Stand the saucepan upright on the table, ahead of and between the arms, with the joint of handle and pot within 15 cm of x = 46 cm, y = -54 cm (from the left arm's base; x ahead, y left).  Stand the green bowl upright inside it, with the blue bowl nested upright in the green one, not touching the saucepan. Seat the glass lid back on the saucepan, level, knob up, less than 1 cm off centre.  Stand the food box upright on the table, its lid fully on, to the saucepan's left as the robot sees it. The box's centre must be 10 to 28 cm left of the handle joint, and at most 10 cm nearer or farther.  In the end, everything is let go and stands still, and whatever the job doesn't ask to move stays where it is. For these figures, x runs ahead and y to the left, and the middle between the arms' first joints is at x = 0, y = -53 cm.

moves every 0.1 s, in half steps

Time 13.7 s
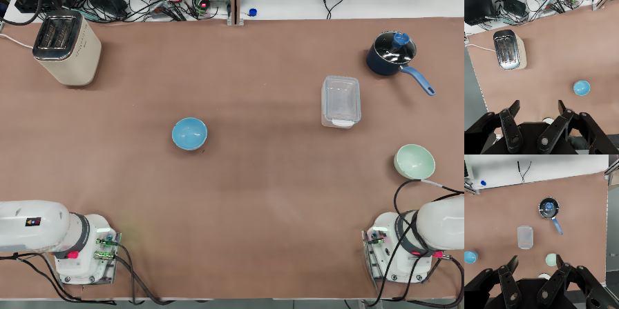C570 R640607399498600499600502493084e633569287 L376617390494600500599506488084e370566276

R496526497500488500500 L518524492499502498460
R493554494500474500500 L534548484498506496460
R486596489502454499500 L563586470499510494460
R479628479502440499500 L588614457499512489467
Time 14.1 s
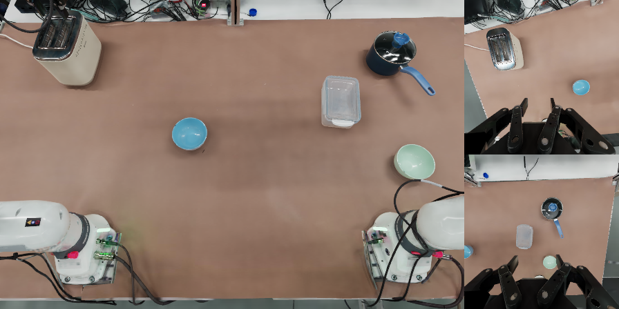C570 R639616400498600498600503506084e633568286 L381625389496600499599504485047e370566275

R475648465502430499500 L602632444499514489482
R474656453504424498500 L604638434499514489491
R475656447505420497500 L602638430501514488500
R477656447505418497500 L599636429501512488500
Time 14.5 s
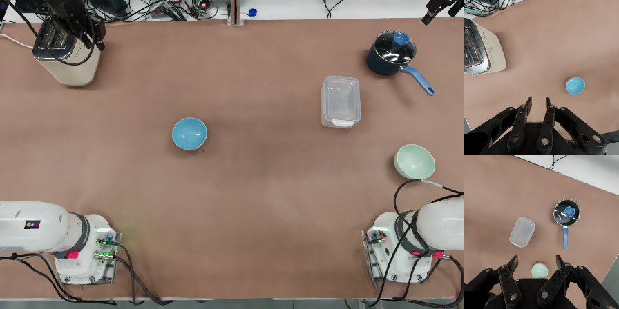C570 R635641399497600497590504543084e632567282 L398647383501600497597498477034e372566271

R477654447505418496500 L598636430501512488500
R479652450505418496500 L598634432501514488500
R479650455507418497500 L598634435500514487500
R479648459507418497500 L599632438500514487500
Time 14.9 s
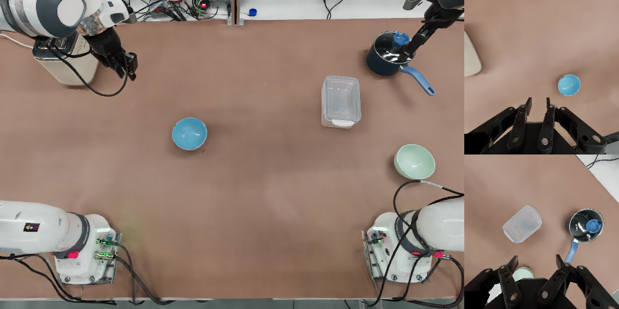C570 R631666394498600497565503576084e632567281 L413668374506600496595493470034e374566270

R480650461505426497500 L599634443499514487500
R479654465505432496500 L602638448499516487500
R481654474505432496500 L602644453499516487500
R482656480503430496500 L601646457499516487500
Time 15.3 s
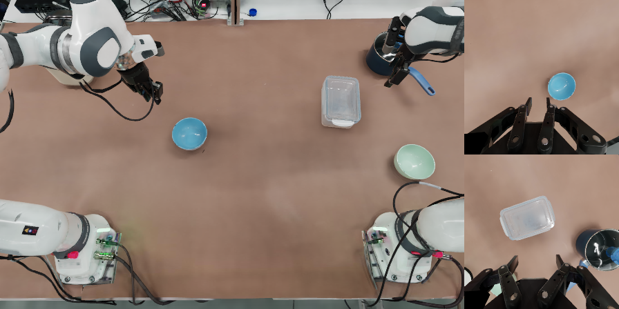C570 R627689389498600499534501594084e631568284 L428689365511599495593488464034e376567276

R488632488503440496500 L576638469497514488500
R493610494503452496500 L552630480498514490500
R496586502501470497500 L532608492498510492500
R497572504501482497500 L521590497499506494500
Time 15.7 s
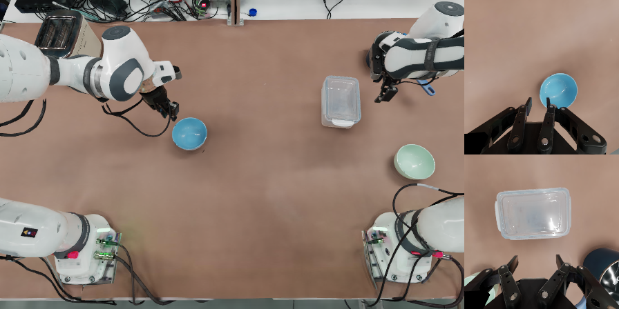C570 R626707387499600499513501599084e629571292 L436709361514599493590485460034e380570288

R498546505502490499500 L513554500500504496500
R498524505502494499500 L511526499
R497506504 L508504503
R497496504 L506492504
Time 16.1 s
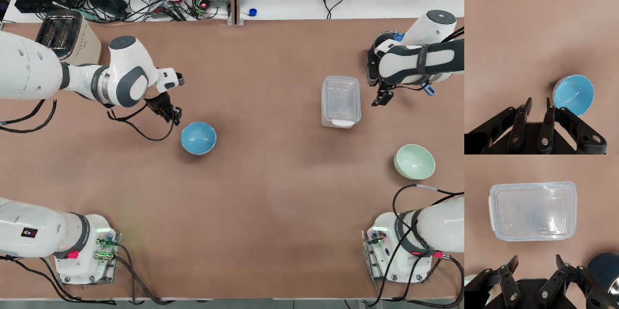C570 R626713387500600499511502599084e629572296 L437715361514599491590484460034e381573293

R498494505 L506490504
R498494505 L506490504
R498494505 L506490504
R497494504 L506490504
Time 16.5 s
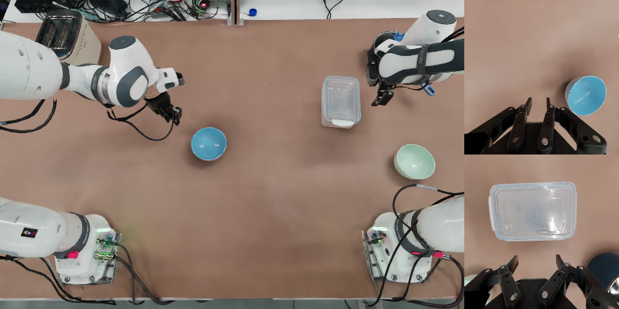C570 R626712387500600499511501599084e629572296 L437715361514599492590484459034e381573293

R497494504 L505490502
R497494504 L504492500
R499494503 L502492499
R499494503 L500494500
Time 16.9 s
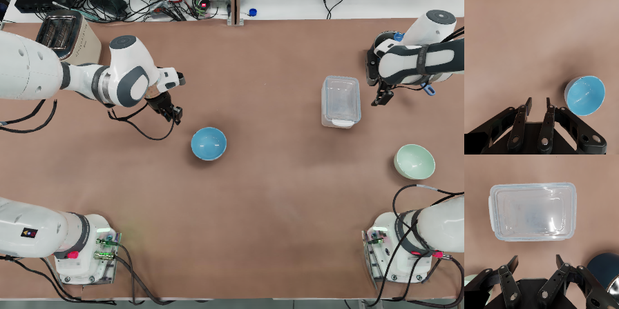C570 R626712387500600499510501599084e629572296 L437715361515599492589484458034e381573293

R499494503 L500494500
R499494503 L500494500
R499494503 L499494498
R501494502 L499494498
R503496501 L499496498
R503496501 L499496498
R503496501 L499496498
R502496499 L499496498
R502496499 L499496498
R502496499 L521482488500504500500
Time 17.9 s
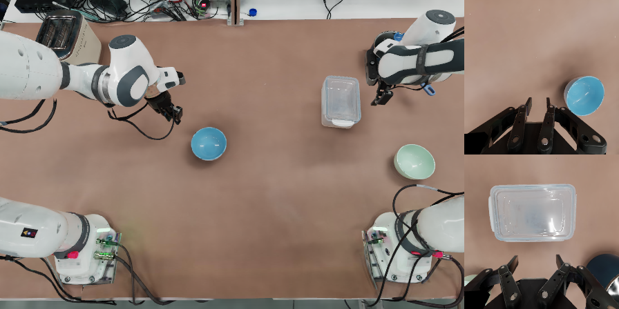C570 R626712388500600499509501600084e629572296 L438714362515599493589483458034e381572292

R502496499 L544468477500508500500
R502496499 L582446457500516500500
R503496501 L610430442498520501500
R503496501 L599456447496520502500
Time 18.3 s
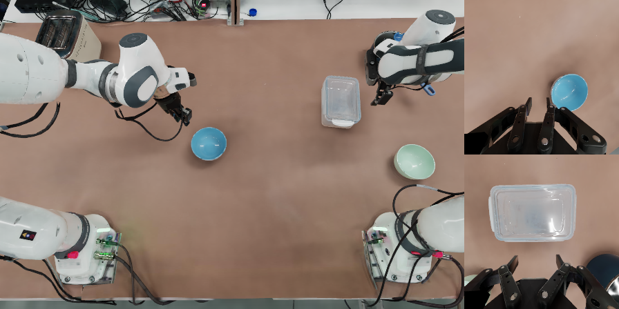C570 R626712388500600499509501600084e629572296 L450708357516598493584483449034e383571289

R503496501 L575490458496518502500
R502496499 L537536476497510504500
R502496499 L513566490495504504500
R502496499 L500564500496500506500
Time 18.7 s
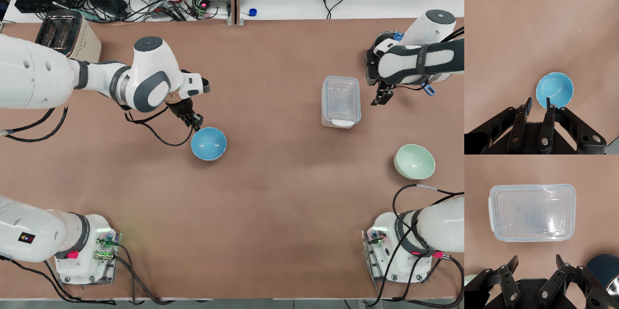C570 R626712388500600500509501600084e629572296 L458708351516598491581482444034e385572289

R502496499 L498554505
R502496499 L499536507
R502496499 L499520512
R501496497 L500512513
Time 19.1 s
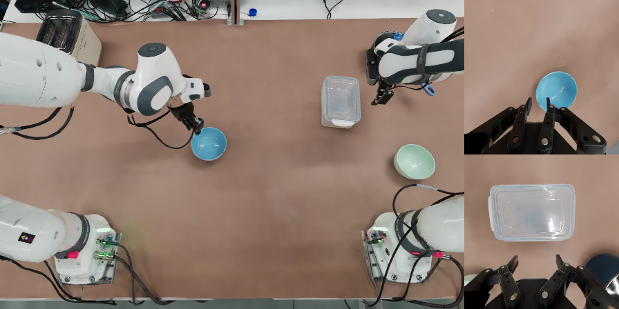C570 R626712388500600500509500600084e629572296 L458712351515598489581481444034e386573292

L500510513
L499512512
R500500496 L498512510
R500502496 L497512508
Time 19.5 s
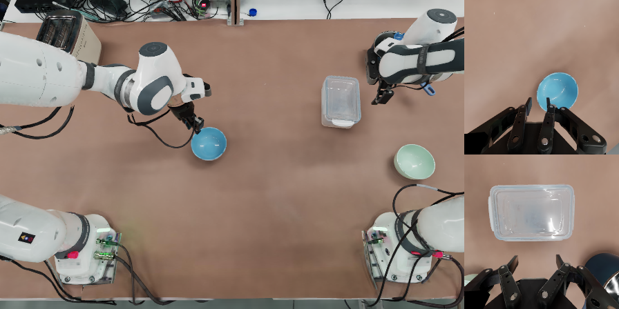C570 R626712388500600500509500600084e629572296 L458712351514599490581483444034e386573292

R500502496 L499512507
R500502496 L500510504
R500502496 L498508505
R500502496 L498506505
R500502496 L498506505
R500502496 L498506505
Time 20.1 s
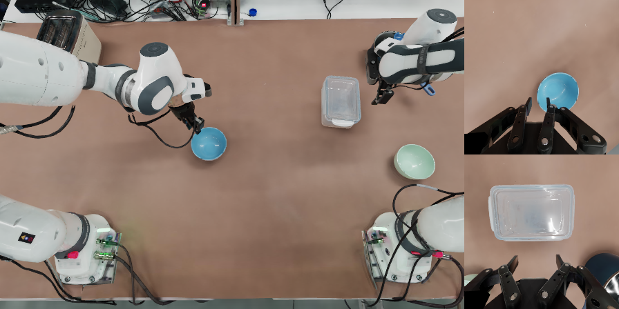C570 R626712388500600500509500600084e629572296 L458713351514599490581483444034e386574293

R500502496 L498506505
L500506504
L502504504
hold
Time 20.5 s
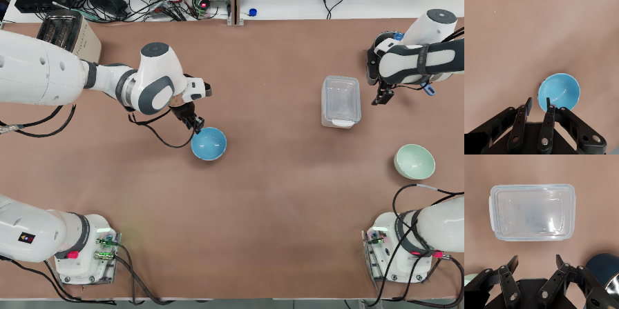C570 R626712388500600500509500600084e629572296 L457713352513599490581483444034e386574294

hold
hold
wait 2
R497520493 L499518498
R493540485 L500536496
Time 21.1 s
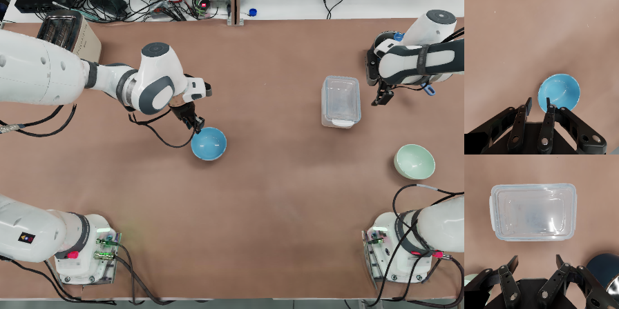C570 R626712387500600499509501600084e629572296 L458714352513599490582484445034e386575295

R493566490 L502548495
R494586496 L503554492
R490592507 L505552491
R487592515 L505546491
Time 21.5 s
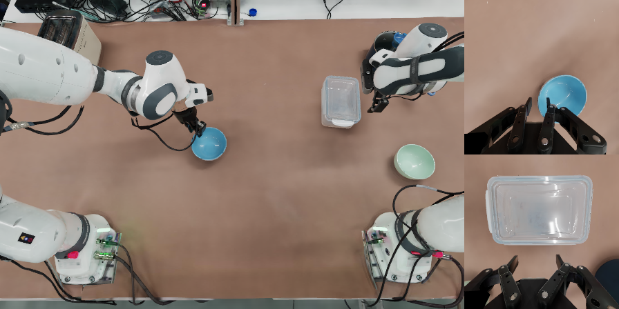C570 R625721384500600499508501600084e628574299 L458721352513599490582483445034e388577299

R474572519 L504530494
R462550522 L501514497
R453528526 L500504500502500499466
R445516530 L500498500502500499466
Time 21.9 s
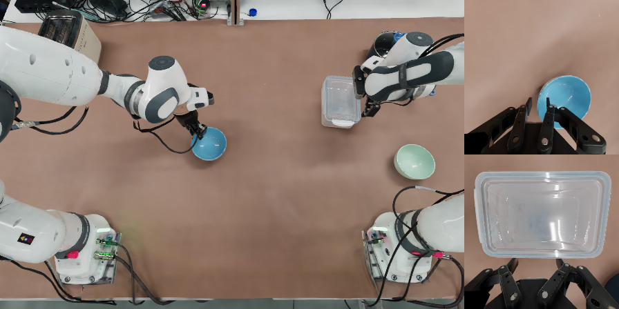C570 R621727384500600499507501600084e627576304 L459725351513599490582483445025e389579301

R434514533502500499500 L500496500502500499468
R425516533502498499500 L499496498502500499483
R405518533502494499500 L499498498
R394520532499492498500
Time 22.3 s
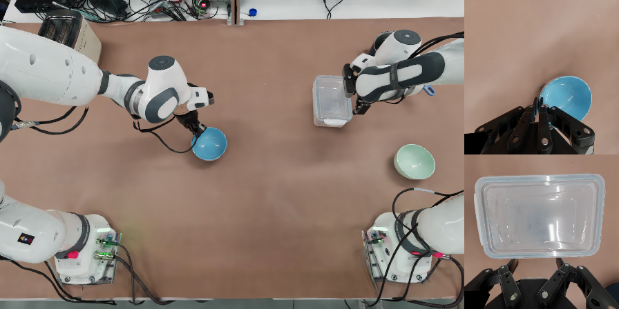C570 R610726386499600500503500600084e624577305 L459725351514599490582483445005e389579301

R383522533499492498500 L496472497
R377524531499492498500 L496448497
R375524530499492498500 L469426495500498500496
R374524528497490499500 L439408487500494500496
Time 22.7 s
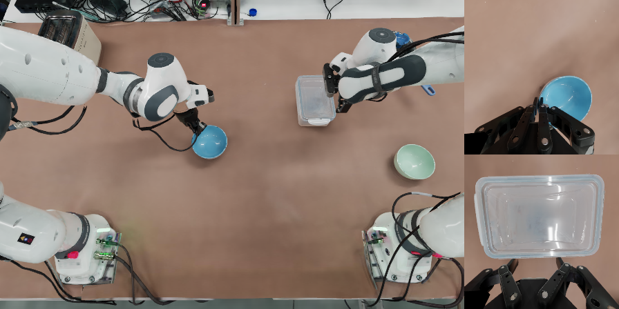C570 R593726388499600501496499600084e619579306 L458721353514599491582484445005e388577298

R375524525497490499500 L394402477498486501496
R374524523497490499500 L357406467499484498496
R373526522499492498500 L330412458500482500496
R372526518499492498500 L320418454500482500496
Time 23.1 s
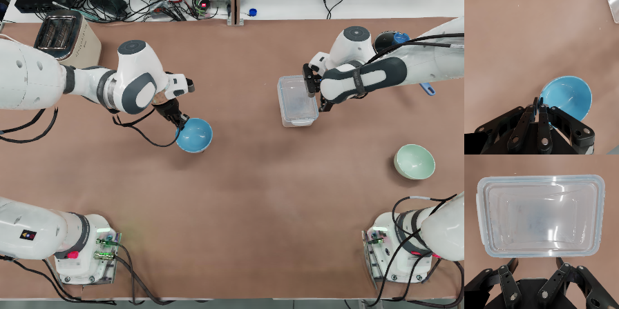C570 R576725388499600500489500599084e614581309 L442710353514599492587483453005e381570285

R370528514499492498500 L321420451500482500496
R371528512499490498500 L328420452501482497496
R370528510499490498500 L335420453501482497496
R369528508499492498500 L338422454501482497496
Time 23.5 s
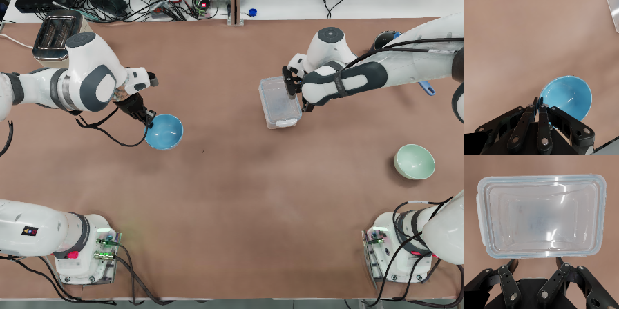C570 R558725388499600501482499598084e608585310 L417700350514599493592485463004e374565267

R370526505497492499500 L348426454502482495496
R368528502497492499500 L355430455502484495496
R368528500499492498500 L381442458502488495496
R369530497499494498500 L403454462503492496496
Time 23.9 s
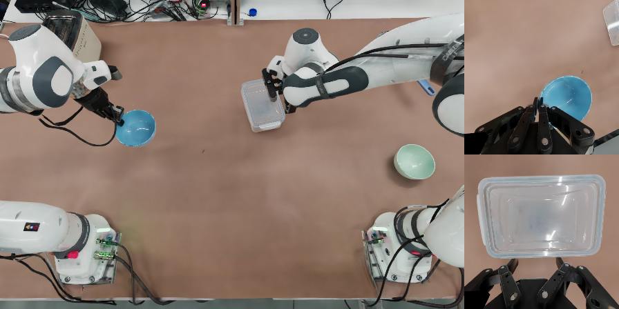C570 R541725386499600500475500597084e601589312 L397691347516599494595483473004e371565252

R367530494499494498500 L439470469
R366530492 L468484473
R367530489499496498500 L485492476
R366530487499496498500 L490496478
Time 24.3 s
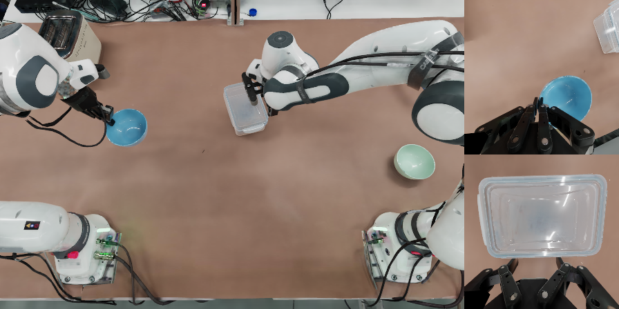C570 R526725383500600500472500596084e595593313 L392688346516599496595483475004e370566247

R367532485 L490496478
R365532481500498500500 L491494480
R373534482 L490494483
R379534481500498500500 L491492485
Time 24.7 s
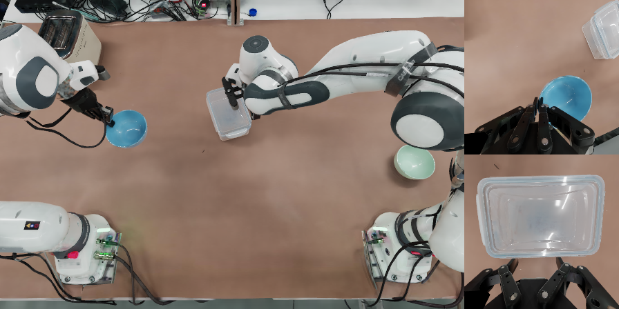C570 R507725379500600500468500595084e587599313 L392689345516599495595483474004e370566246

R394534485 L491492486
R406532487 L491492486
R446526499 L490492487
R482518508 L490492487
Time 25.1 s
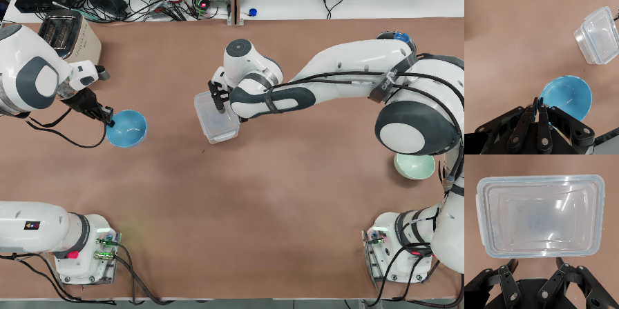C570 R497725376499600500466499594084e583604313 L392689345516599495595483474004e370566246

R509512515 L491492486
R524508518 L491492486
R518508511 L491492486
R512508501 L491494486
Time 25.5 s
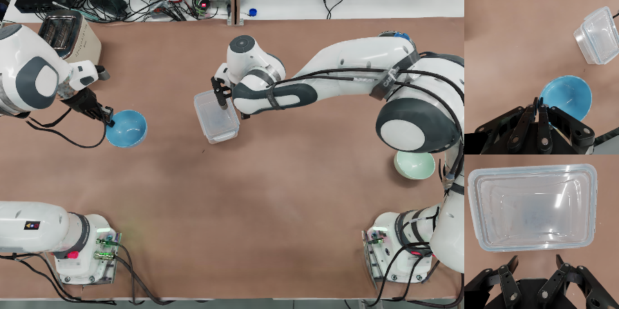C570 R500725380499600501469499595084e584604314 L392689345516599495595483474004e370566246

R503508492 L491494486
R499510487 L492494488
R500510487 L493494490
R500512487 L494494492
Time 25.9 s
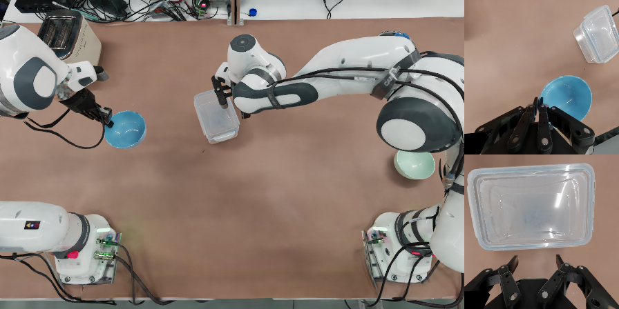C570 R500725380499600501469499595084e584604314 L392688344516599495595483473004e370566245

R501512488 L497496493
R501512488 L497498495
R501512488 L500500496
R501512488 L503500496
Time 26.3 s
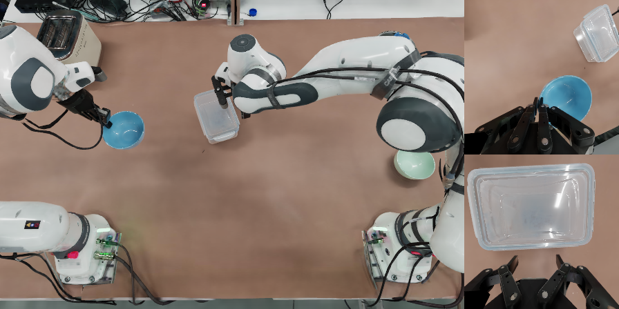C570 R500725380499600501469499595084e584604314 L391688343516599495595483473004e370567244

R501512488
R501510488
R498508492
R498506496
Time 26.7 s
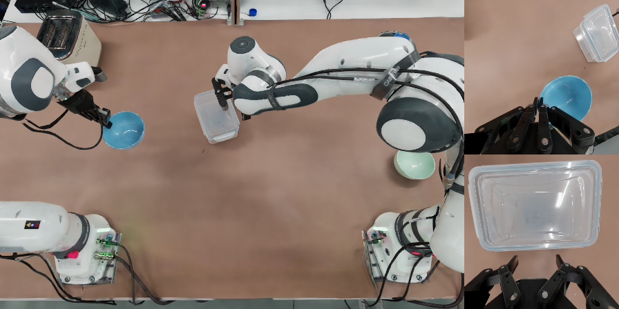C570 R501726379500600500468500595084e584604314 L391688343516599495595483473004e370567243

R497504499
R497502499
R497502499
R497502499
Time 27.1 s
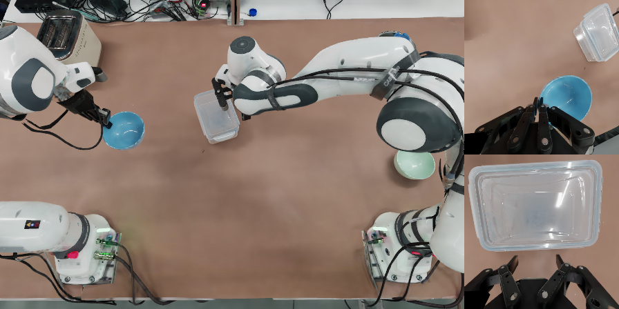C570 R500726379500600500468500595084e584604314 L391688343516599495595484472004e371567243

R497502499
R497502499
hold
hold
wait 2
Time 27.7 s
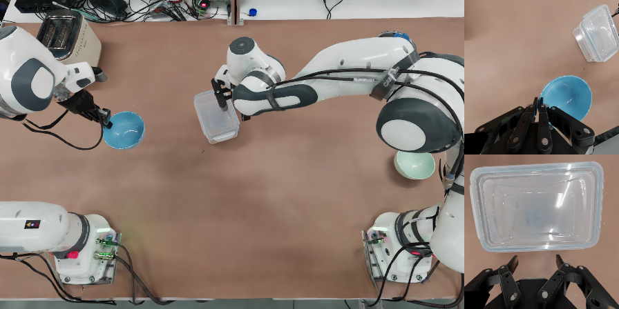C570 R500726378500600500468500595084e584604313 L391688343516599495595483473004e371567243

R499502503
R500502504
R510474507
R519448509
R535412513
R550386512
R589386516498516501476
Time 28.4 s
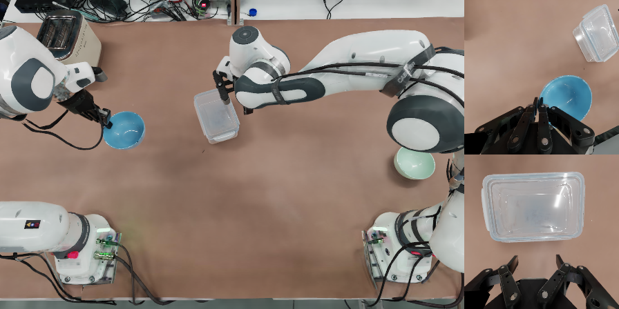C570 R503715382500600502468498595083e588598312 L391688343516599495595483473004e371567243

R620396517498530505476
R654428519498542510477
R677456519499548512494
R684476520500552513500
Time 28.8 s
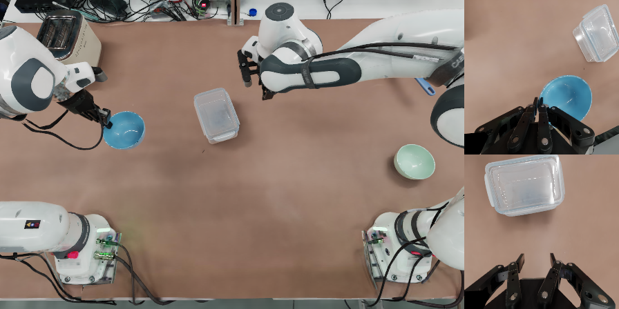C570 R525704388498600503484496599060e599586307 L391688343516599495595483473004e371567243

R684486520501554513500
R679486520501554513500
R673484521502554514500
R669480523502554514500
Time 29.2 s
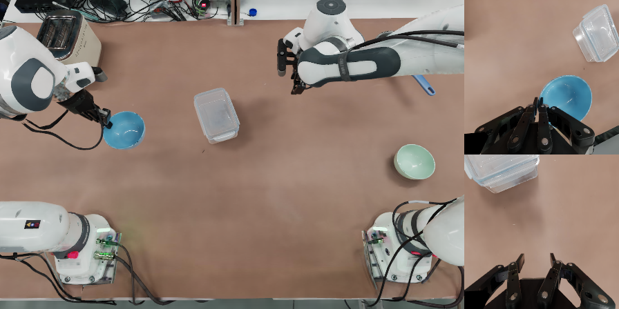C570 R553704394495600506507495600060e611579303 L391688343516599495595483473004e371567243

R668478525502554514500
R667478528504554514500
R665478531505554515500
R664478534505552515500
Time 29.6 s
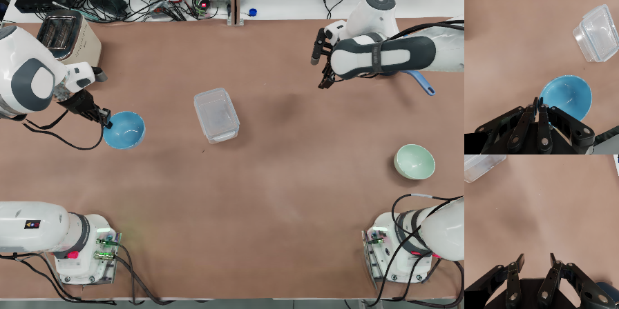C570 R580702399492599510532493594060e619574299 L391688343516599495595483473004e371567243

R665478536505552515500
R665478538505550515500
R664478540505548515500
R663478541507548515500
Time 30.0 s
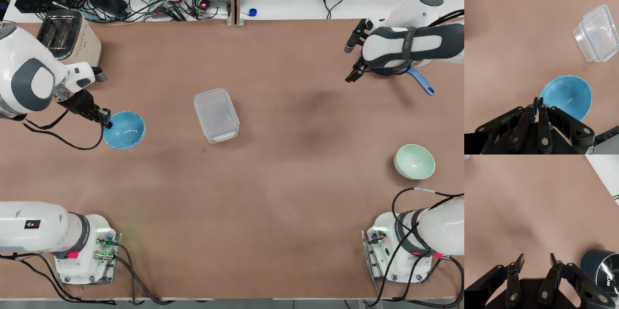C570 R608701405490599514555494583060e626573297 L391688343516599495595483473004e371567243

R663478543507548515500
R662480546507548515500
R663478547507546515500
R664478554509546514500
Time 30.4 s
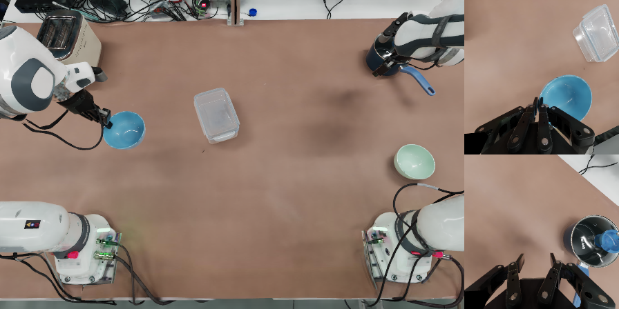C570 R634699409489598518574495567060e631573297 L391688343516599495595483473004e371567243

R666478562509546514500
R666486566506542513500
R667494570506538513500
R647518564503538512500
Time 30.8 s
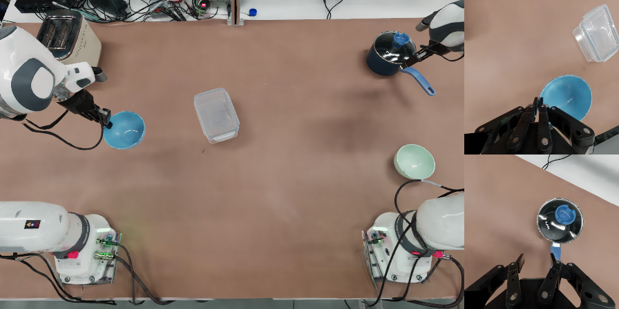C570 R660695413490596525587496550060e636574300 L391688343516599495595483473004e371567243

R628536557503538512500
R575560553502526510500
R534574550502516508500
R509558549503508505500
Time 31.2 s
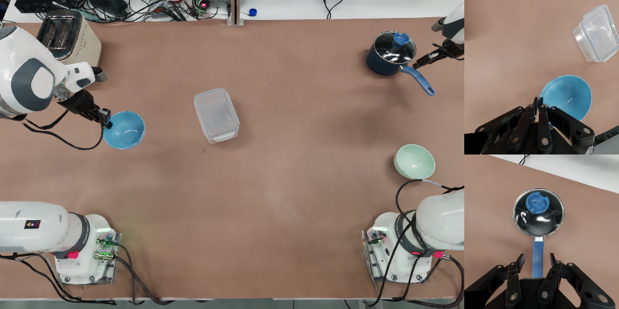C570 R673702416490596525592499538060e640578306 L391688343516599495595483473004e371567243

R499536545504504505500
R499516540506502504500
R499502536506502504500
R502496532506502504500
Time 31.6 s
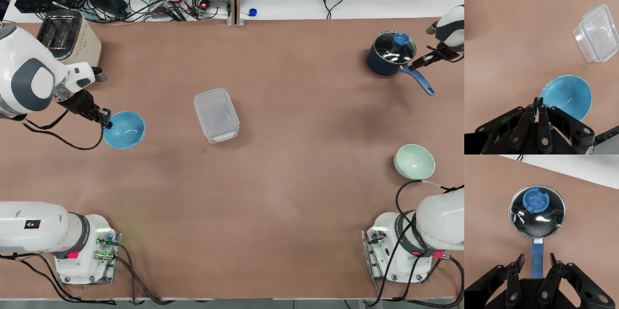C570 R673706417490596525593499538060e640580309 L391688343516599495595483473004e371567243

R501498530506502504500
R501498530504502505500
R500500529504502505500
R500500529504502505500
R500500529504502505500
R500500529504502505500
R500500529504502505500
R500502524
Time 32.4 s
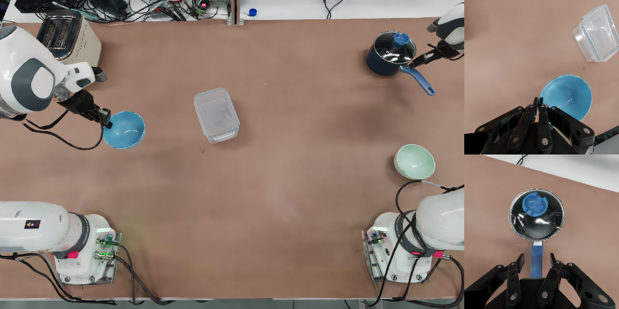C570 R672705419490596527593500537060e640580310 L391688343516599495595483473004e371567243

R501506517
R502508510
R502506504
R501502502
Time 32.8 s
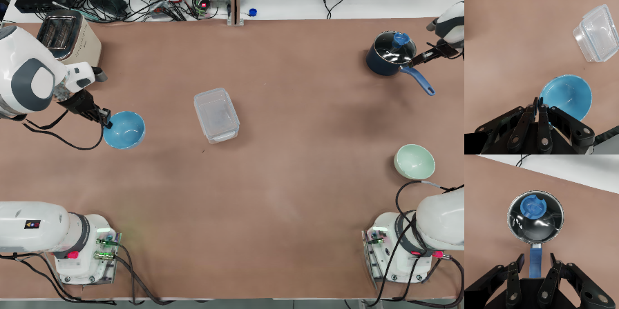C570 R672706421489596527593500537060e640581311 L391688343516599495595483473004e371567243

R501500502
hold
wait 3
R493520503
R485540507500502500500
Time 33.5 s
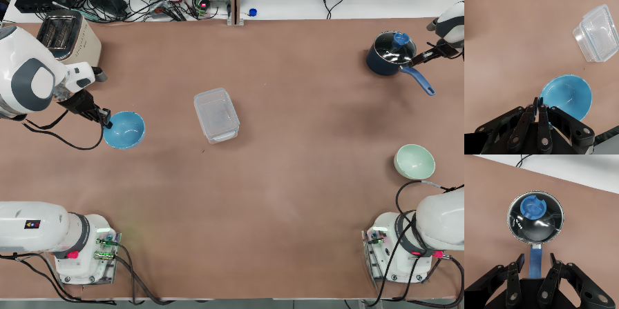C570 R672706421489596527593500537060e640582312 L391688343516599495595483473004e371567243

R483552510
R486556518
R491552519
R496546524
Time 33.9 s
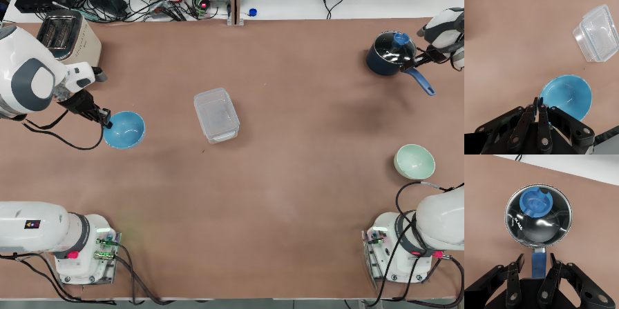C570 R669714422489596527593501536060e640585316 L391688343516599495595483473004e371567243

R498542525
R499540527
R498540525
R498542525
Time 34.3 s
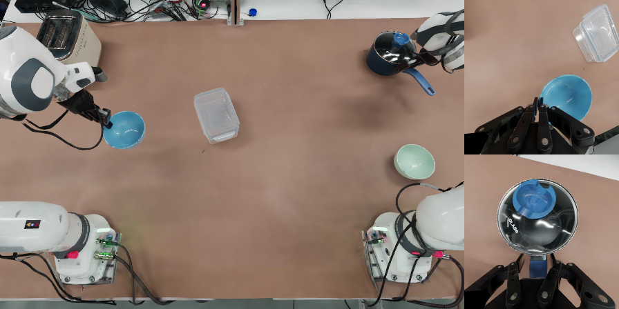C570 R668720425489596527593501536060e641589320 L391688343516599495595483473004e371567243

R500530520
R502516514
R503504512502502499460
R503498507502502499460
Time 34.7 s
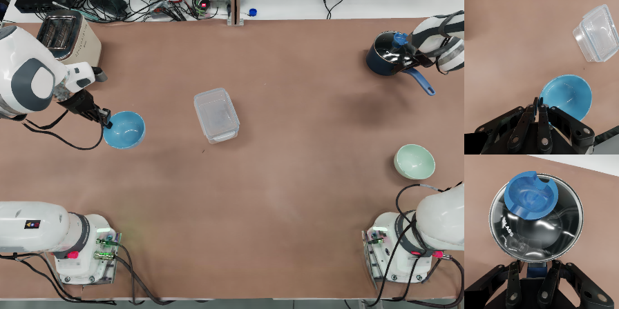C570 R668724427489596526593501536049e641592323 L391688343516599495595483473004e371567243

R503496505502502499460
R500496504502502499460
R500472504506502499462
R500448504510502502462
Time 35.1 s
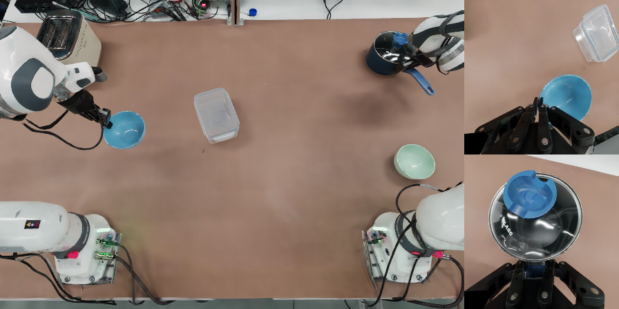C570 R668724427489596527593501535038e641592322 L391688343516599495595483473004e371567243

R498420505515502504462
R498394505520500504490
R461394503519502502490
R425402495516504501490
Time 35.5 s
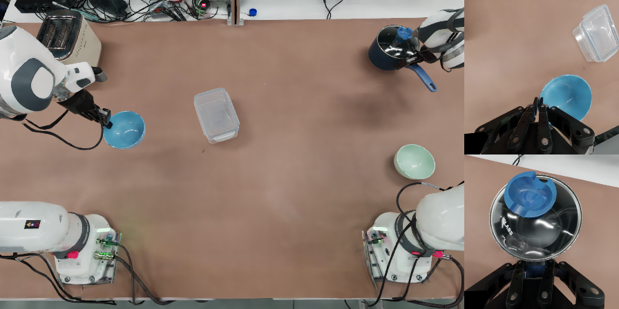C570 R667718429486594532594502535038e642589320 L391688343516599495595483473004e371567243

R379422486511506499490
R350440482506510499490
R338450479505512497490
R340454478505514497490
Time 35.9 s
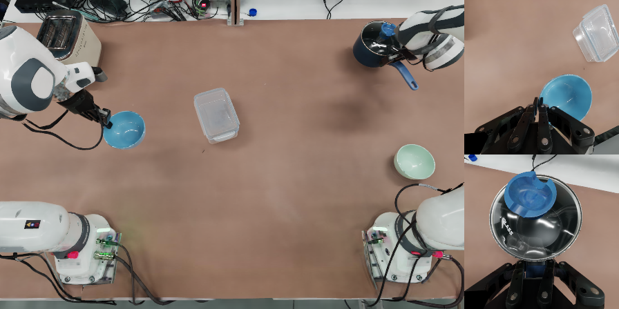C570 R646715429485593534594503533038e634586317 L391688343516599495595483473004e371567243

R349452473505514496490
R359450468505514496490
R367446465505514496490
R371444461506512495490
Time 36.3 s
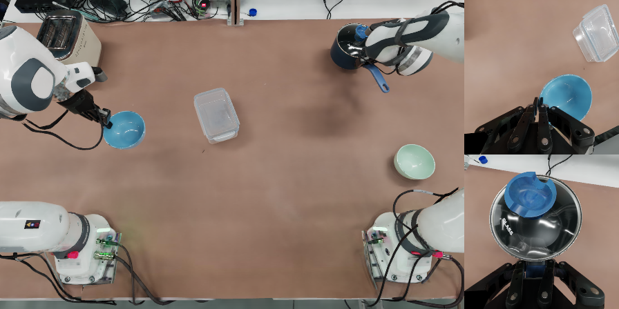C570 R621716426487593533596503529038e624584315 L391688343516599495595483473004e371567243

R371444456506512495490
R372444452507512497490
R370444448507514497490
R370444444510514498490
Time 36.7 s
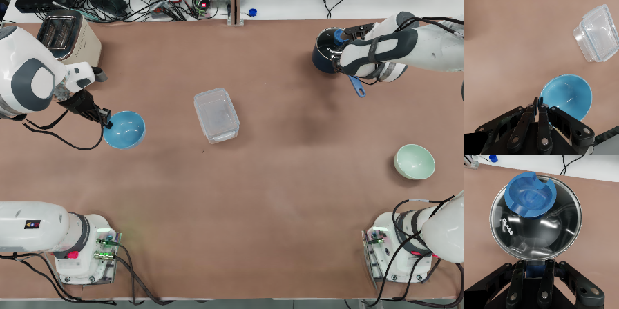C570 R600716420490594533597501524038e614583311 L391688343516599495595483473004e371567243

R372444438510512498490
R373446436509512500490
R375446430509512500490
R378446427510512502490
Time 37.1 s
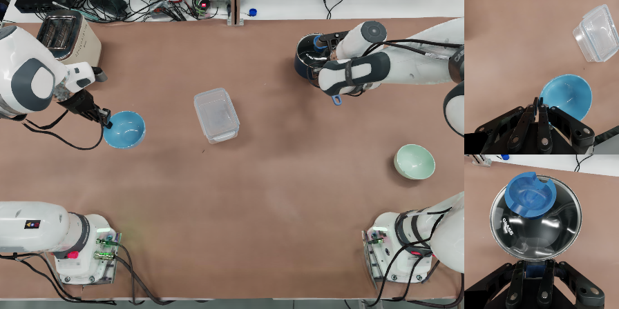C570 R579715412494594533598499520038e604582304 L391688343516599495595483473004e371567243

R380446422510512502490
R381448416509512505490
R383450411507510506490
R386452407507510506490
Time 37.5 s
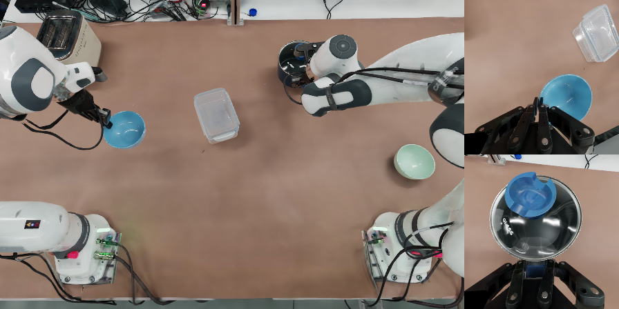C570 R559714400497593535599498515038e595582295 L391688343516599495595483473004e371567243

R393454402505510506490
R395454399505512506490
R398456395505512506490
R402458394504510505490
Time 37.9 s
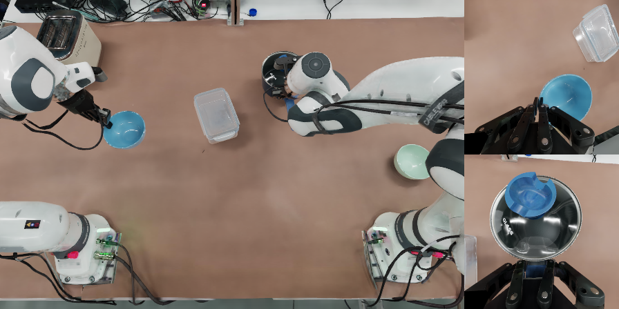C570 R541713385498593536599498511038e589581285 L391688343516599495595483473004e371567243

R403462391504510505490
R405466392504508505490
R423484410503510505490
R438504428503510505490
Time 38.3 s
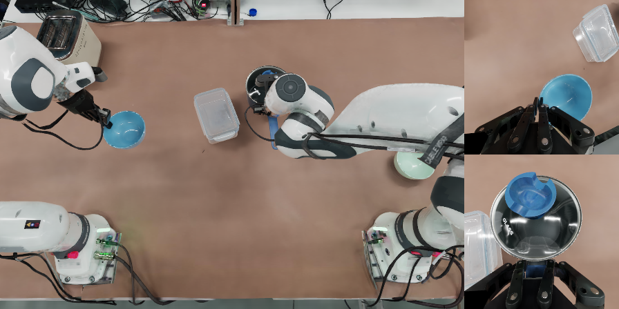C570 R526713367499594535600498507038e586581276 L391688343516599495595483473004e371567243

R468520464502508504490
R489530490502506504490
R498532505502506504490
R499528512503506505490
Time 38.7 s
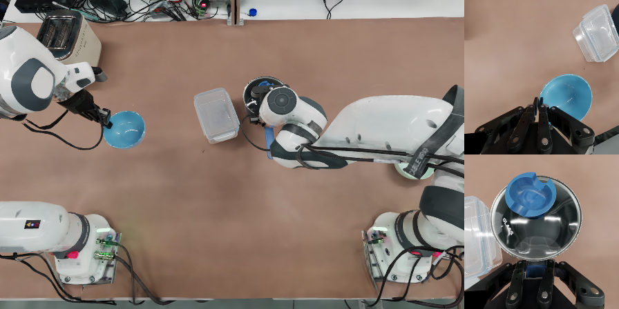C570 R525720362502594534600496506038e582583275 L391688343516599495595483473004e371567243

R494524511502504508490
R491520509502502508490
R486506509502502510490
R487496506503500505490
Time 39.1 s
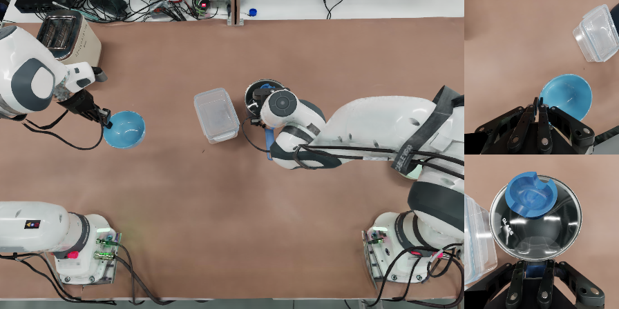C570 R526724363501594533600498504038e580585277 L391688343516599495595483473004e371567243

R489496505
R489496505
R489496505
R489496505
R489496505
R489496505
R489496505
R489496505
R489496505
R493496503
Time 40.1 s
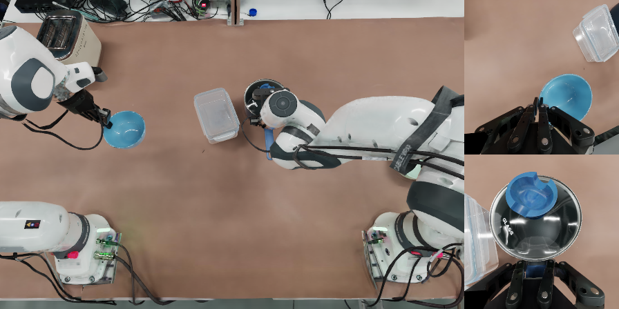C570 R525724363500594534600499504038e580585277 L391688343516599495595483473004e371567243

R495494503
R498494501
R503494501
R504494500
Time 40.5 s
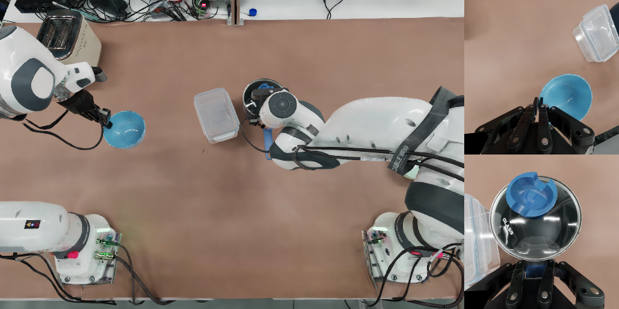C570 R524724363499594534600500505038e579586277 L391688343516599495595483473004e371567243

R504494500
R504494500
R504494500
R504494500
R504494500
R504494500
R504494498500502500524
R505496496500502500524
R505496496500502500524
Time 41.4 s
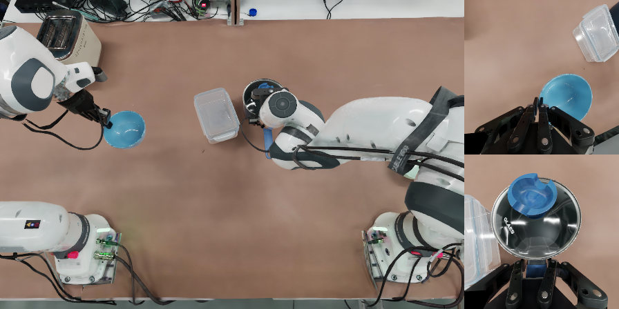C570 R524724364498594535600500505051e579586277 L391688343516599495595483473004e371567243

R505498491500502500517
R509478476
R511458462
R513428452
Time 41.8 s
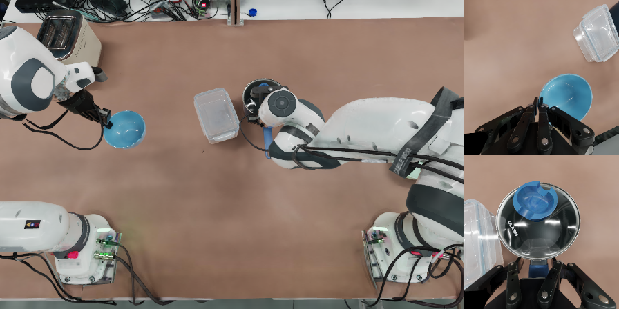C570 R523721364498593536600500505061e581584276 L391688343516599495595483473004e371567243

R516408444
R520392458493500499522
R526388475491502500522
R527388516488484499521
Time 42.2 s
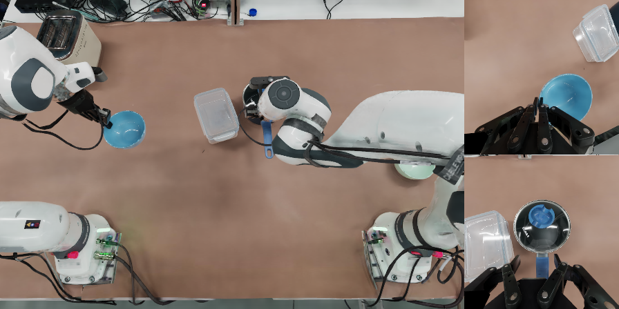C570 R521704364497593537600501506080e589578273 L391688343516599495595483473004e371567243

R522390552488468497508
R515400590489456494500
R508410617489456496500
R499444606489454496500
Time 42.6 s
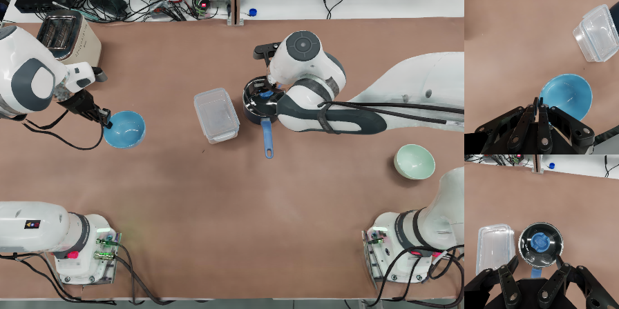C570 R524687380491594533597501524083e598574279 L391688343516599495595483473004e371567243

R491476590489454494500
R487528548492466493500
R487570519494480492500
R486576498496490491500
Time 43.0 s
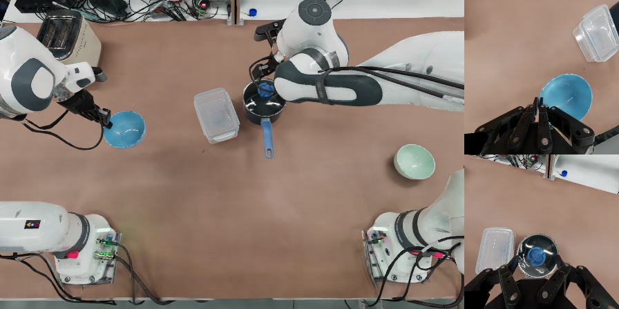C570 R524685389486595528592501539083e597576284 L391688343516599495595483473004e371567243

R485564492497494493500
R488542493
R490524493
R495516494
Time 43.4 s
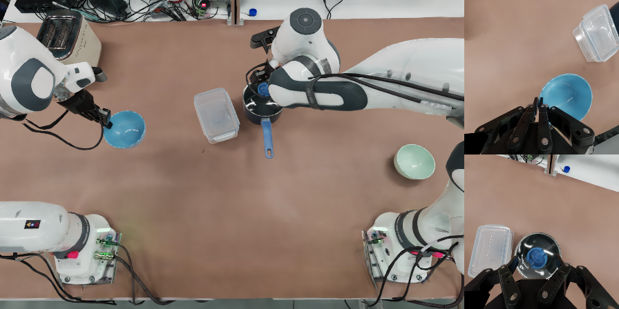C570 R523690389488595528592499540083e594578285 L391688343516599495595483473004e371567243

R495516494
R497518493
R498520490
R498520490
R498520490
R498520490
R498520490
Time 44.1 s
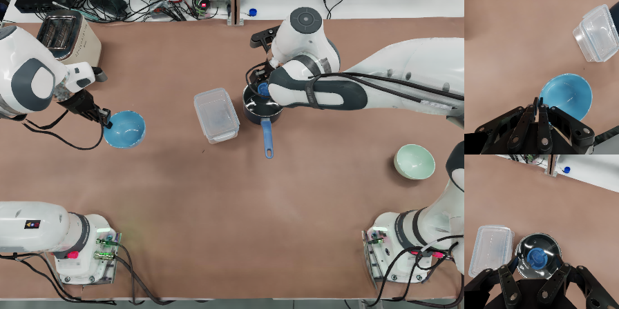C570 R523690389488595528591500540083e593578285 L391688343516599495595483473004e371567243

R498518490
R499516494
R500510496
R501506497
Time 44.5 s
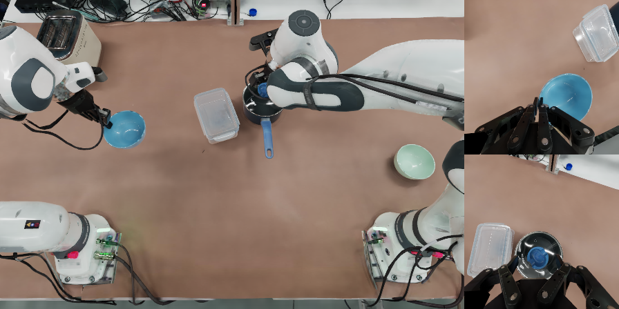C570 R522692388488595527591499541083e593579285 L391688343516599495595483473004e371567243

hold
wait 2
R498520501
R497540504
R498552505
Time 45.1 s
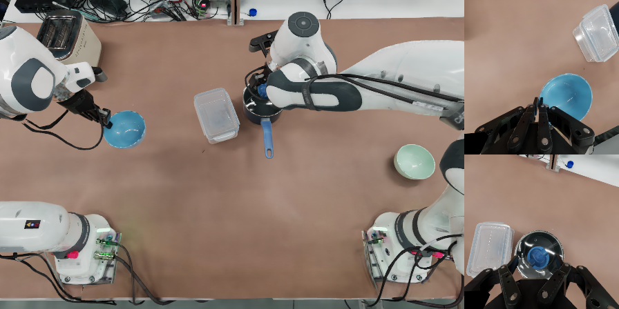C570 R522694388488596526591500541083e592579286 L391688343516599495595483473004e371567243

R499558507
R499556507
R498552505
R497532504
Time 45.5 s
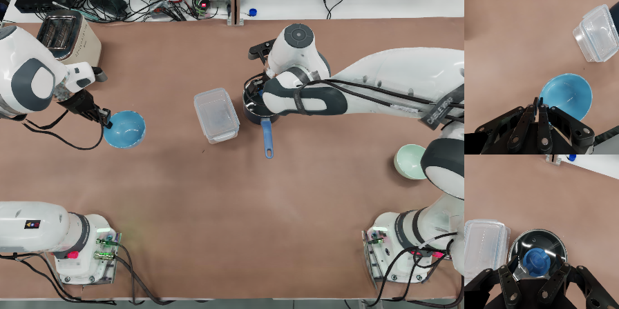C570 R522703389489596526591499541083e588582288 L391688343516599495595483473004e371567243

R499516503
R499502503501500502460
R496496502501500502460
R496494502501500502460
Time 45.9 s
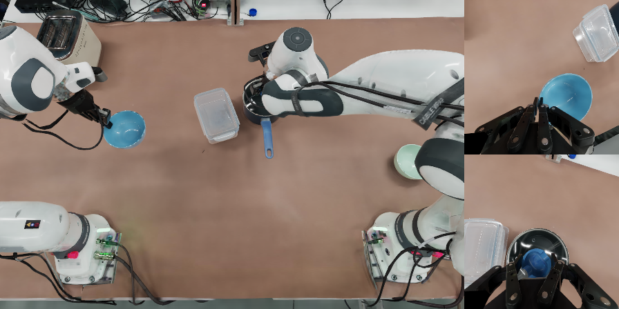C570 R523705389489596526591499541065e587583289 L391688343516599495595483473004e371567243

R496494502501500502460
R500468500501500502460
R500442500501500502460
R516422501501506502460
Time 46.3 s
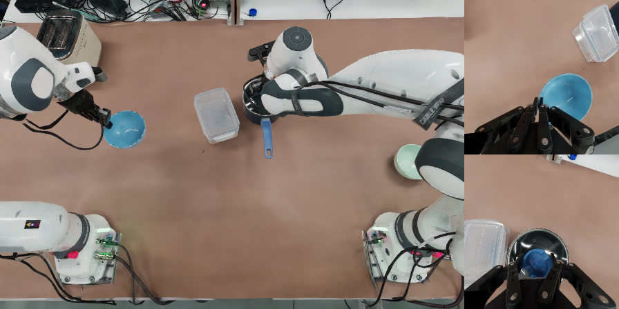C570 R522704389488596527591500541061e587583288 L391688343516599495595483473004e371567243

R535406499501512502490
R590414498500518500490
R635432492500522500490
R673456483498524501490
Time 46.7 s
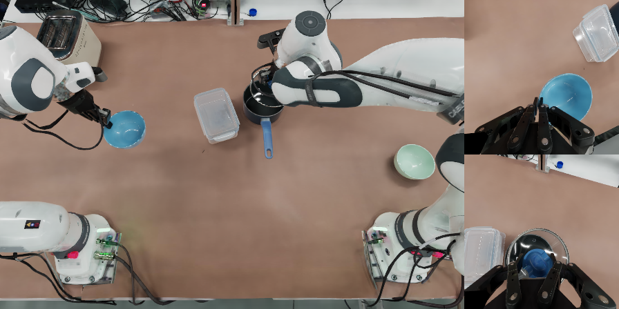C570 R532695394491595529594498534061e594579287 L391688343516599495595483473004e371567243

R693474474498524501490
R691488469498526505490
R683500466499526507490
R669522465499530507490
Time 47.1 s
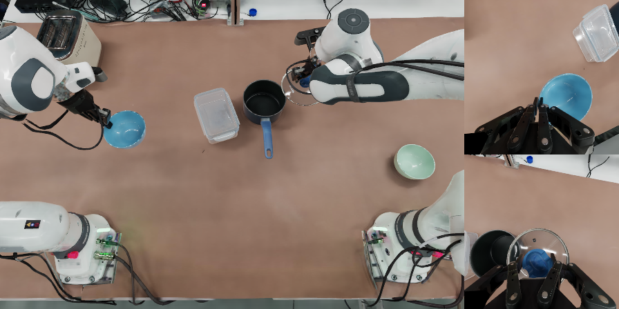C570 R562696394497596529598497522061e606573286 L391688343516599495595483473004e371567243

R662542469499532507490
R641568472501530506490
R624588477501526506490
R586592480503522505490
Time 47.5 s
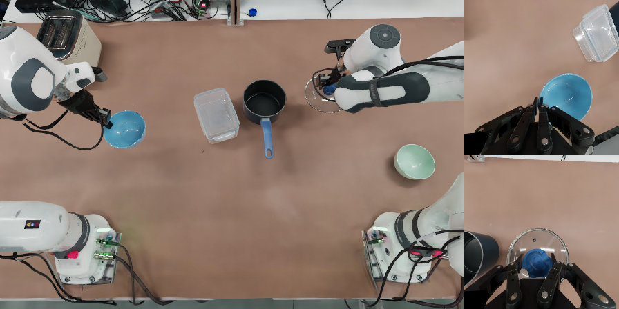C570 R585706392499596528600499507061e611572288 L391688343516599495595483473004e371567243

R555596490502516504490
R524584495503508501490
R504572500
R497552504
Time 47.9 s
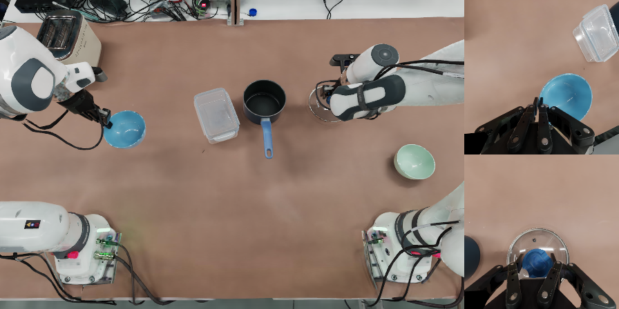C570 R591719390500596528600500502061e606576295 L391688343516599495595483473004e371567243

R494534507
R493520510
R493514510
R493506510
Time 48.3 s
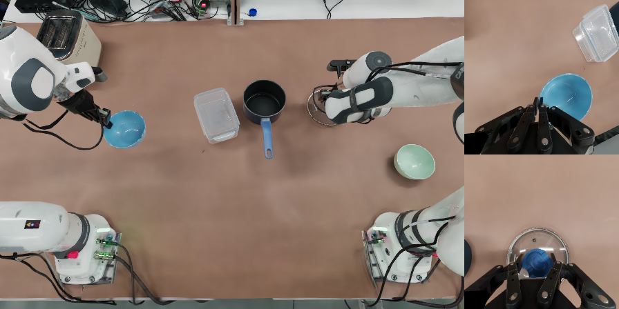C570 R591725390500596528600499502061e604579298 L391688343516599495595483473004e371567243

R495498509
R495494509503500501523
R494494507503500501523
R494494505503500501523
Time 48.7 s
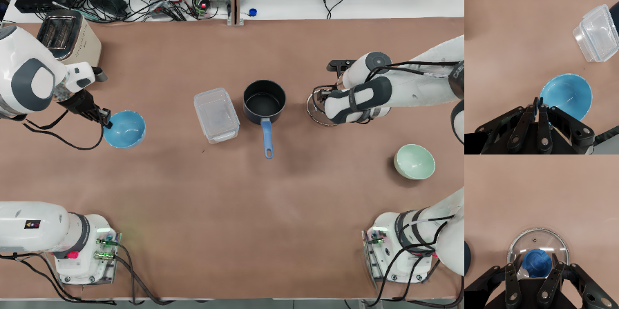C570 R591725391500596528600500502074e603579299 L391688343516599495595483473004e371567243

R495494504503500501516
R496496502
hold
hold
hold
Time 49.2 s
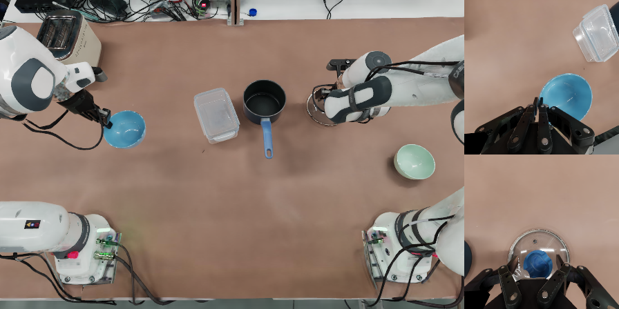C570 R590725391500596529600500502084e603579299 L391688343516599495595483473004e371567243

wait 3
R498500496
R498500496
R498500496
R498500496
R498474496
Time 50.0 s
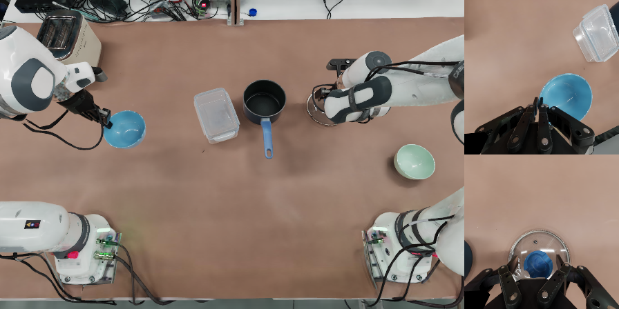C570 R590724391500596530600500502084e603579299 L391688343516599495595483473004e371567243

R498448496
R507420490498500501460
R513398481495500503460
R550408446488500508460
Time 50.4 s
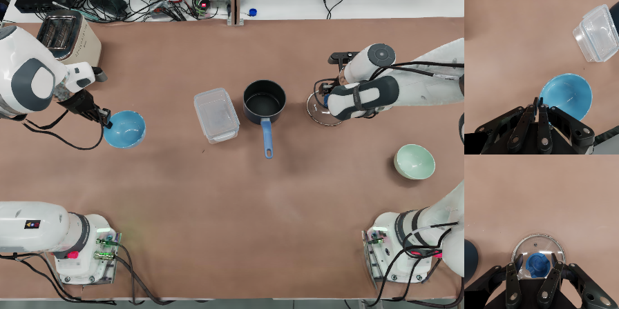C570 R591718393501595531600498503065e604577295 L391688343516599495595483473004e371567243

R587428413485500509468
R620452382481500511484
R631468364482500513492
R626472358482498517500
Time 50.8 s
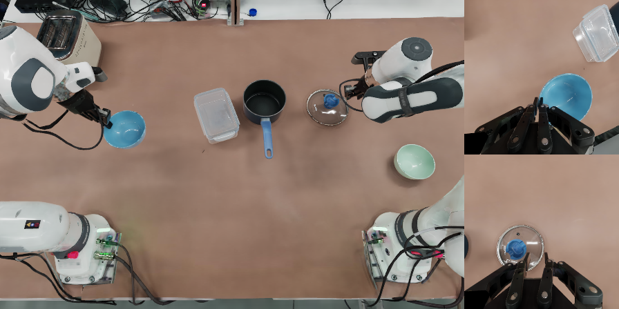C570 R610710382502597524600497504033e625569285 L391688343516599495595483473004e371567243

R620472360482498519500
R619468367484498518500
R620466374486496518500
R620466378488494517500
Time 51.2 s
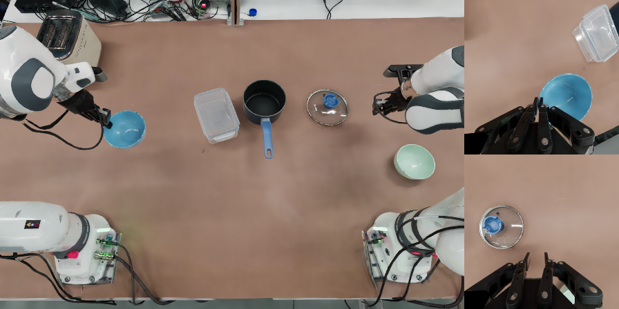C570 R628709367498599516600501503033e646567273 L391688343516599495595483473004e371567243

R621466380490492516500
R621468382491492513500
R620468384491492513500
R619470387493494512500
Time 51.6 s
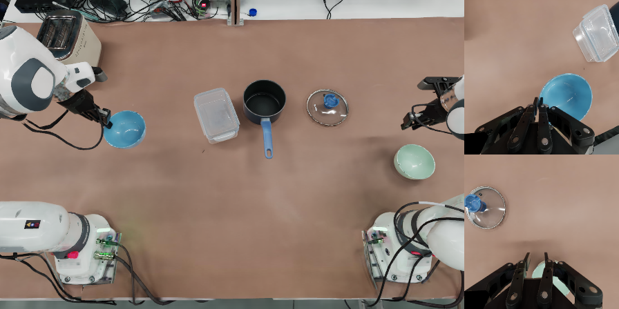C570 R651706349492599506600508505033e660572250 L391688343516599495595483473004e371567243

R620472389493494510500
R621478391493494510500
R622486392494494507500e512560369
R599512419495494504500e515540423
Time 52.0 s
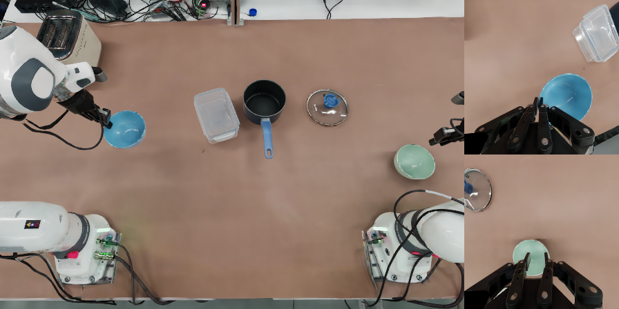C570 R670704333487599501599513507033e662577233 L391688343516599495595483473004e371567243

R577536442495496503500
R540554468
R518564483496496497500
R513550494495496494500
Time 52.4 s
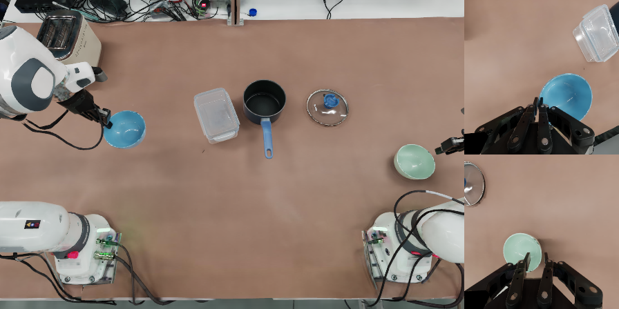C570 R675710329482598502598518507033e665580231 L391688343516599495595483473004e371567243

R514536491494496492500
R516522488493496490500
R519512489495496489500
R519508489496498491500
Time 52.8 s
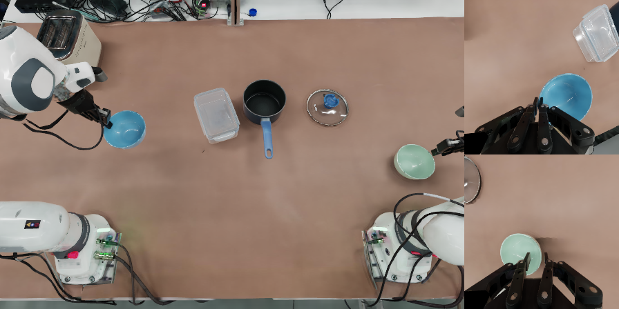C570 R674713329483598500598517508033e666578235 L391688343516599495595483473004e371567243

R517506490497498493500
R517506490497498493500
R517506490497498493500
R517506490497498493500
R517506490497498493500
R515506491497498493500
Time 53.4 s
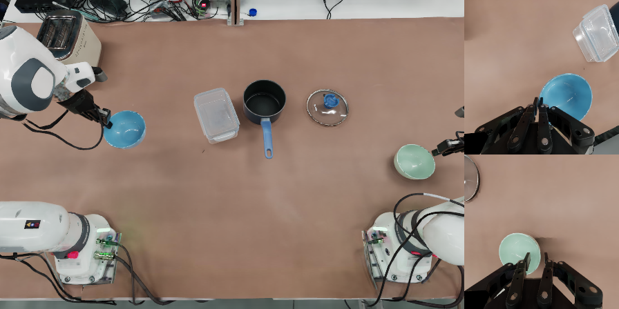C570 R675713329484599500598516509033e666578235 L391688343516599495595483473004e371567243

R514506491
R508504494
R507502497
R505500497
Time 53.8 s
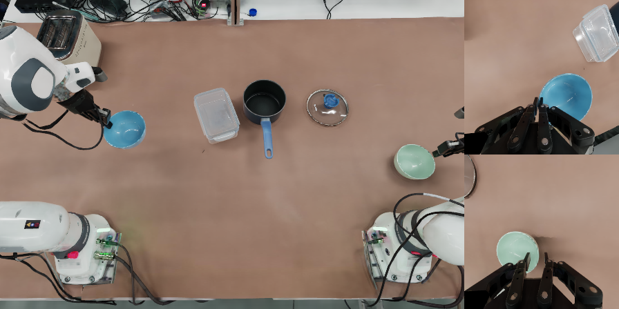C570 R676714328485599499598515510033e666578236 L391688343516599495595483473004e371567243

R506500499
R506500499
R506500499
R506500499
R506500499
R505500497
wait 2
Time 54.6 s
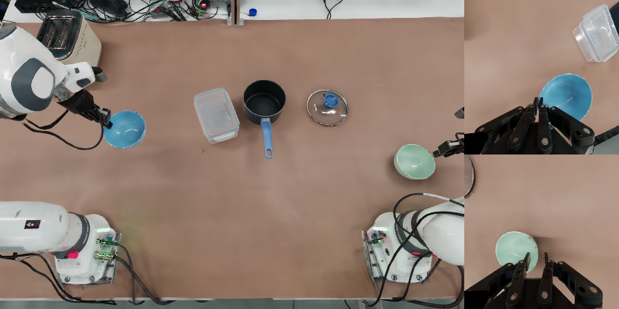C570 R676714328486599499599514510033e666578236 L391688343516599495595483473004e371567243

hold
hold
R497516493
R491530486
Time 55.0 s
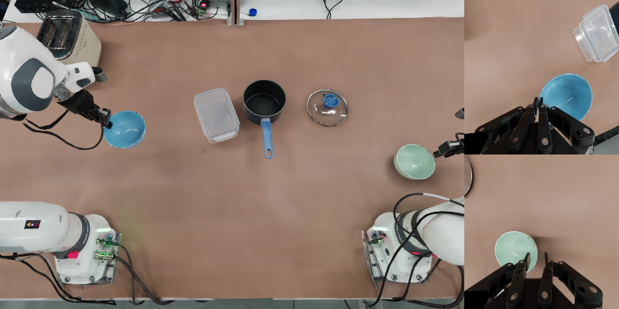C570 R677714327486599499599514509033e666577237 L391688343516599495595483473004e371567243

R488542488
R482548491
R480548496
R482546500
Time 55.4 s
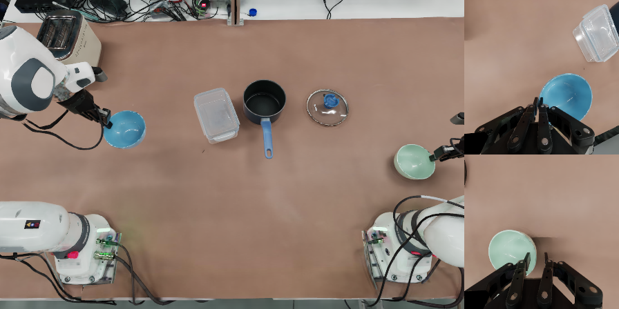C570 R676720326486599499599514508033e666576241 L391688343516599495595483473004e371567243

R485534500
R488522499e506496528
R489510501500498500466e507500510
R490506502501500502466
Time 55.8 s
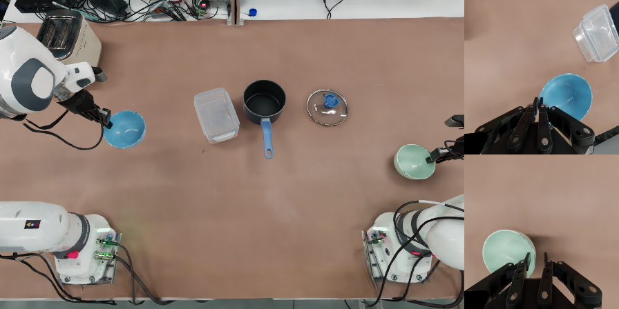C570 R676723325487599498599513508023e667575246 L391688343516599495595483473004e371567243

R489502505503500501468
R487502506503500501484
R487502506503500501494
R487502506503500501494e514510491
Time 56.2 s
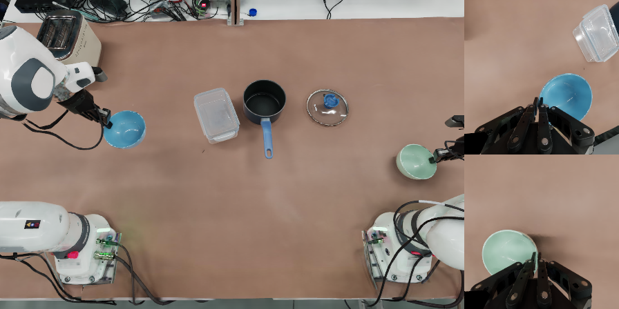C570 R676723325487599498599513508006e667575246 L391688343516599495595483473004e371567243

R485474507503500501494e504516452
R485446507
R447430525
R408422545507498506495
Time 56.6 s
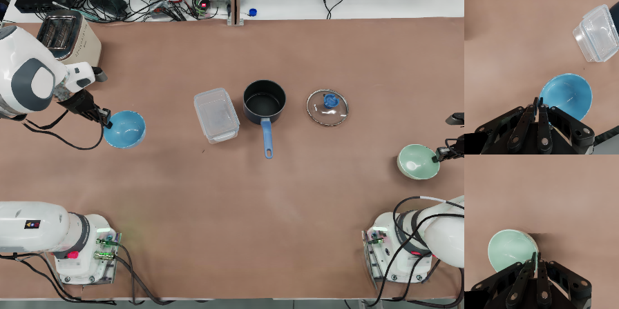C570 R676719326491599495599509509005e665575243 L391688343516599495595483473004e371567243

R359426568509496509495
R323434576507494510495
R306440577505492511495
R302444577502492510495
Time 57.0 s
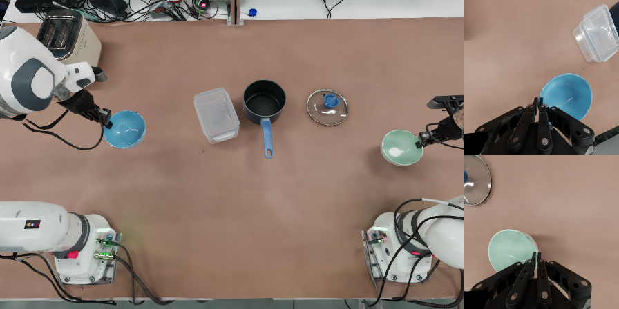C570 R655711337492600498599509512004e666575243 L391688343516599495595483473004e371567243

R305446573502492508495
R312446574501492506495
R322446577500492504495
R330448579499492503495
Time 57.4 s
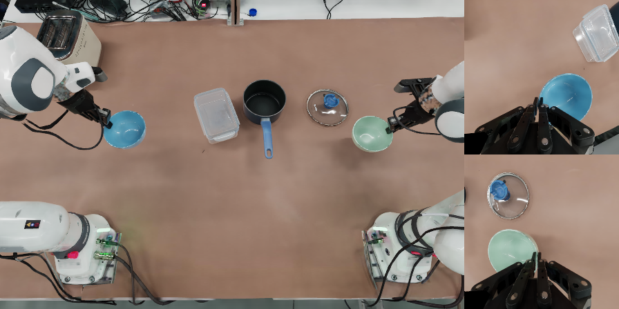C570 R628704348489599500598511517004e667574254 L391688343516599495595483473004e371567243

R335454581497492499495
R336456583496492497495
R335460586497492495495
R333460587497494495495
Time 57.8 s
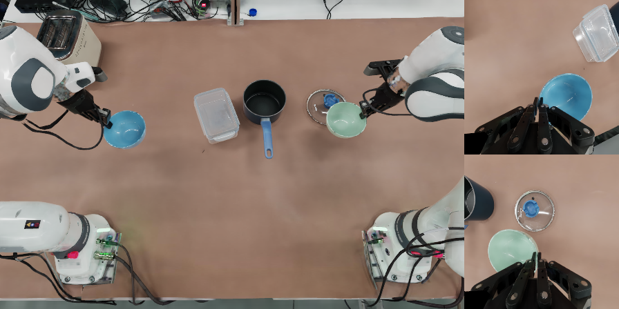C570 R603697359488599499597512521004e658570270 L391688343516599495595483473004e371567243

R333460587499494494495
R333462587499494494495e315482571
R336464588499492494495e296492555
R336466588497490493495
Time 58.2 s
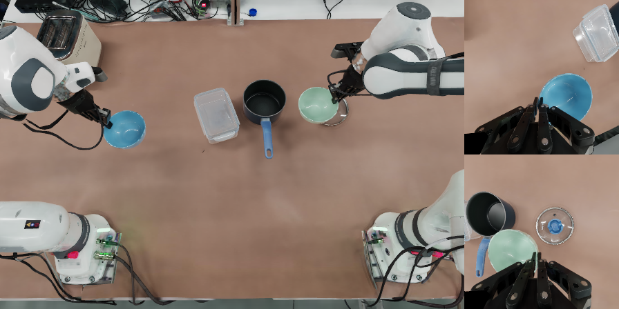C570 R579691370489599499597511522004e636567280 L391688343516599495595483473004e371567243

R334472589498488492495
R329478588499486494495
R323482589498486496495
R320484588496486497495
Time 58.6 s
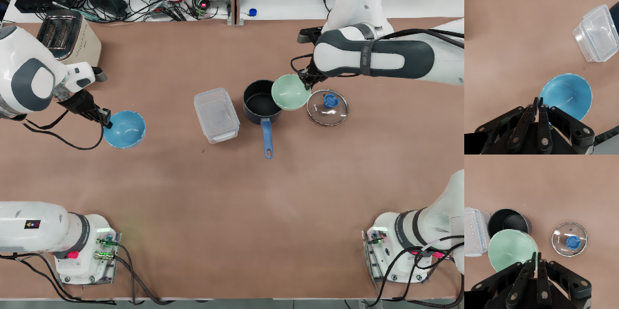C570 R555688382493600499596507526004e608572285 L391688343516599495595483473004e371567243

R347502578497486499495
R373522568497486499495
R419542544496490502495
R452552525495492504495
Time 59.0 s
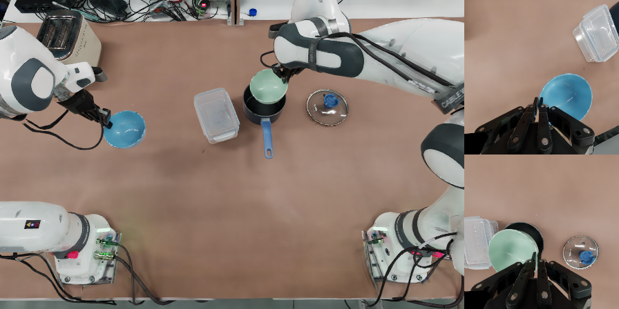C570 R539694390497600500596503529004e590582291 L391688343516599495595483473004e371567243

R472532511494494507495
R476506505496494511495
R473484504497494512495
R470474501498494514495
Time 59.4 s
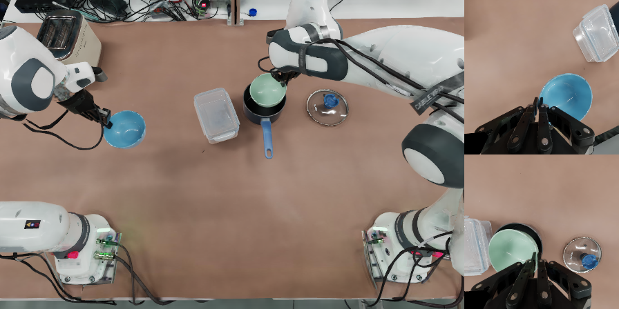C570 R540699391499600499596501529004e586586293 L391688343516599495595483473004e371567243

R469474499498494514495
R471478498498494514495
R471478496497494512495
R471478496497496512495
R471478496497496512495
R471478496497496512495
R471478496497496512495
R471478496497496512495
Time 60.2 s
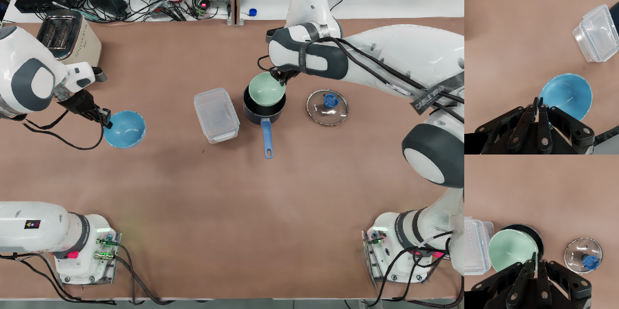C570 R538698392497600499595503530004e586586293 L391688343516599495595483473004e371567243

R479480497498494510495
R487486495497496508495
R495490494
R498494492
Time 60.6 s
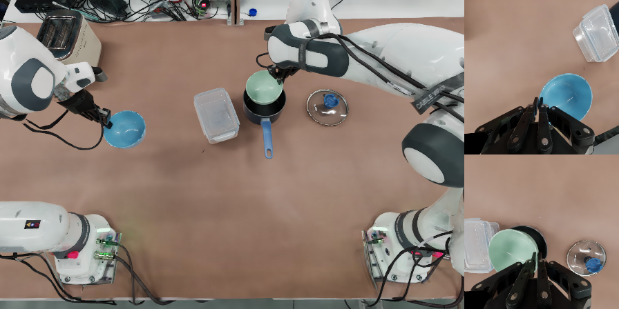C570 R536697392495600499595506531004e586586293 L391688343516599495595483473004e371567243

R500494491
R499494489
R499492489
R499492489
R499492489
R499492489
R499492489
R498492490
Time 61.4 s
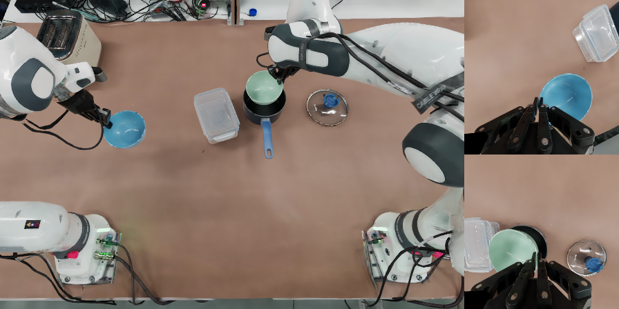C570 R536697392494600498595506531004e587585293 L391688343516599495595483473004e371567243

R498494492
R500496496
R503498496
R503500496
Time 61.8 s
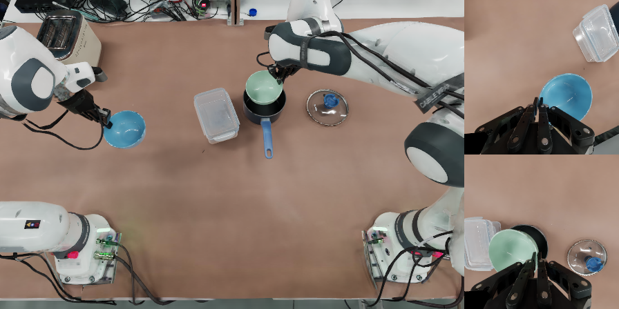C570 R536696392493600498595507531004e587585293 L391688343516599495595483473004e371567243

R503500496
R500500496
R500500496
R500500496
R503500496
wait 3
R501518493
R500534491497500499495
R500552491
R501564497
R503576505
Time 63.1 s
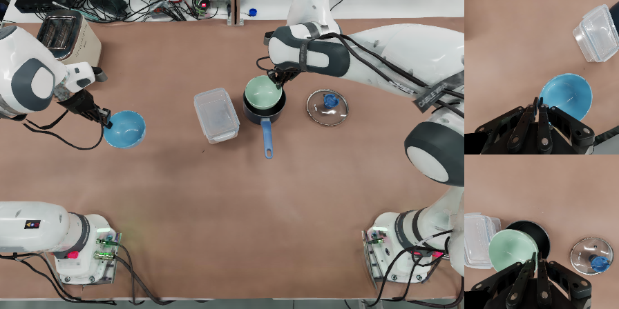C570 R536700388492600494594509531004e587586294 L391688343516599495595483473004e371567243

R504584514
R503588516504500494495
R504588518504500494495
R502578519505500496495
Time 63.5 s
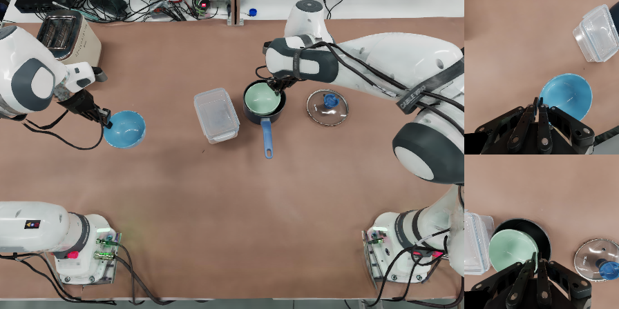C570 R536709388493600493595509531004e584588295 L391688343516599495595483473004e371567243

R501566522505500496495
R501556522505500497495
R500552520
R498540519 L527500511500496500496
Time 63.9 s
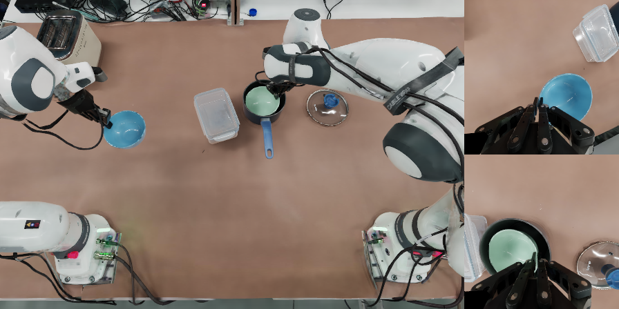C570 R536715388493600494595509531005e582591297 L391688343516599495595483473004e371567243

R500532518505500496495 L556500520500494500496
R499526516505500496514 L604500540500490500496
R499522516505500496509 L644502554500488500496
R500522518505500496509 L673504563499484498496
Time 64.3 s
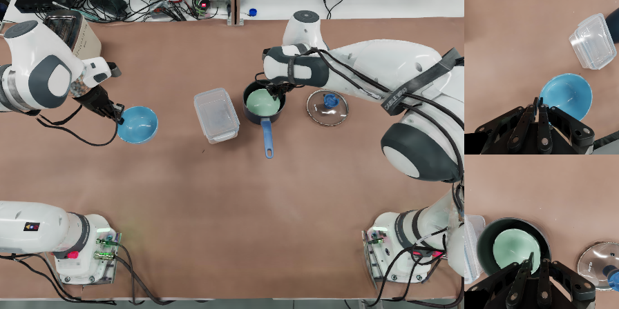C570 R536717388493600494595509531015e582592297 L404687347514599497596486477004e372566249

R500522518505500496500 L686506568498484496496
R500500518505500496500 L688508571499482494496
R500480518505500496500 L687508574498482492496
R500448518505500496500 L684508573497482493496
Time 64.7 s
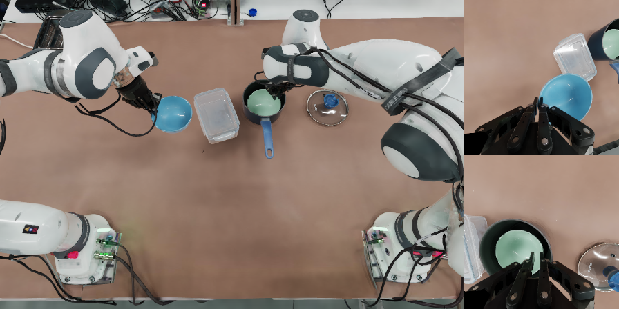C570 R535716389492600494594509532013e582591297 L431687356515599498598485486004e376565264

R504422514 L680508575497482495496
R542412509508506494540 L680506575498484496496
R575416505514512491540 L683506576498484496496
R624448497520522491540 L685504575497484495496
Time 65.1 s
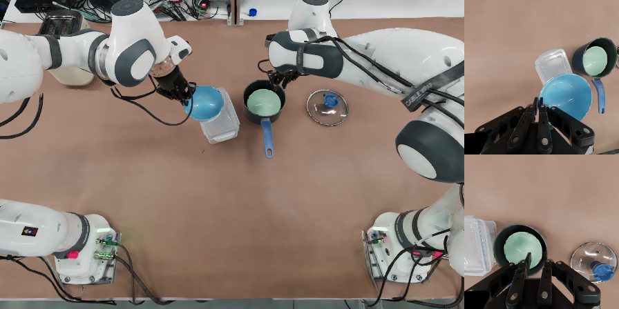C570 R539703392491600498595509531035e587586295 L457687365514599500599486495004e381569282

R660480487527528492540e591420449 L688504576497482495496
R683506481530532493540e602422453 L688504576497484495496
R688516472531532495530 L689504573497484495496
R683514467528530498518 L685504570496486497496
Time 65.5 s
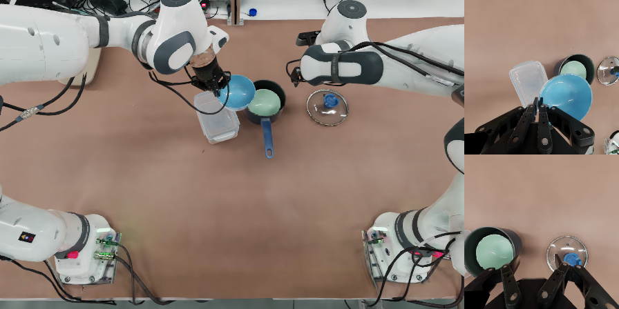C570 R565703394496599514598502517081e599577290 L483688375516599502599484504004e390579300

R675510469526528499505 L683504571496486497496
R648518473524526500500 L656518564496488497496
R622528478525524502500 L628532557496488497496
R571544482519516502500 L580550540497492499496
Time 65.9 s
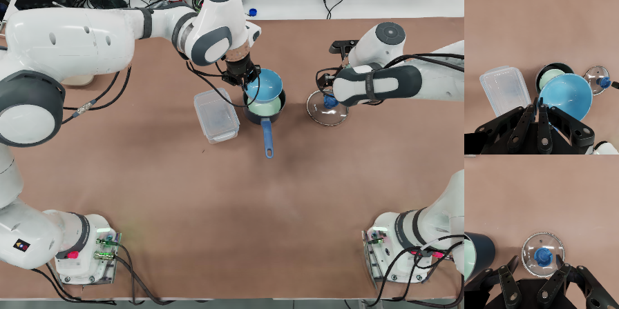C570 R589707391499597526600500505084e609572287 L505692382516599503598484510004e402592311

R533556489512510501500 L542558529497494499496
R506542499506506499500 L517538518
R501526511505502497500 L508512512
R507514519506502495500 L507490510
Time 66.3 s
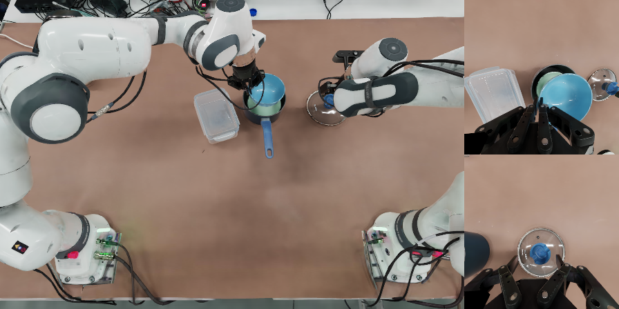C570 R590712388497596527600503502084e609572288 L508700384515599501598485512004e406599315

R510508522506500495500 L508480507
R510506522506500495500 L507480506
R512506521506500493500 L506482504
R509506520506500493500 L505486502
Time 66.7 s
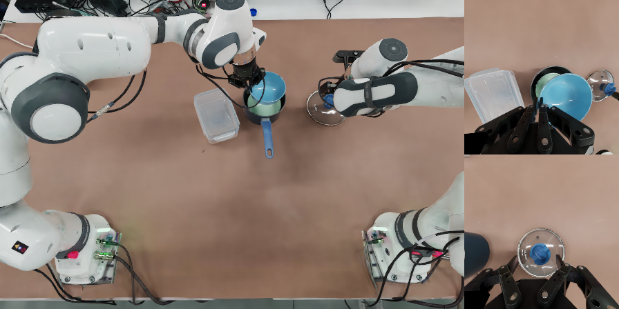C570 R590712388497596527600503502084e609572288 L509699385516599501598484513004e407599315

R509506520506500493500 L504490498
R509506520506500493500 L503492496
R509506520506500493500 L501492497
R509506520506500493500 L501492497
R508506518506500493500 L501492497
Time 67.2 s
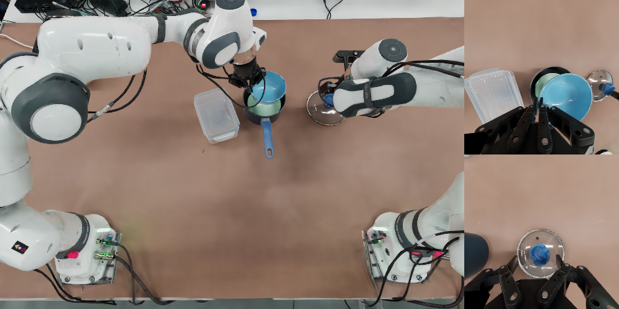C570 R590712388498596528600502502084e608573289 L509699385516599502598484512004e407599315

R508506516505500496500 L501492497
R503504512 L501492497
R502500508 L501494497
R498498505 L501494497
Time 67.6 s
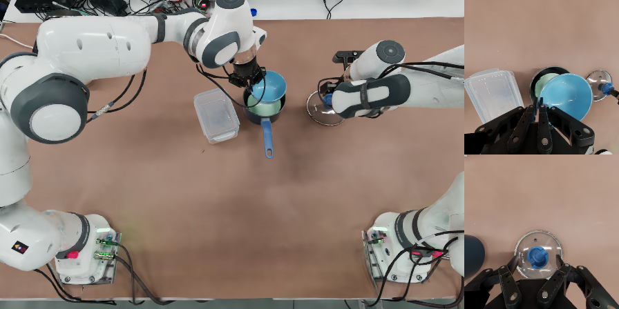C570 R591713390500596529600500502084e606574289 L509698385516599502598484512004e407599315

R498498505 L501496497
R498498505 L500500496
R498498505 L498500496
R498498505
R498498505
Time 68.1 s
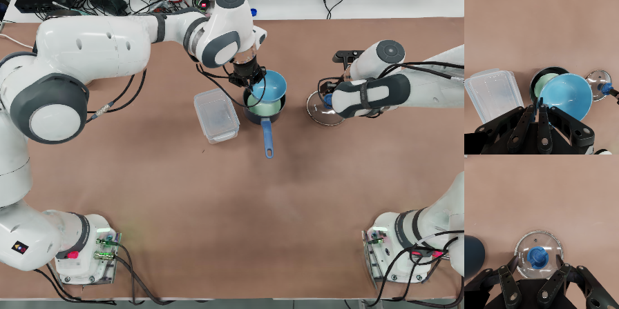C570 R591713390499596530600500502084e606574289 L509698385516599502598484512004e407599315

R499498503
hold
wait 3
L500518496
L500534496
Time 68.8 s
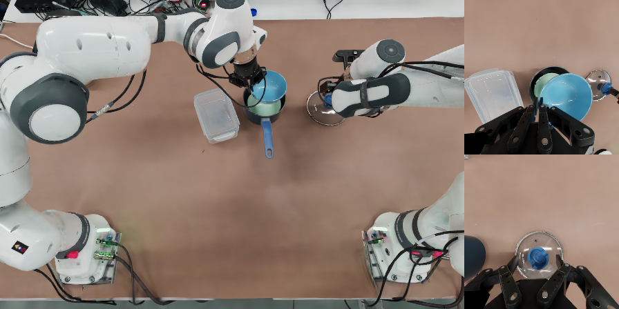C570 R591713390499595530600500502084e606574289 L509698385516599502598483512004e407599315

L500554496
L500566500
L500578504
L501582511
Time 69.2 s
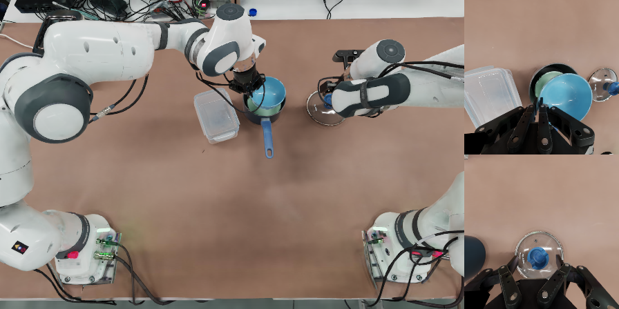C570 R591713390499595530600500502084e606574289 L509706383517599501598483512004e407601316

R501520502 L501576511
R501540502 L503566512
R502554504 L502554510
R504558505 L502548510
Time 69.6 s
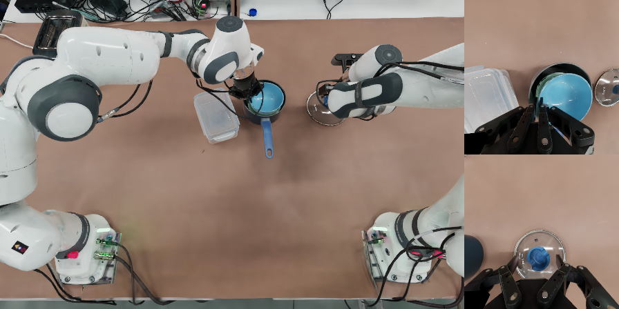C570 R591717390498595530600501502084e604576292 L509714383517599501598483513004e408604318

R503556507 L502534510
R502550508 L502524510
R497532508 L502516510503500501514
R497514508 L502512510503500501510
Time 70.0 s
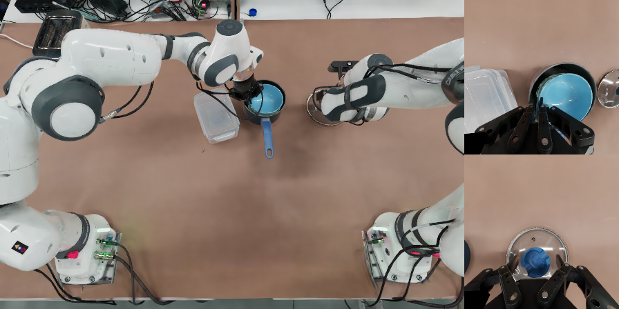C570 R592725390500596529600499501084e601579297 L509717384517598501598483513009e409606318

R497502508500500500460 L504512509503500501510
R494494507501500502460 L501512506
R495492504501500502460 L499490507
R496494502501500502460 L499468507
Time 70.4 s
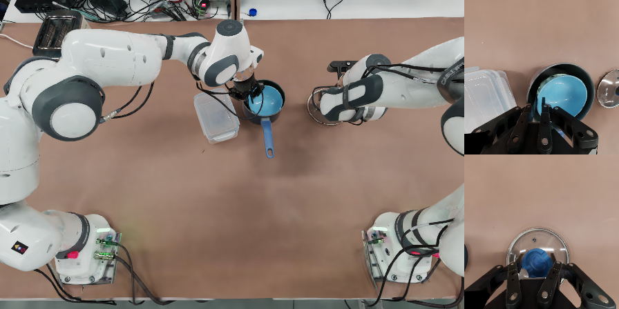C570 R591726390500595530600499501061e600580298 L509716384518598502598482512014e409605318

R496468502499500503460 L498430505
R496440502499500503460 L496398502
R480408500499496503460 L451390485497502508540
R458384495499494503490 L409394470495504509540
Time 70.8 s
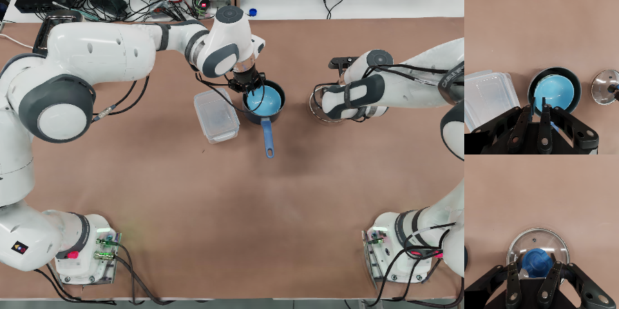C570 R592721393503595531600496503061e600579295 L508704386517598505598483512021e406599315

R415362484499488507490 L362410454494504511540
R384354473496482511490 L329426441492506511540
R356362466494476511490 L309434430493508512540
R347372465492474511490 L303436424493510512532
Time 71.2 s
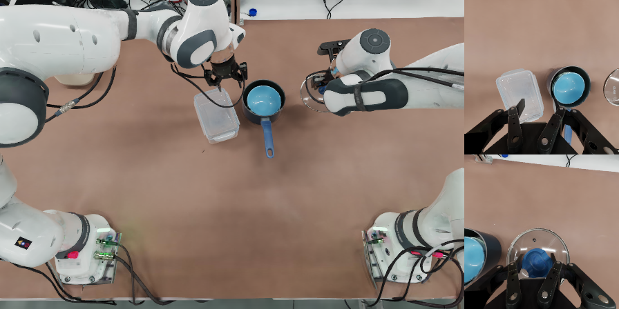C570 R575702392499595532599496514061e604573284 L488692382512599504599488511071e395585306

R341394471493474510490 L306434420493510512520
R340408478494476507490 L311432421493510512507
R336426484497478504490 L316432422493510510500
R330440486496480502490 L320432425493510510500
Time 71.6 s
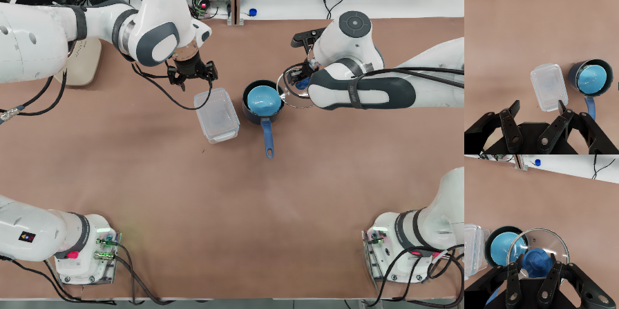C570 R550690388491595529596500528061e606571281 L461683375505600502600495507084e384572290

R330454491497482499490e437524503 L326434429495510509500
R337466501498480496490e422534508 L332434433495510509500
R382498511500484496490 L360442442496508506500
R423522518500486496490 L388452449496508502500
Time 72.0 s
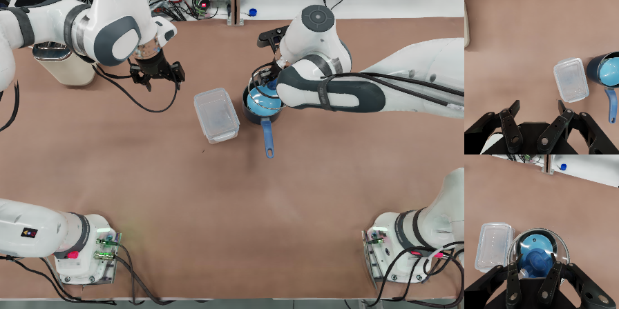C570 R525687385487595527592502538061e597575281 L437674368499600502600501505084e378566273

R468542521502492495490 L434468462496506500500
R492548521 L469484471495506498500
R500526520 L491492480494504496500
R500504515 L502498486493506494500
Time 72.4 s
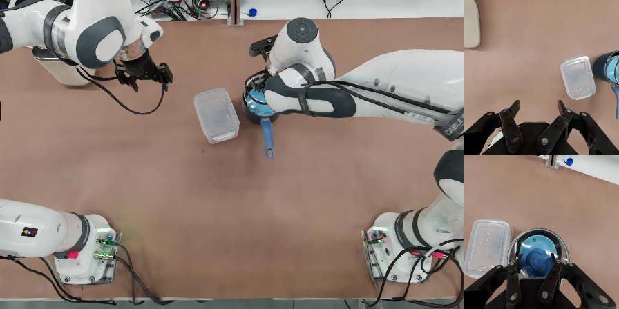C570 R523696386490596527591498541061e590579283 L430671365497600502600503504084e376565266

R497486512 L503496488493506494500
R494476511 L504496489495504494500
R493474510 L505494491495504494500
R495476509 L505494491495504494500
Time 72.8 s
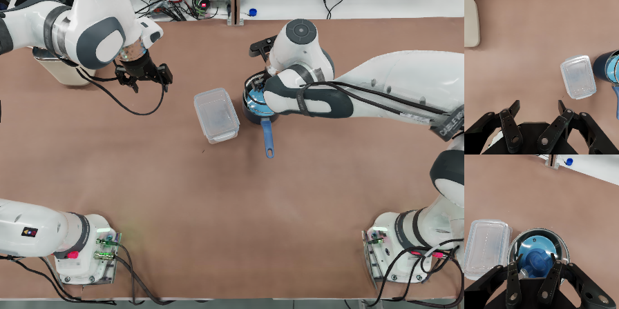C570 R523696387490596527591498541061e589580283 L430672365497600502600502504084e376565266

R497478508 L505494491495504494500
R497478508 L505494491495504494500
R499478507 L503494492495504494500
R498480505 L499494494496504495500
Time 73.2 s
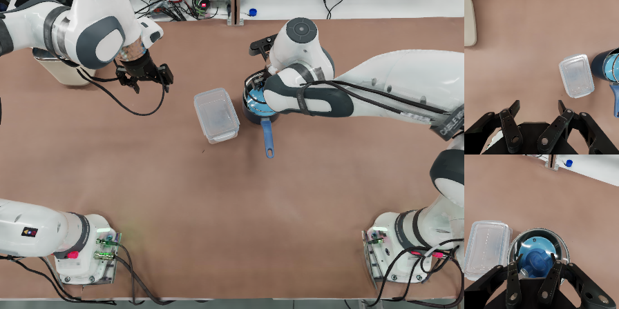C570 R523695387489596528591498541061e589580283 L431672364499600501600501503084e376565266

R499482503 L496494495
R498484501 L497494495
R498484501 L497494495
R498484501 L497494495
R498484501 L497494495
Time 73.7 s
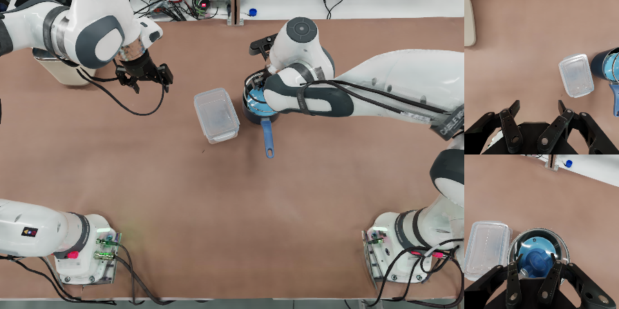C570 R523695388489596528591498541061e589580283 L431672364500600501600500503084e376565266

R498484501 L497494495
R499486498 L496494497
R500488496 L497494499
R501492493 L498496501
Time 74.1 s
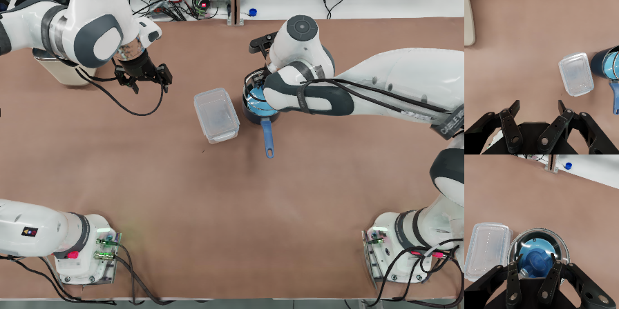C570 R523694388489595528591499540061e589580283 L431671364500600500600500502084e376565266

R503494492
R503494492
R503494492
R503494492
R502494490
R502494490
R503494492
R503496492
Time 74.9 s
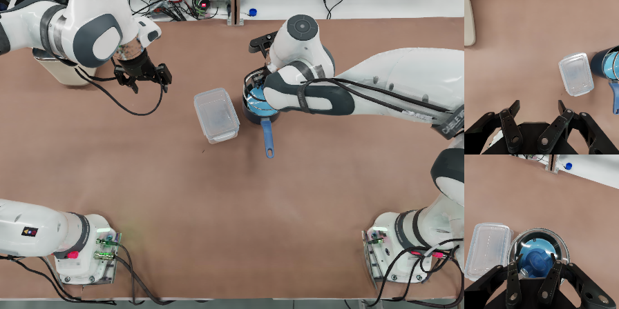C570 R522694388488595528591499541061e589580283 L430671364500600500600500502084e376565266

R505496491
R505496491
R505496491
R501510497
R498522501
R496530502
R498534505
R499538507
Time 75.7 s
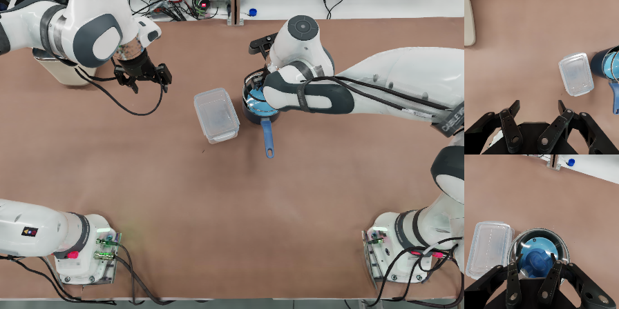C570 R522695387487596526591501541061e589580284 L430671364500600500600500502084e376565266

R501544511
R501546511
R500548513
R501544513
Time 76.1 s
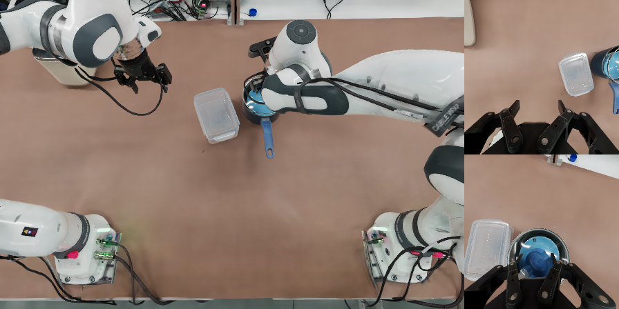C570 R522699387487596525591501541061e588581285 L430671364500600500600500502084e376565266

R501540513
R502536514
R501534513
R501534513
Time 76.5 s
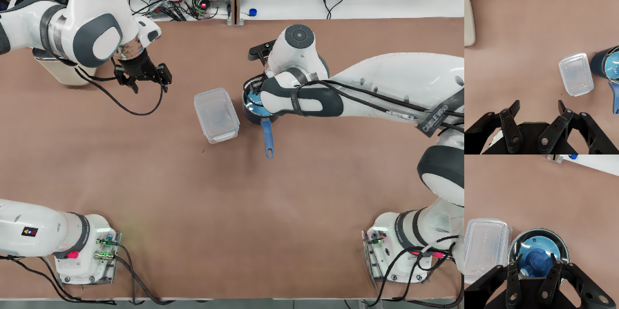C570 R522702387487596525591501541061e587583286 L431671364500600500600500502084e376565266

R501534513
R501530513
R503526512
R503522512
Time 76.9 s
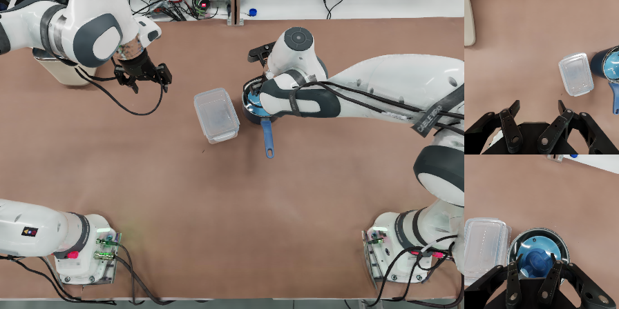C570 R522704387487596525591501541061e586583286 L431671364500600500600500502084e376565266

R503520512
R503520512
R503520512
R502518510
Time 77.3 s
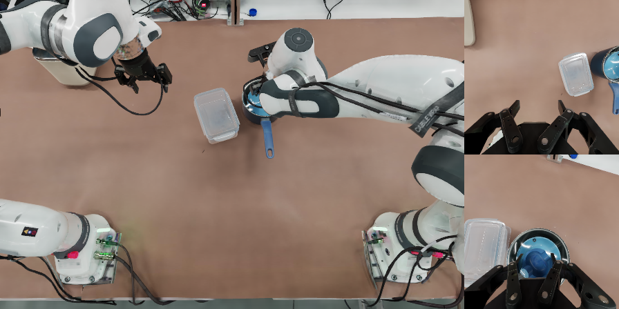C570 R522705388487596526591501541061e585584286 L431671364500600500600500502084e376565266

R503516507
R502510504
R503510501
R503510501
R503510501
R503510501
R503510501
R503508501
R503508501
R503508501
R503508501
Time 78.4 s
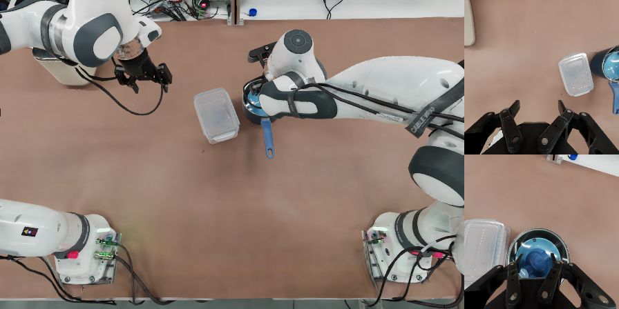C570 R522705389487595527591500541061e584584287 L431671364500600500600500502084e376565266

R503508501499500498523
R503506501499500498523
R503506501499500498523
R501502502499500498516
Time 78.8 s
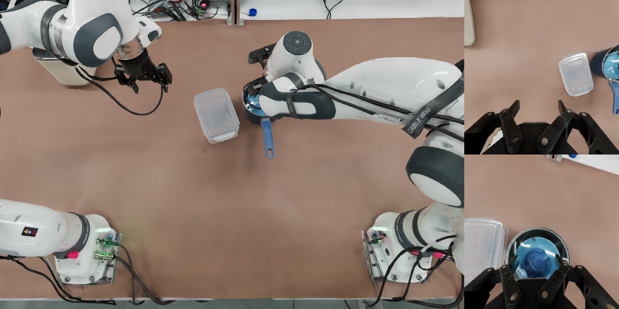C570 R522707388488596527591500541082e584585287 L431671364500600500600500502084e376565266

R498466501
R495432503
R502400495
R511378482
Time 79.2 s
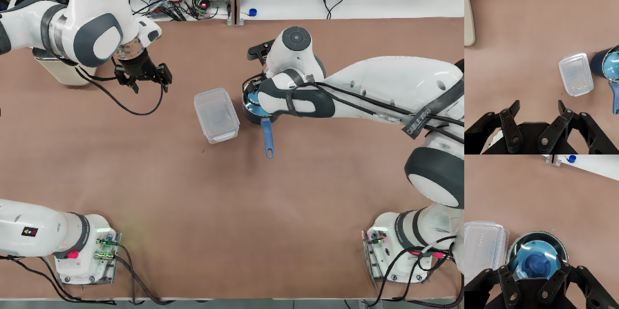C570 R521704390488595528591499541084e584585286 L431671364500600500600500502084e376565266

R533358452
R550346428
R559362417495502503500
R562386410492502506500
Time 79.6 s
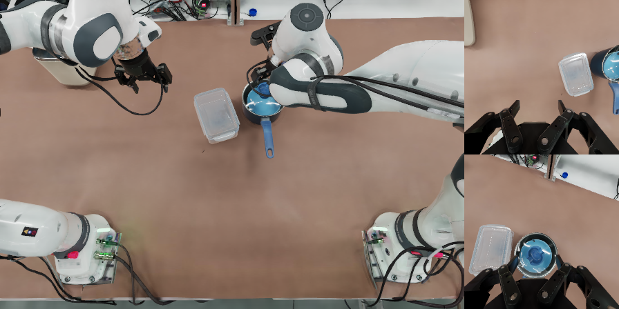C570 R525683388490595531591496542084e595576281 L431671364500600500600500502084e376565266

R550430424492502506500
R537464441491502504500
R526486457493502503500
R519496469
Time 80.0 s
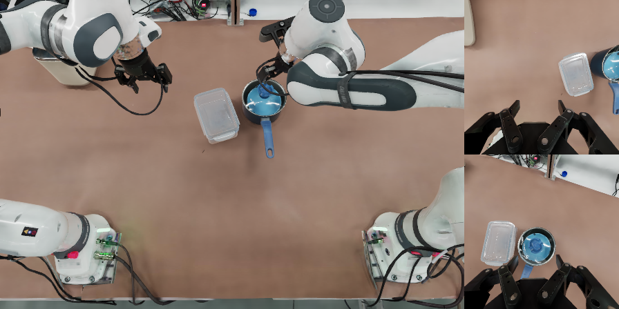C570 R528677382487595528591500542084e606571279 L431671364500600500600500502084e376565266

R515496475
R514492478
R513490481
R513488481
R513488481
R513488481
R513488481
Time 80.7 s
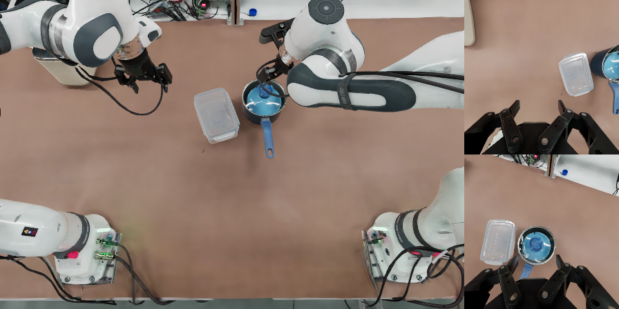C570 R529678382488595527591500542084e606571279 L431671364500600500600500502084e376565266

R514488482
R513488481
R510488484
R509488487
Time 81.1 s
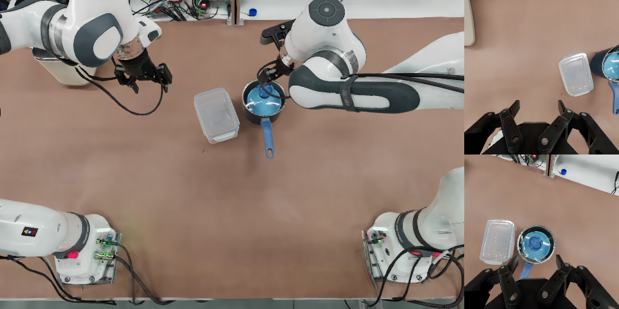C570 R529678381488595528591500541084e607570279 L431671364500600500600500502084e376565266

R508488489
R508490489
R507490490
R507490490
R507490490
R507490490
R507490490
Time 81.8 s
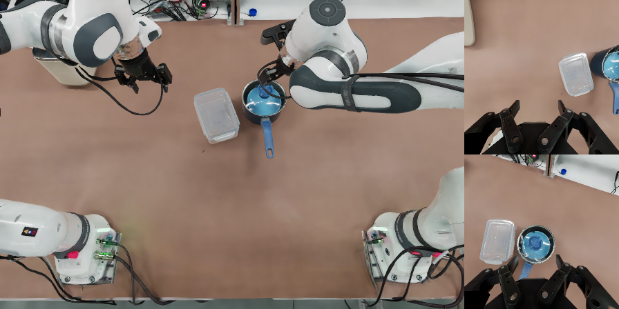C570 R529677380488595528591499541084e608570279 L431671364500600500600500502084e376565266

R507490490
R505492491
R504494494
hold
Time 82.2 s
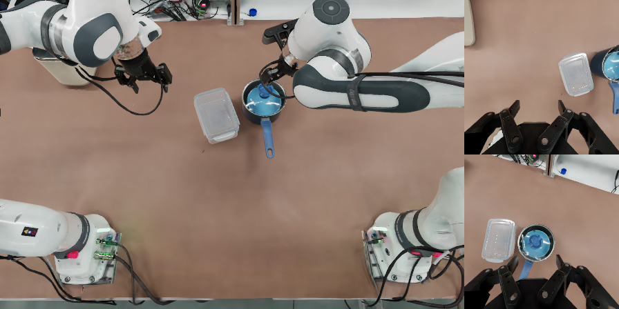C570 R530676379487596527591500541084e610570279 L431671364500600500600500502084e376565266

hold
hold
hold
hold
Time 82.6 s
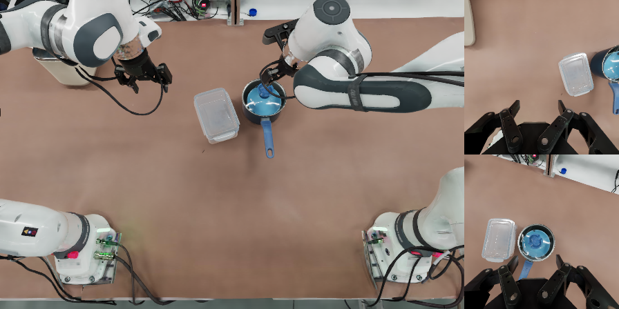C570 R530676379487596527591500541084e611569279 L431671364500600500600500502084e376565266

hold
hold
hold
hold
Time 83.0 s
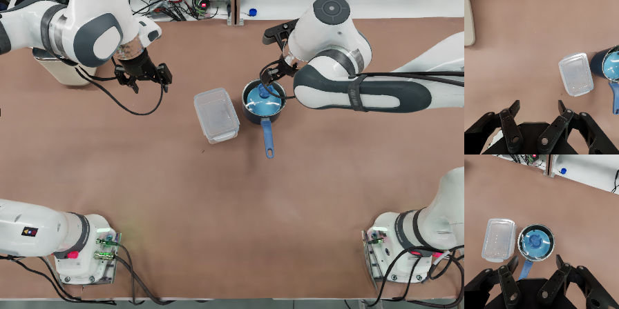C570 R530676379488596527591500541084e611569279 L431671364500600500600500502084e376565266

hold
hold
hold
hold
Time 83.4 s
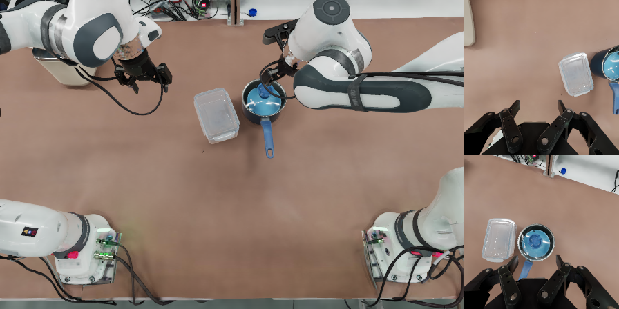C570 R530676379488596527591500541084e611569279 L431671364500600500600500502084e376565266

done
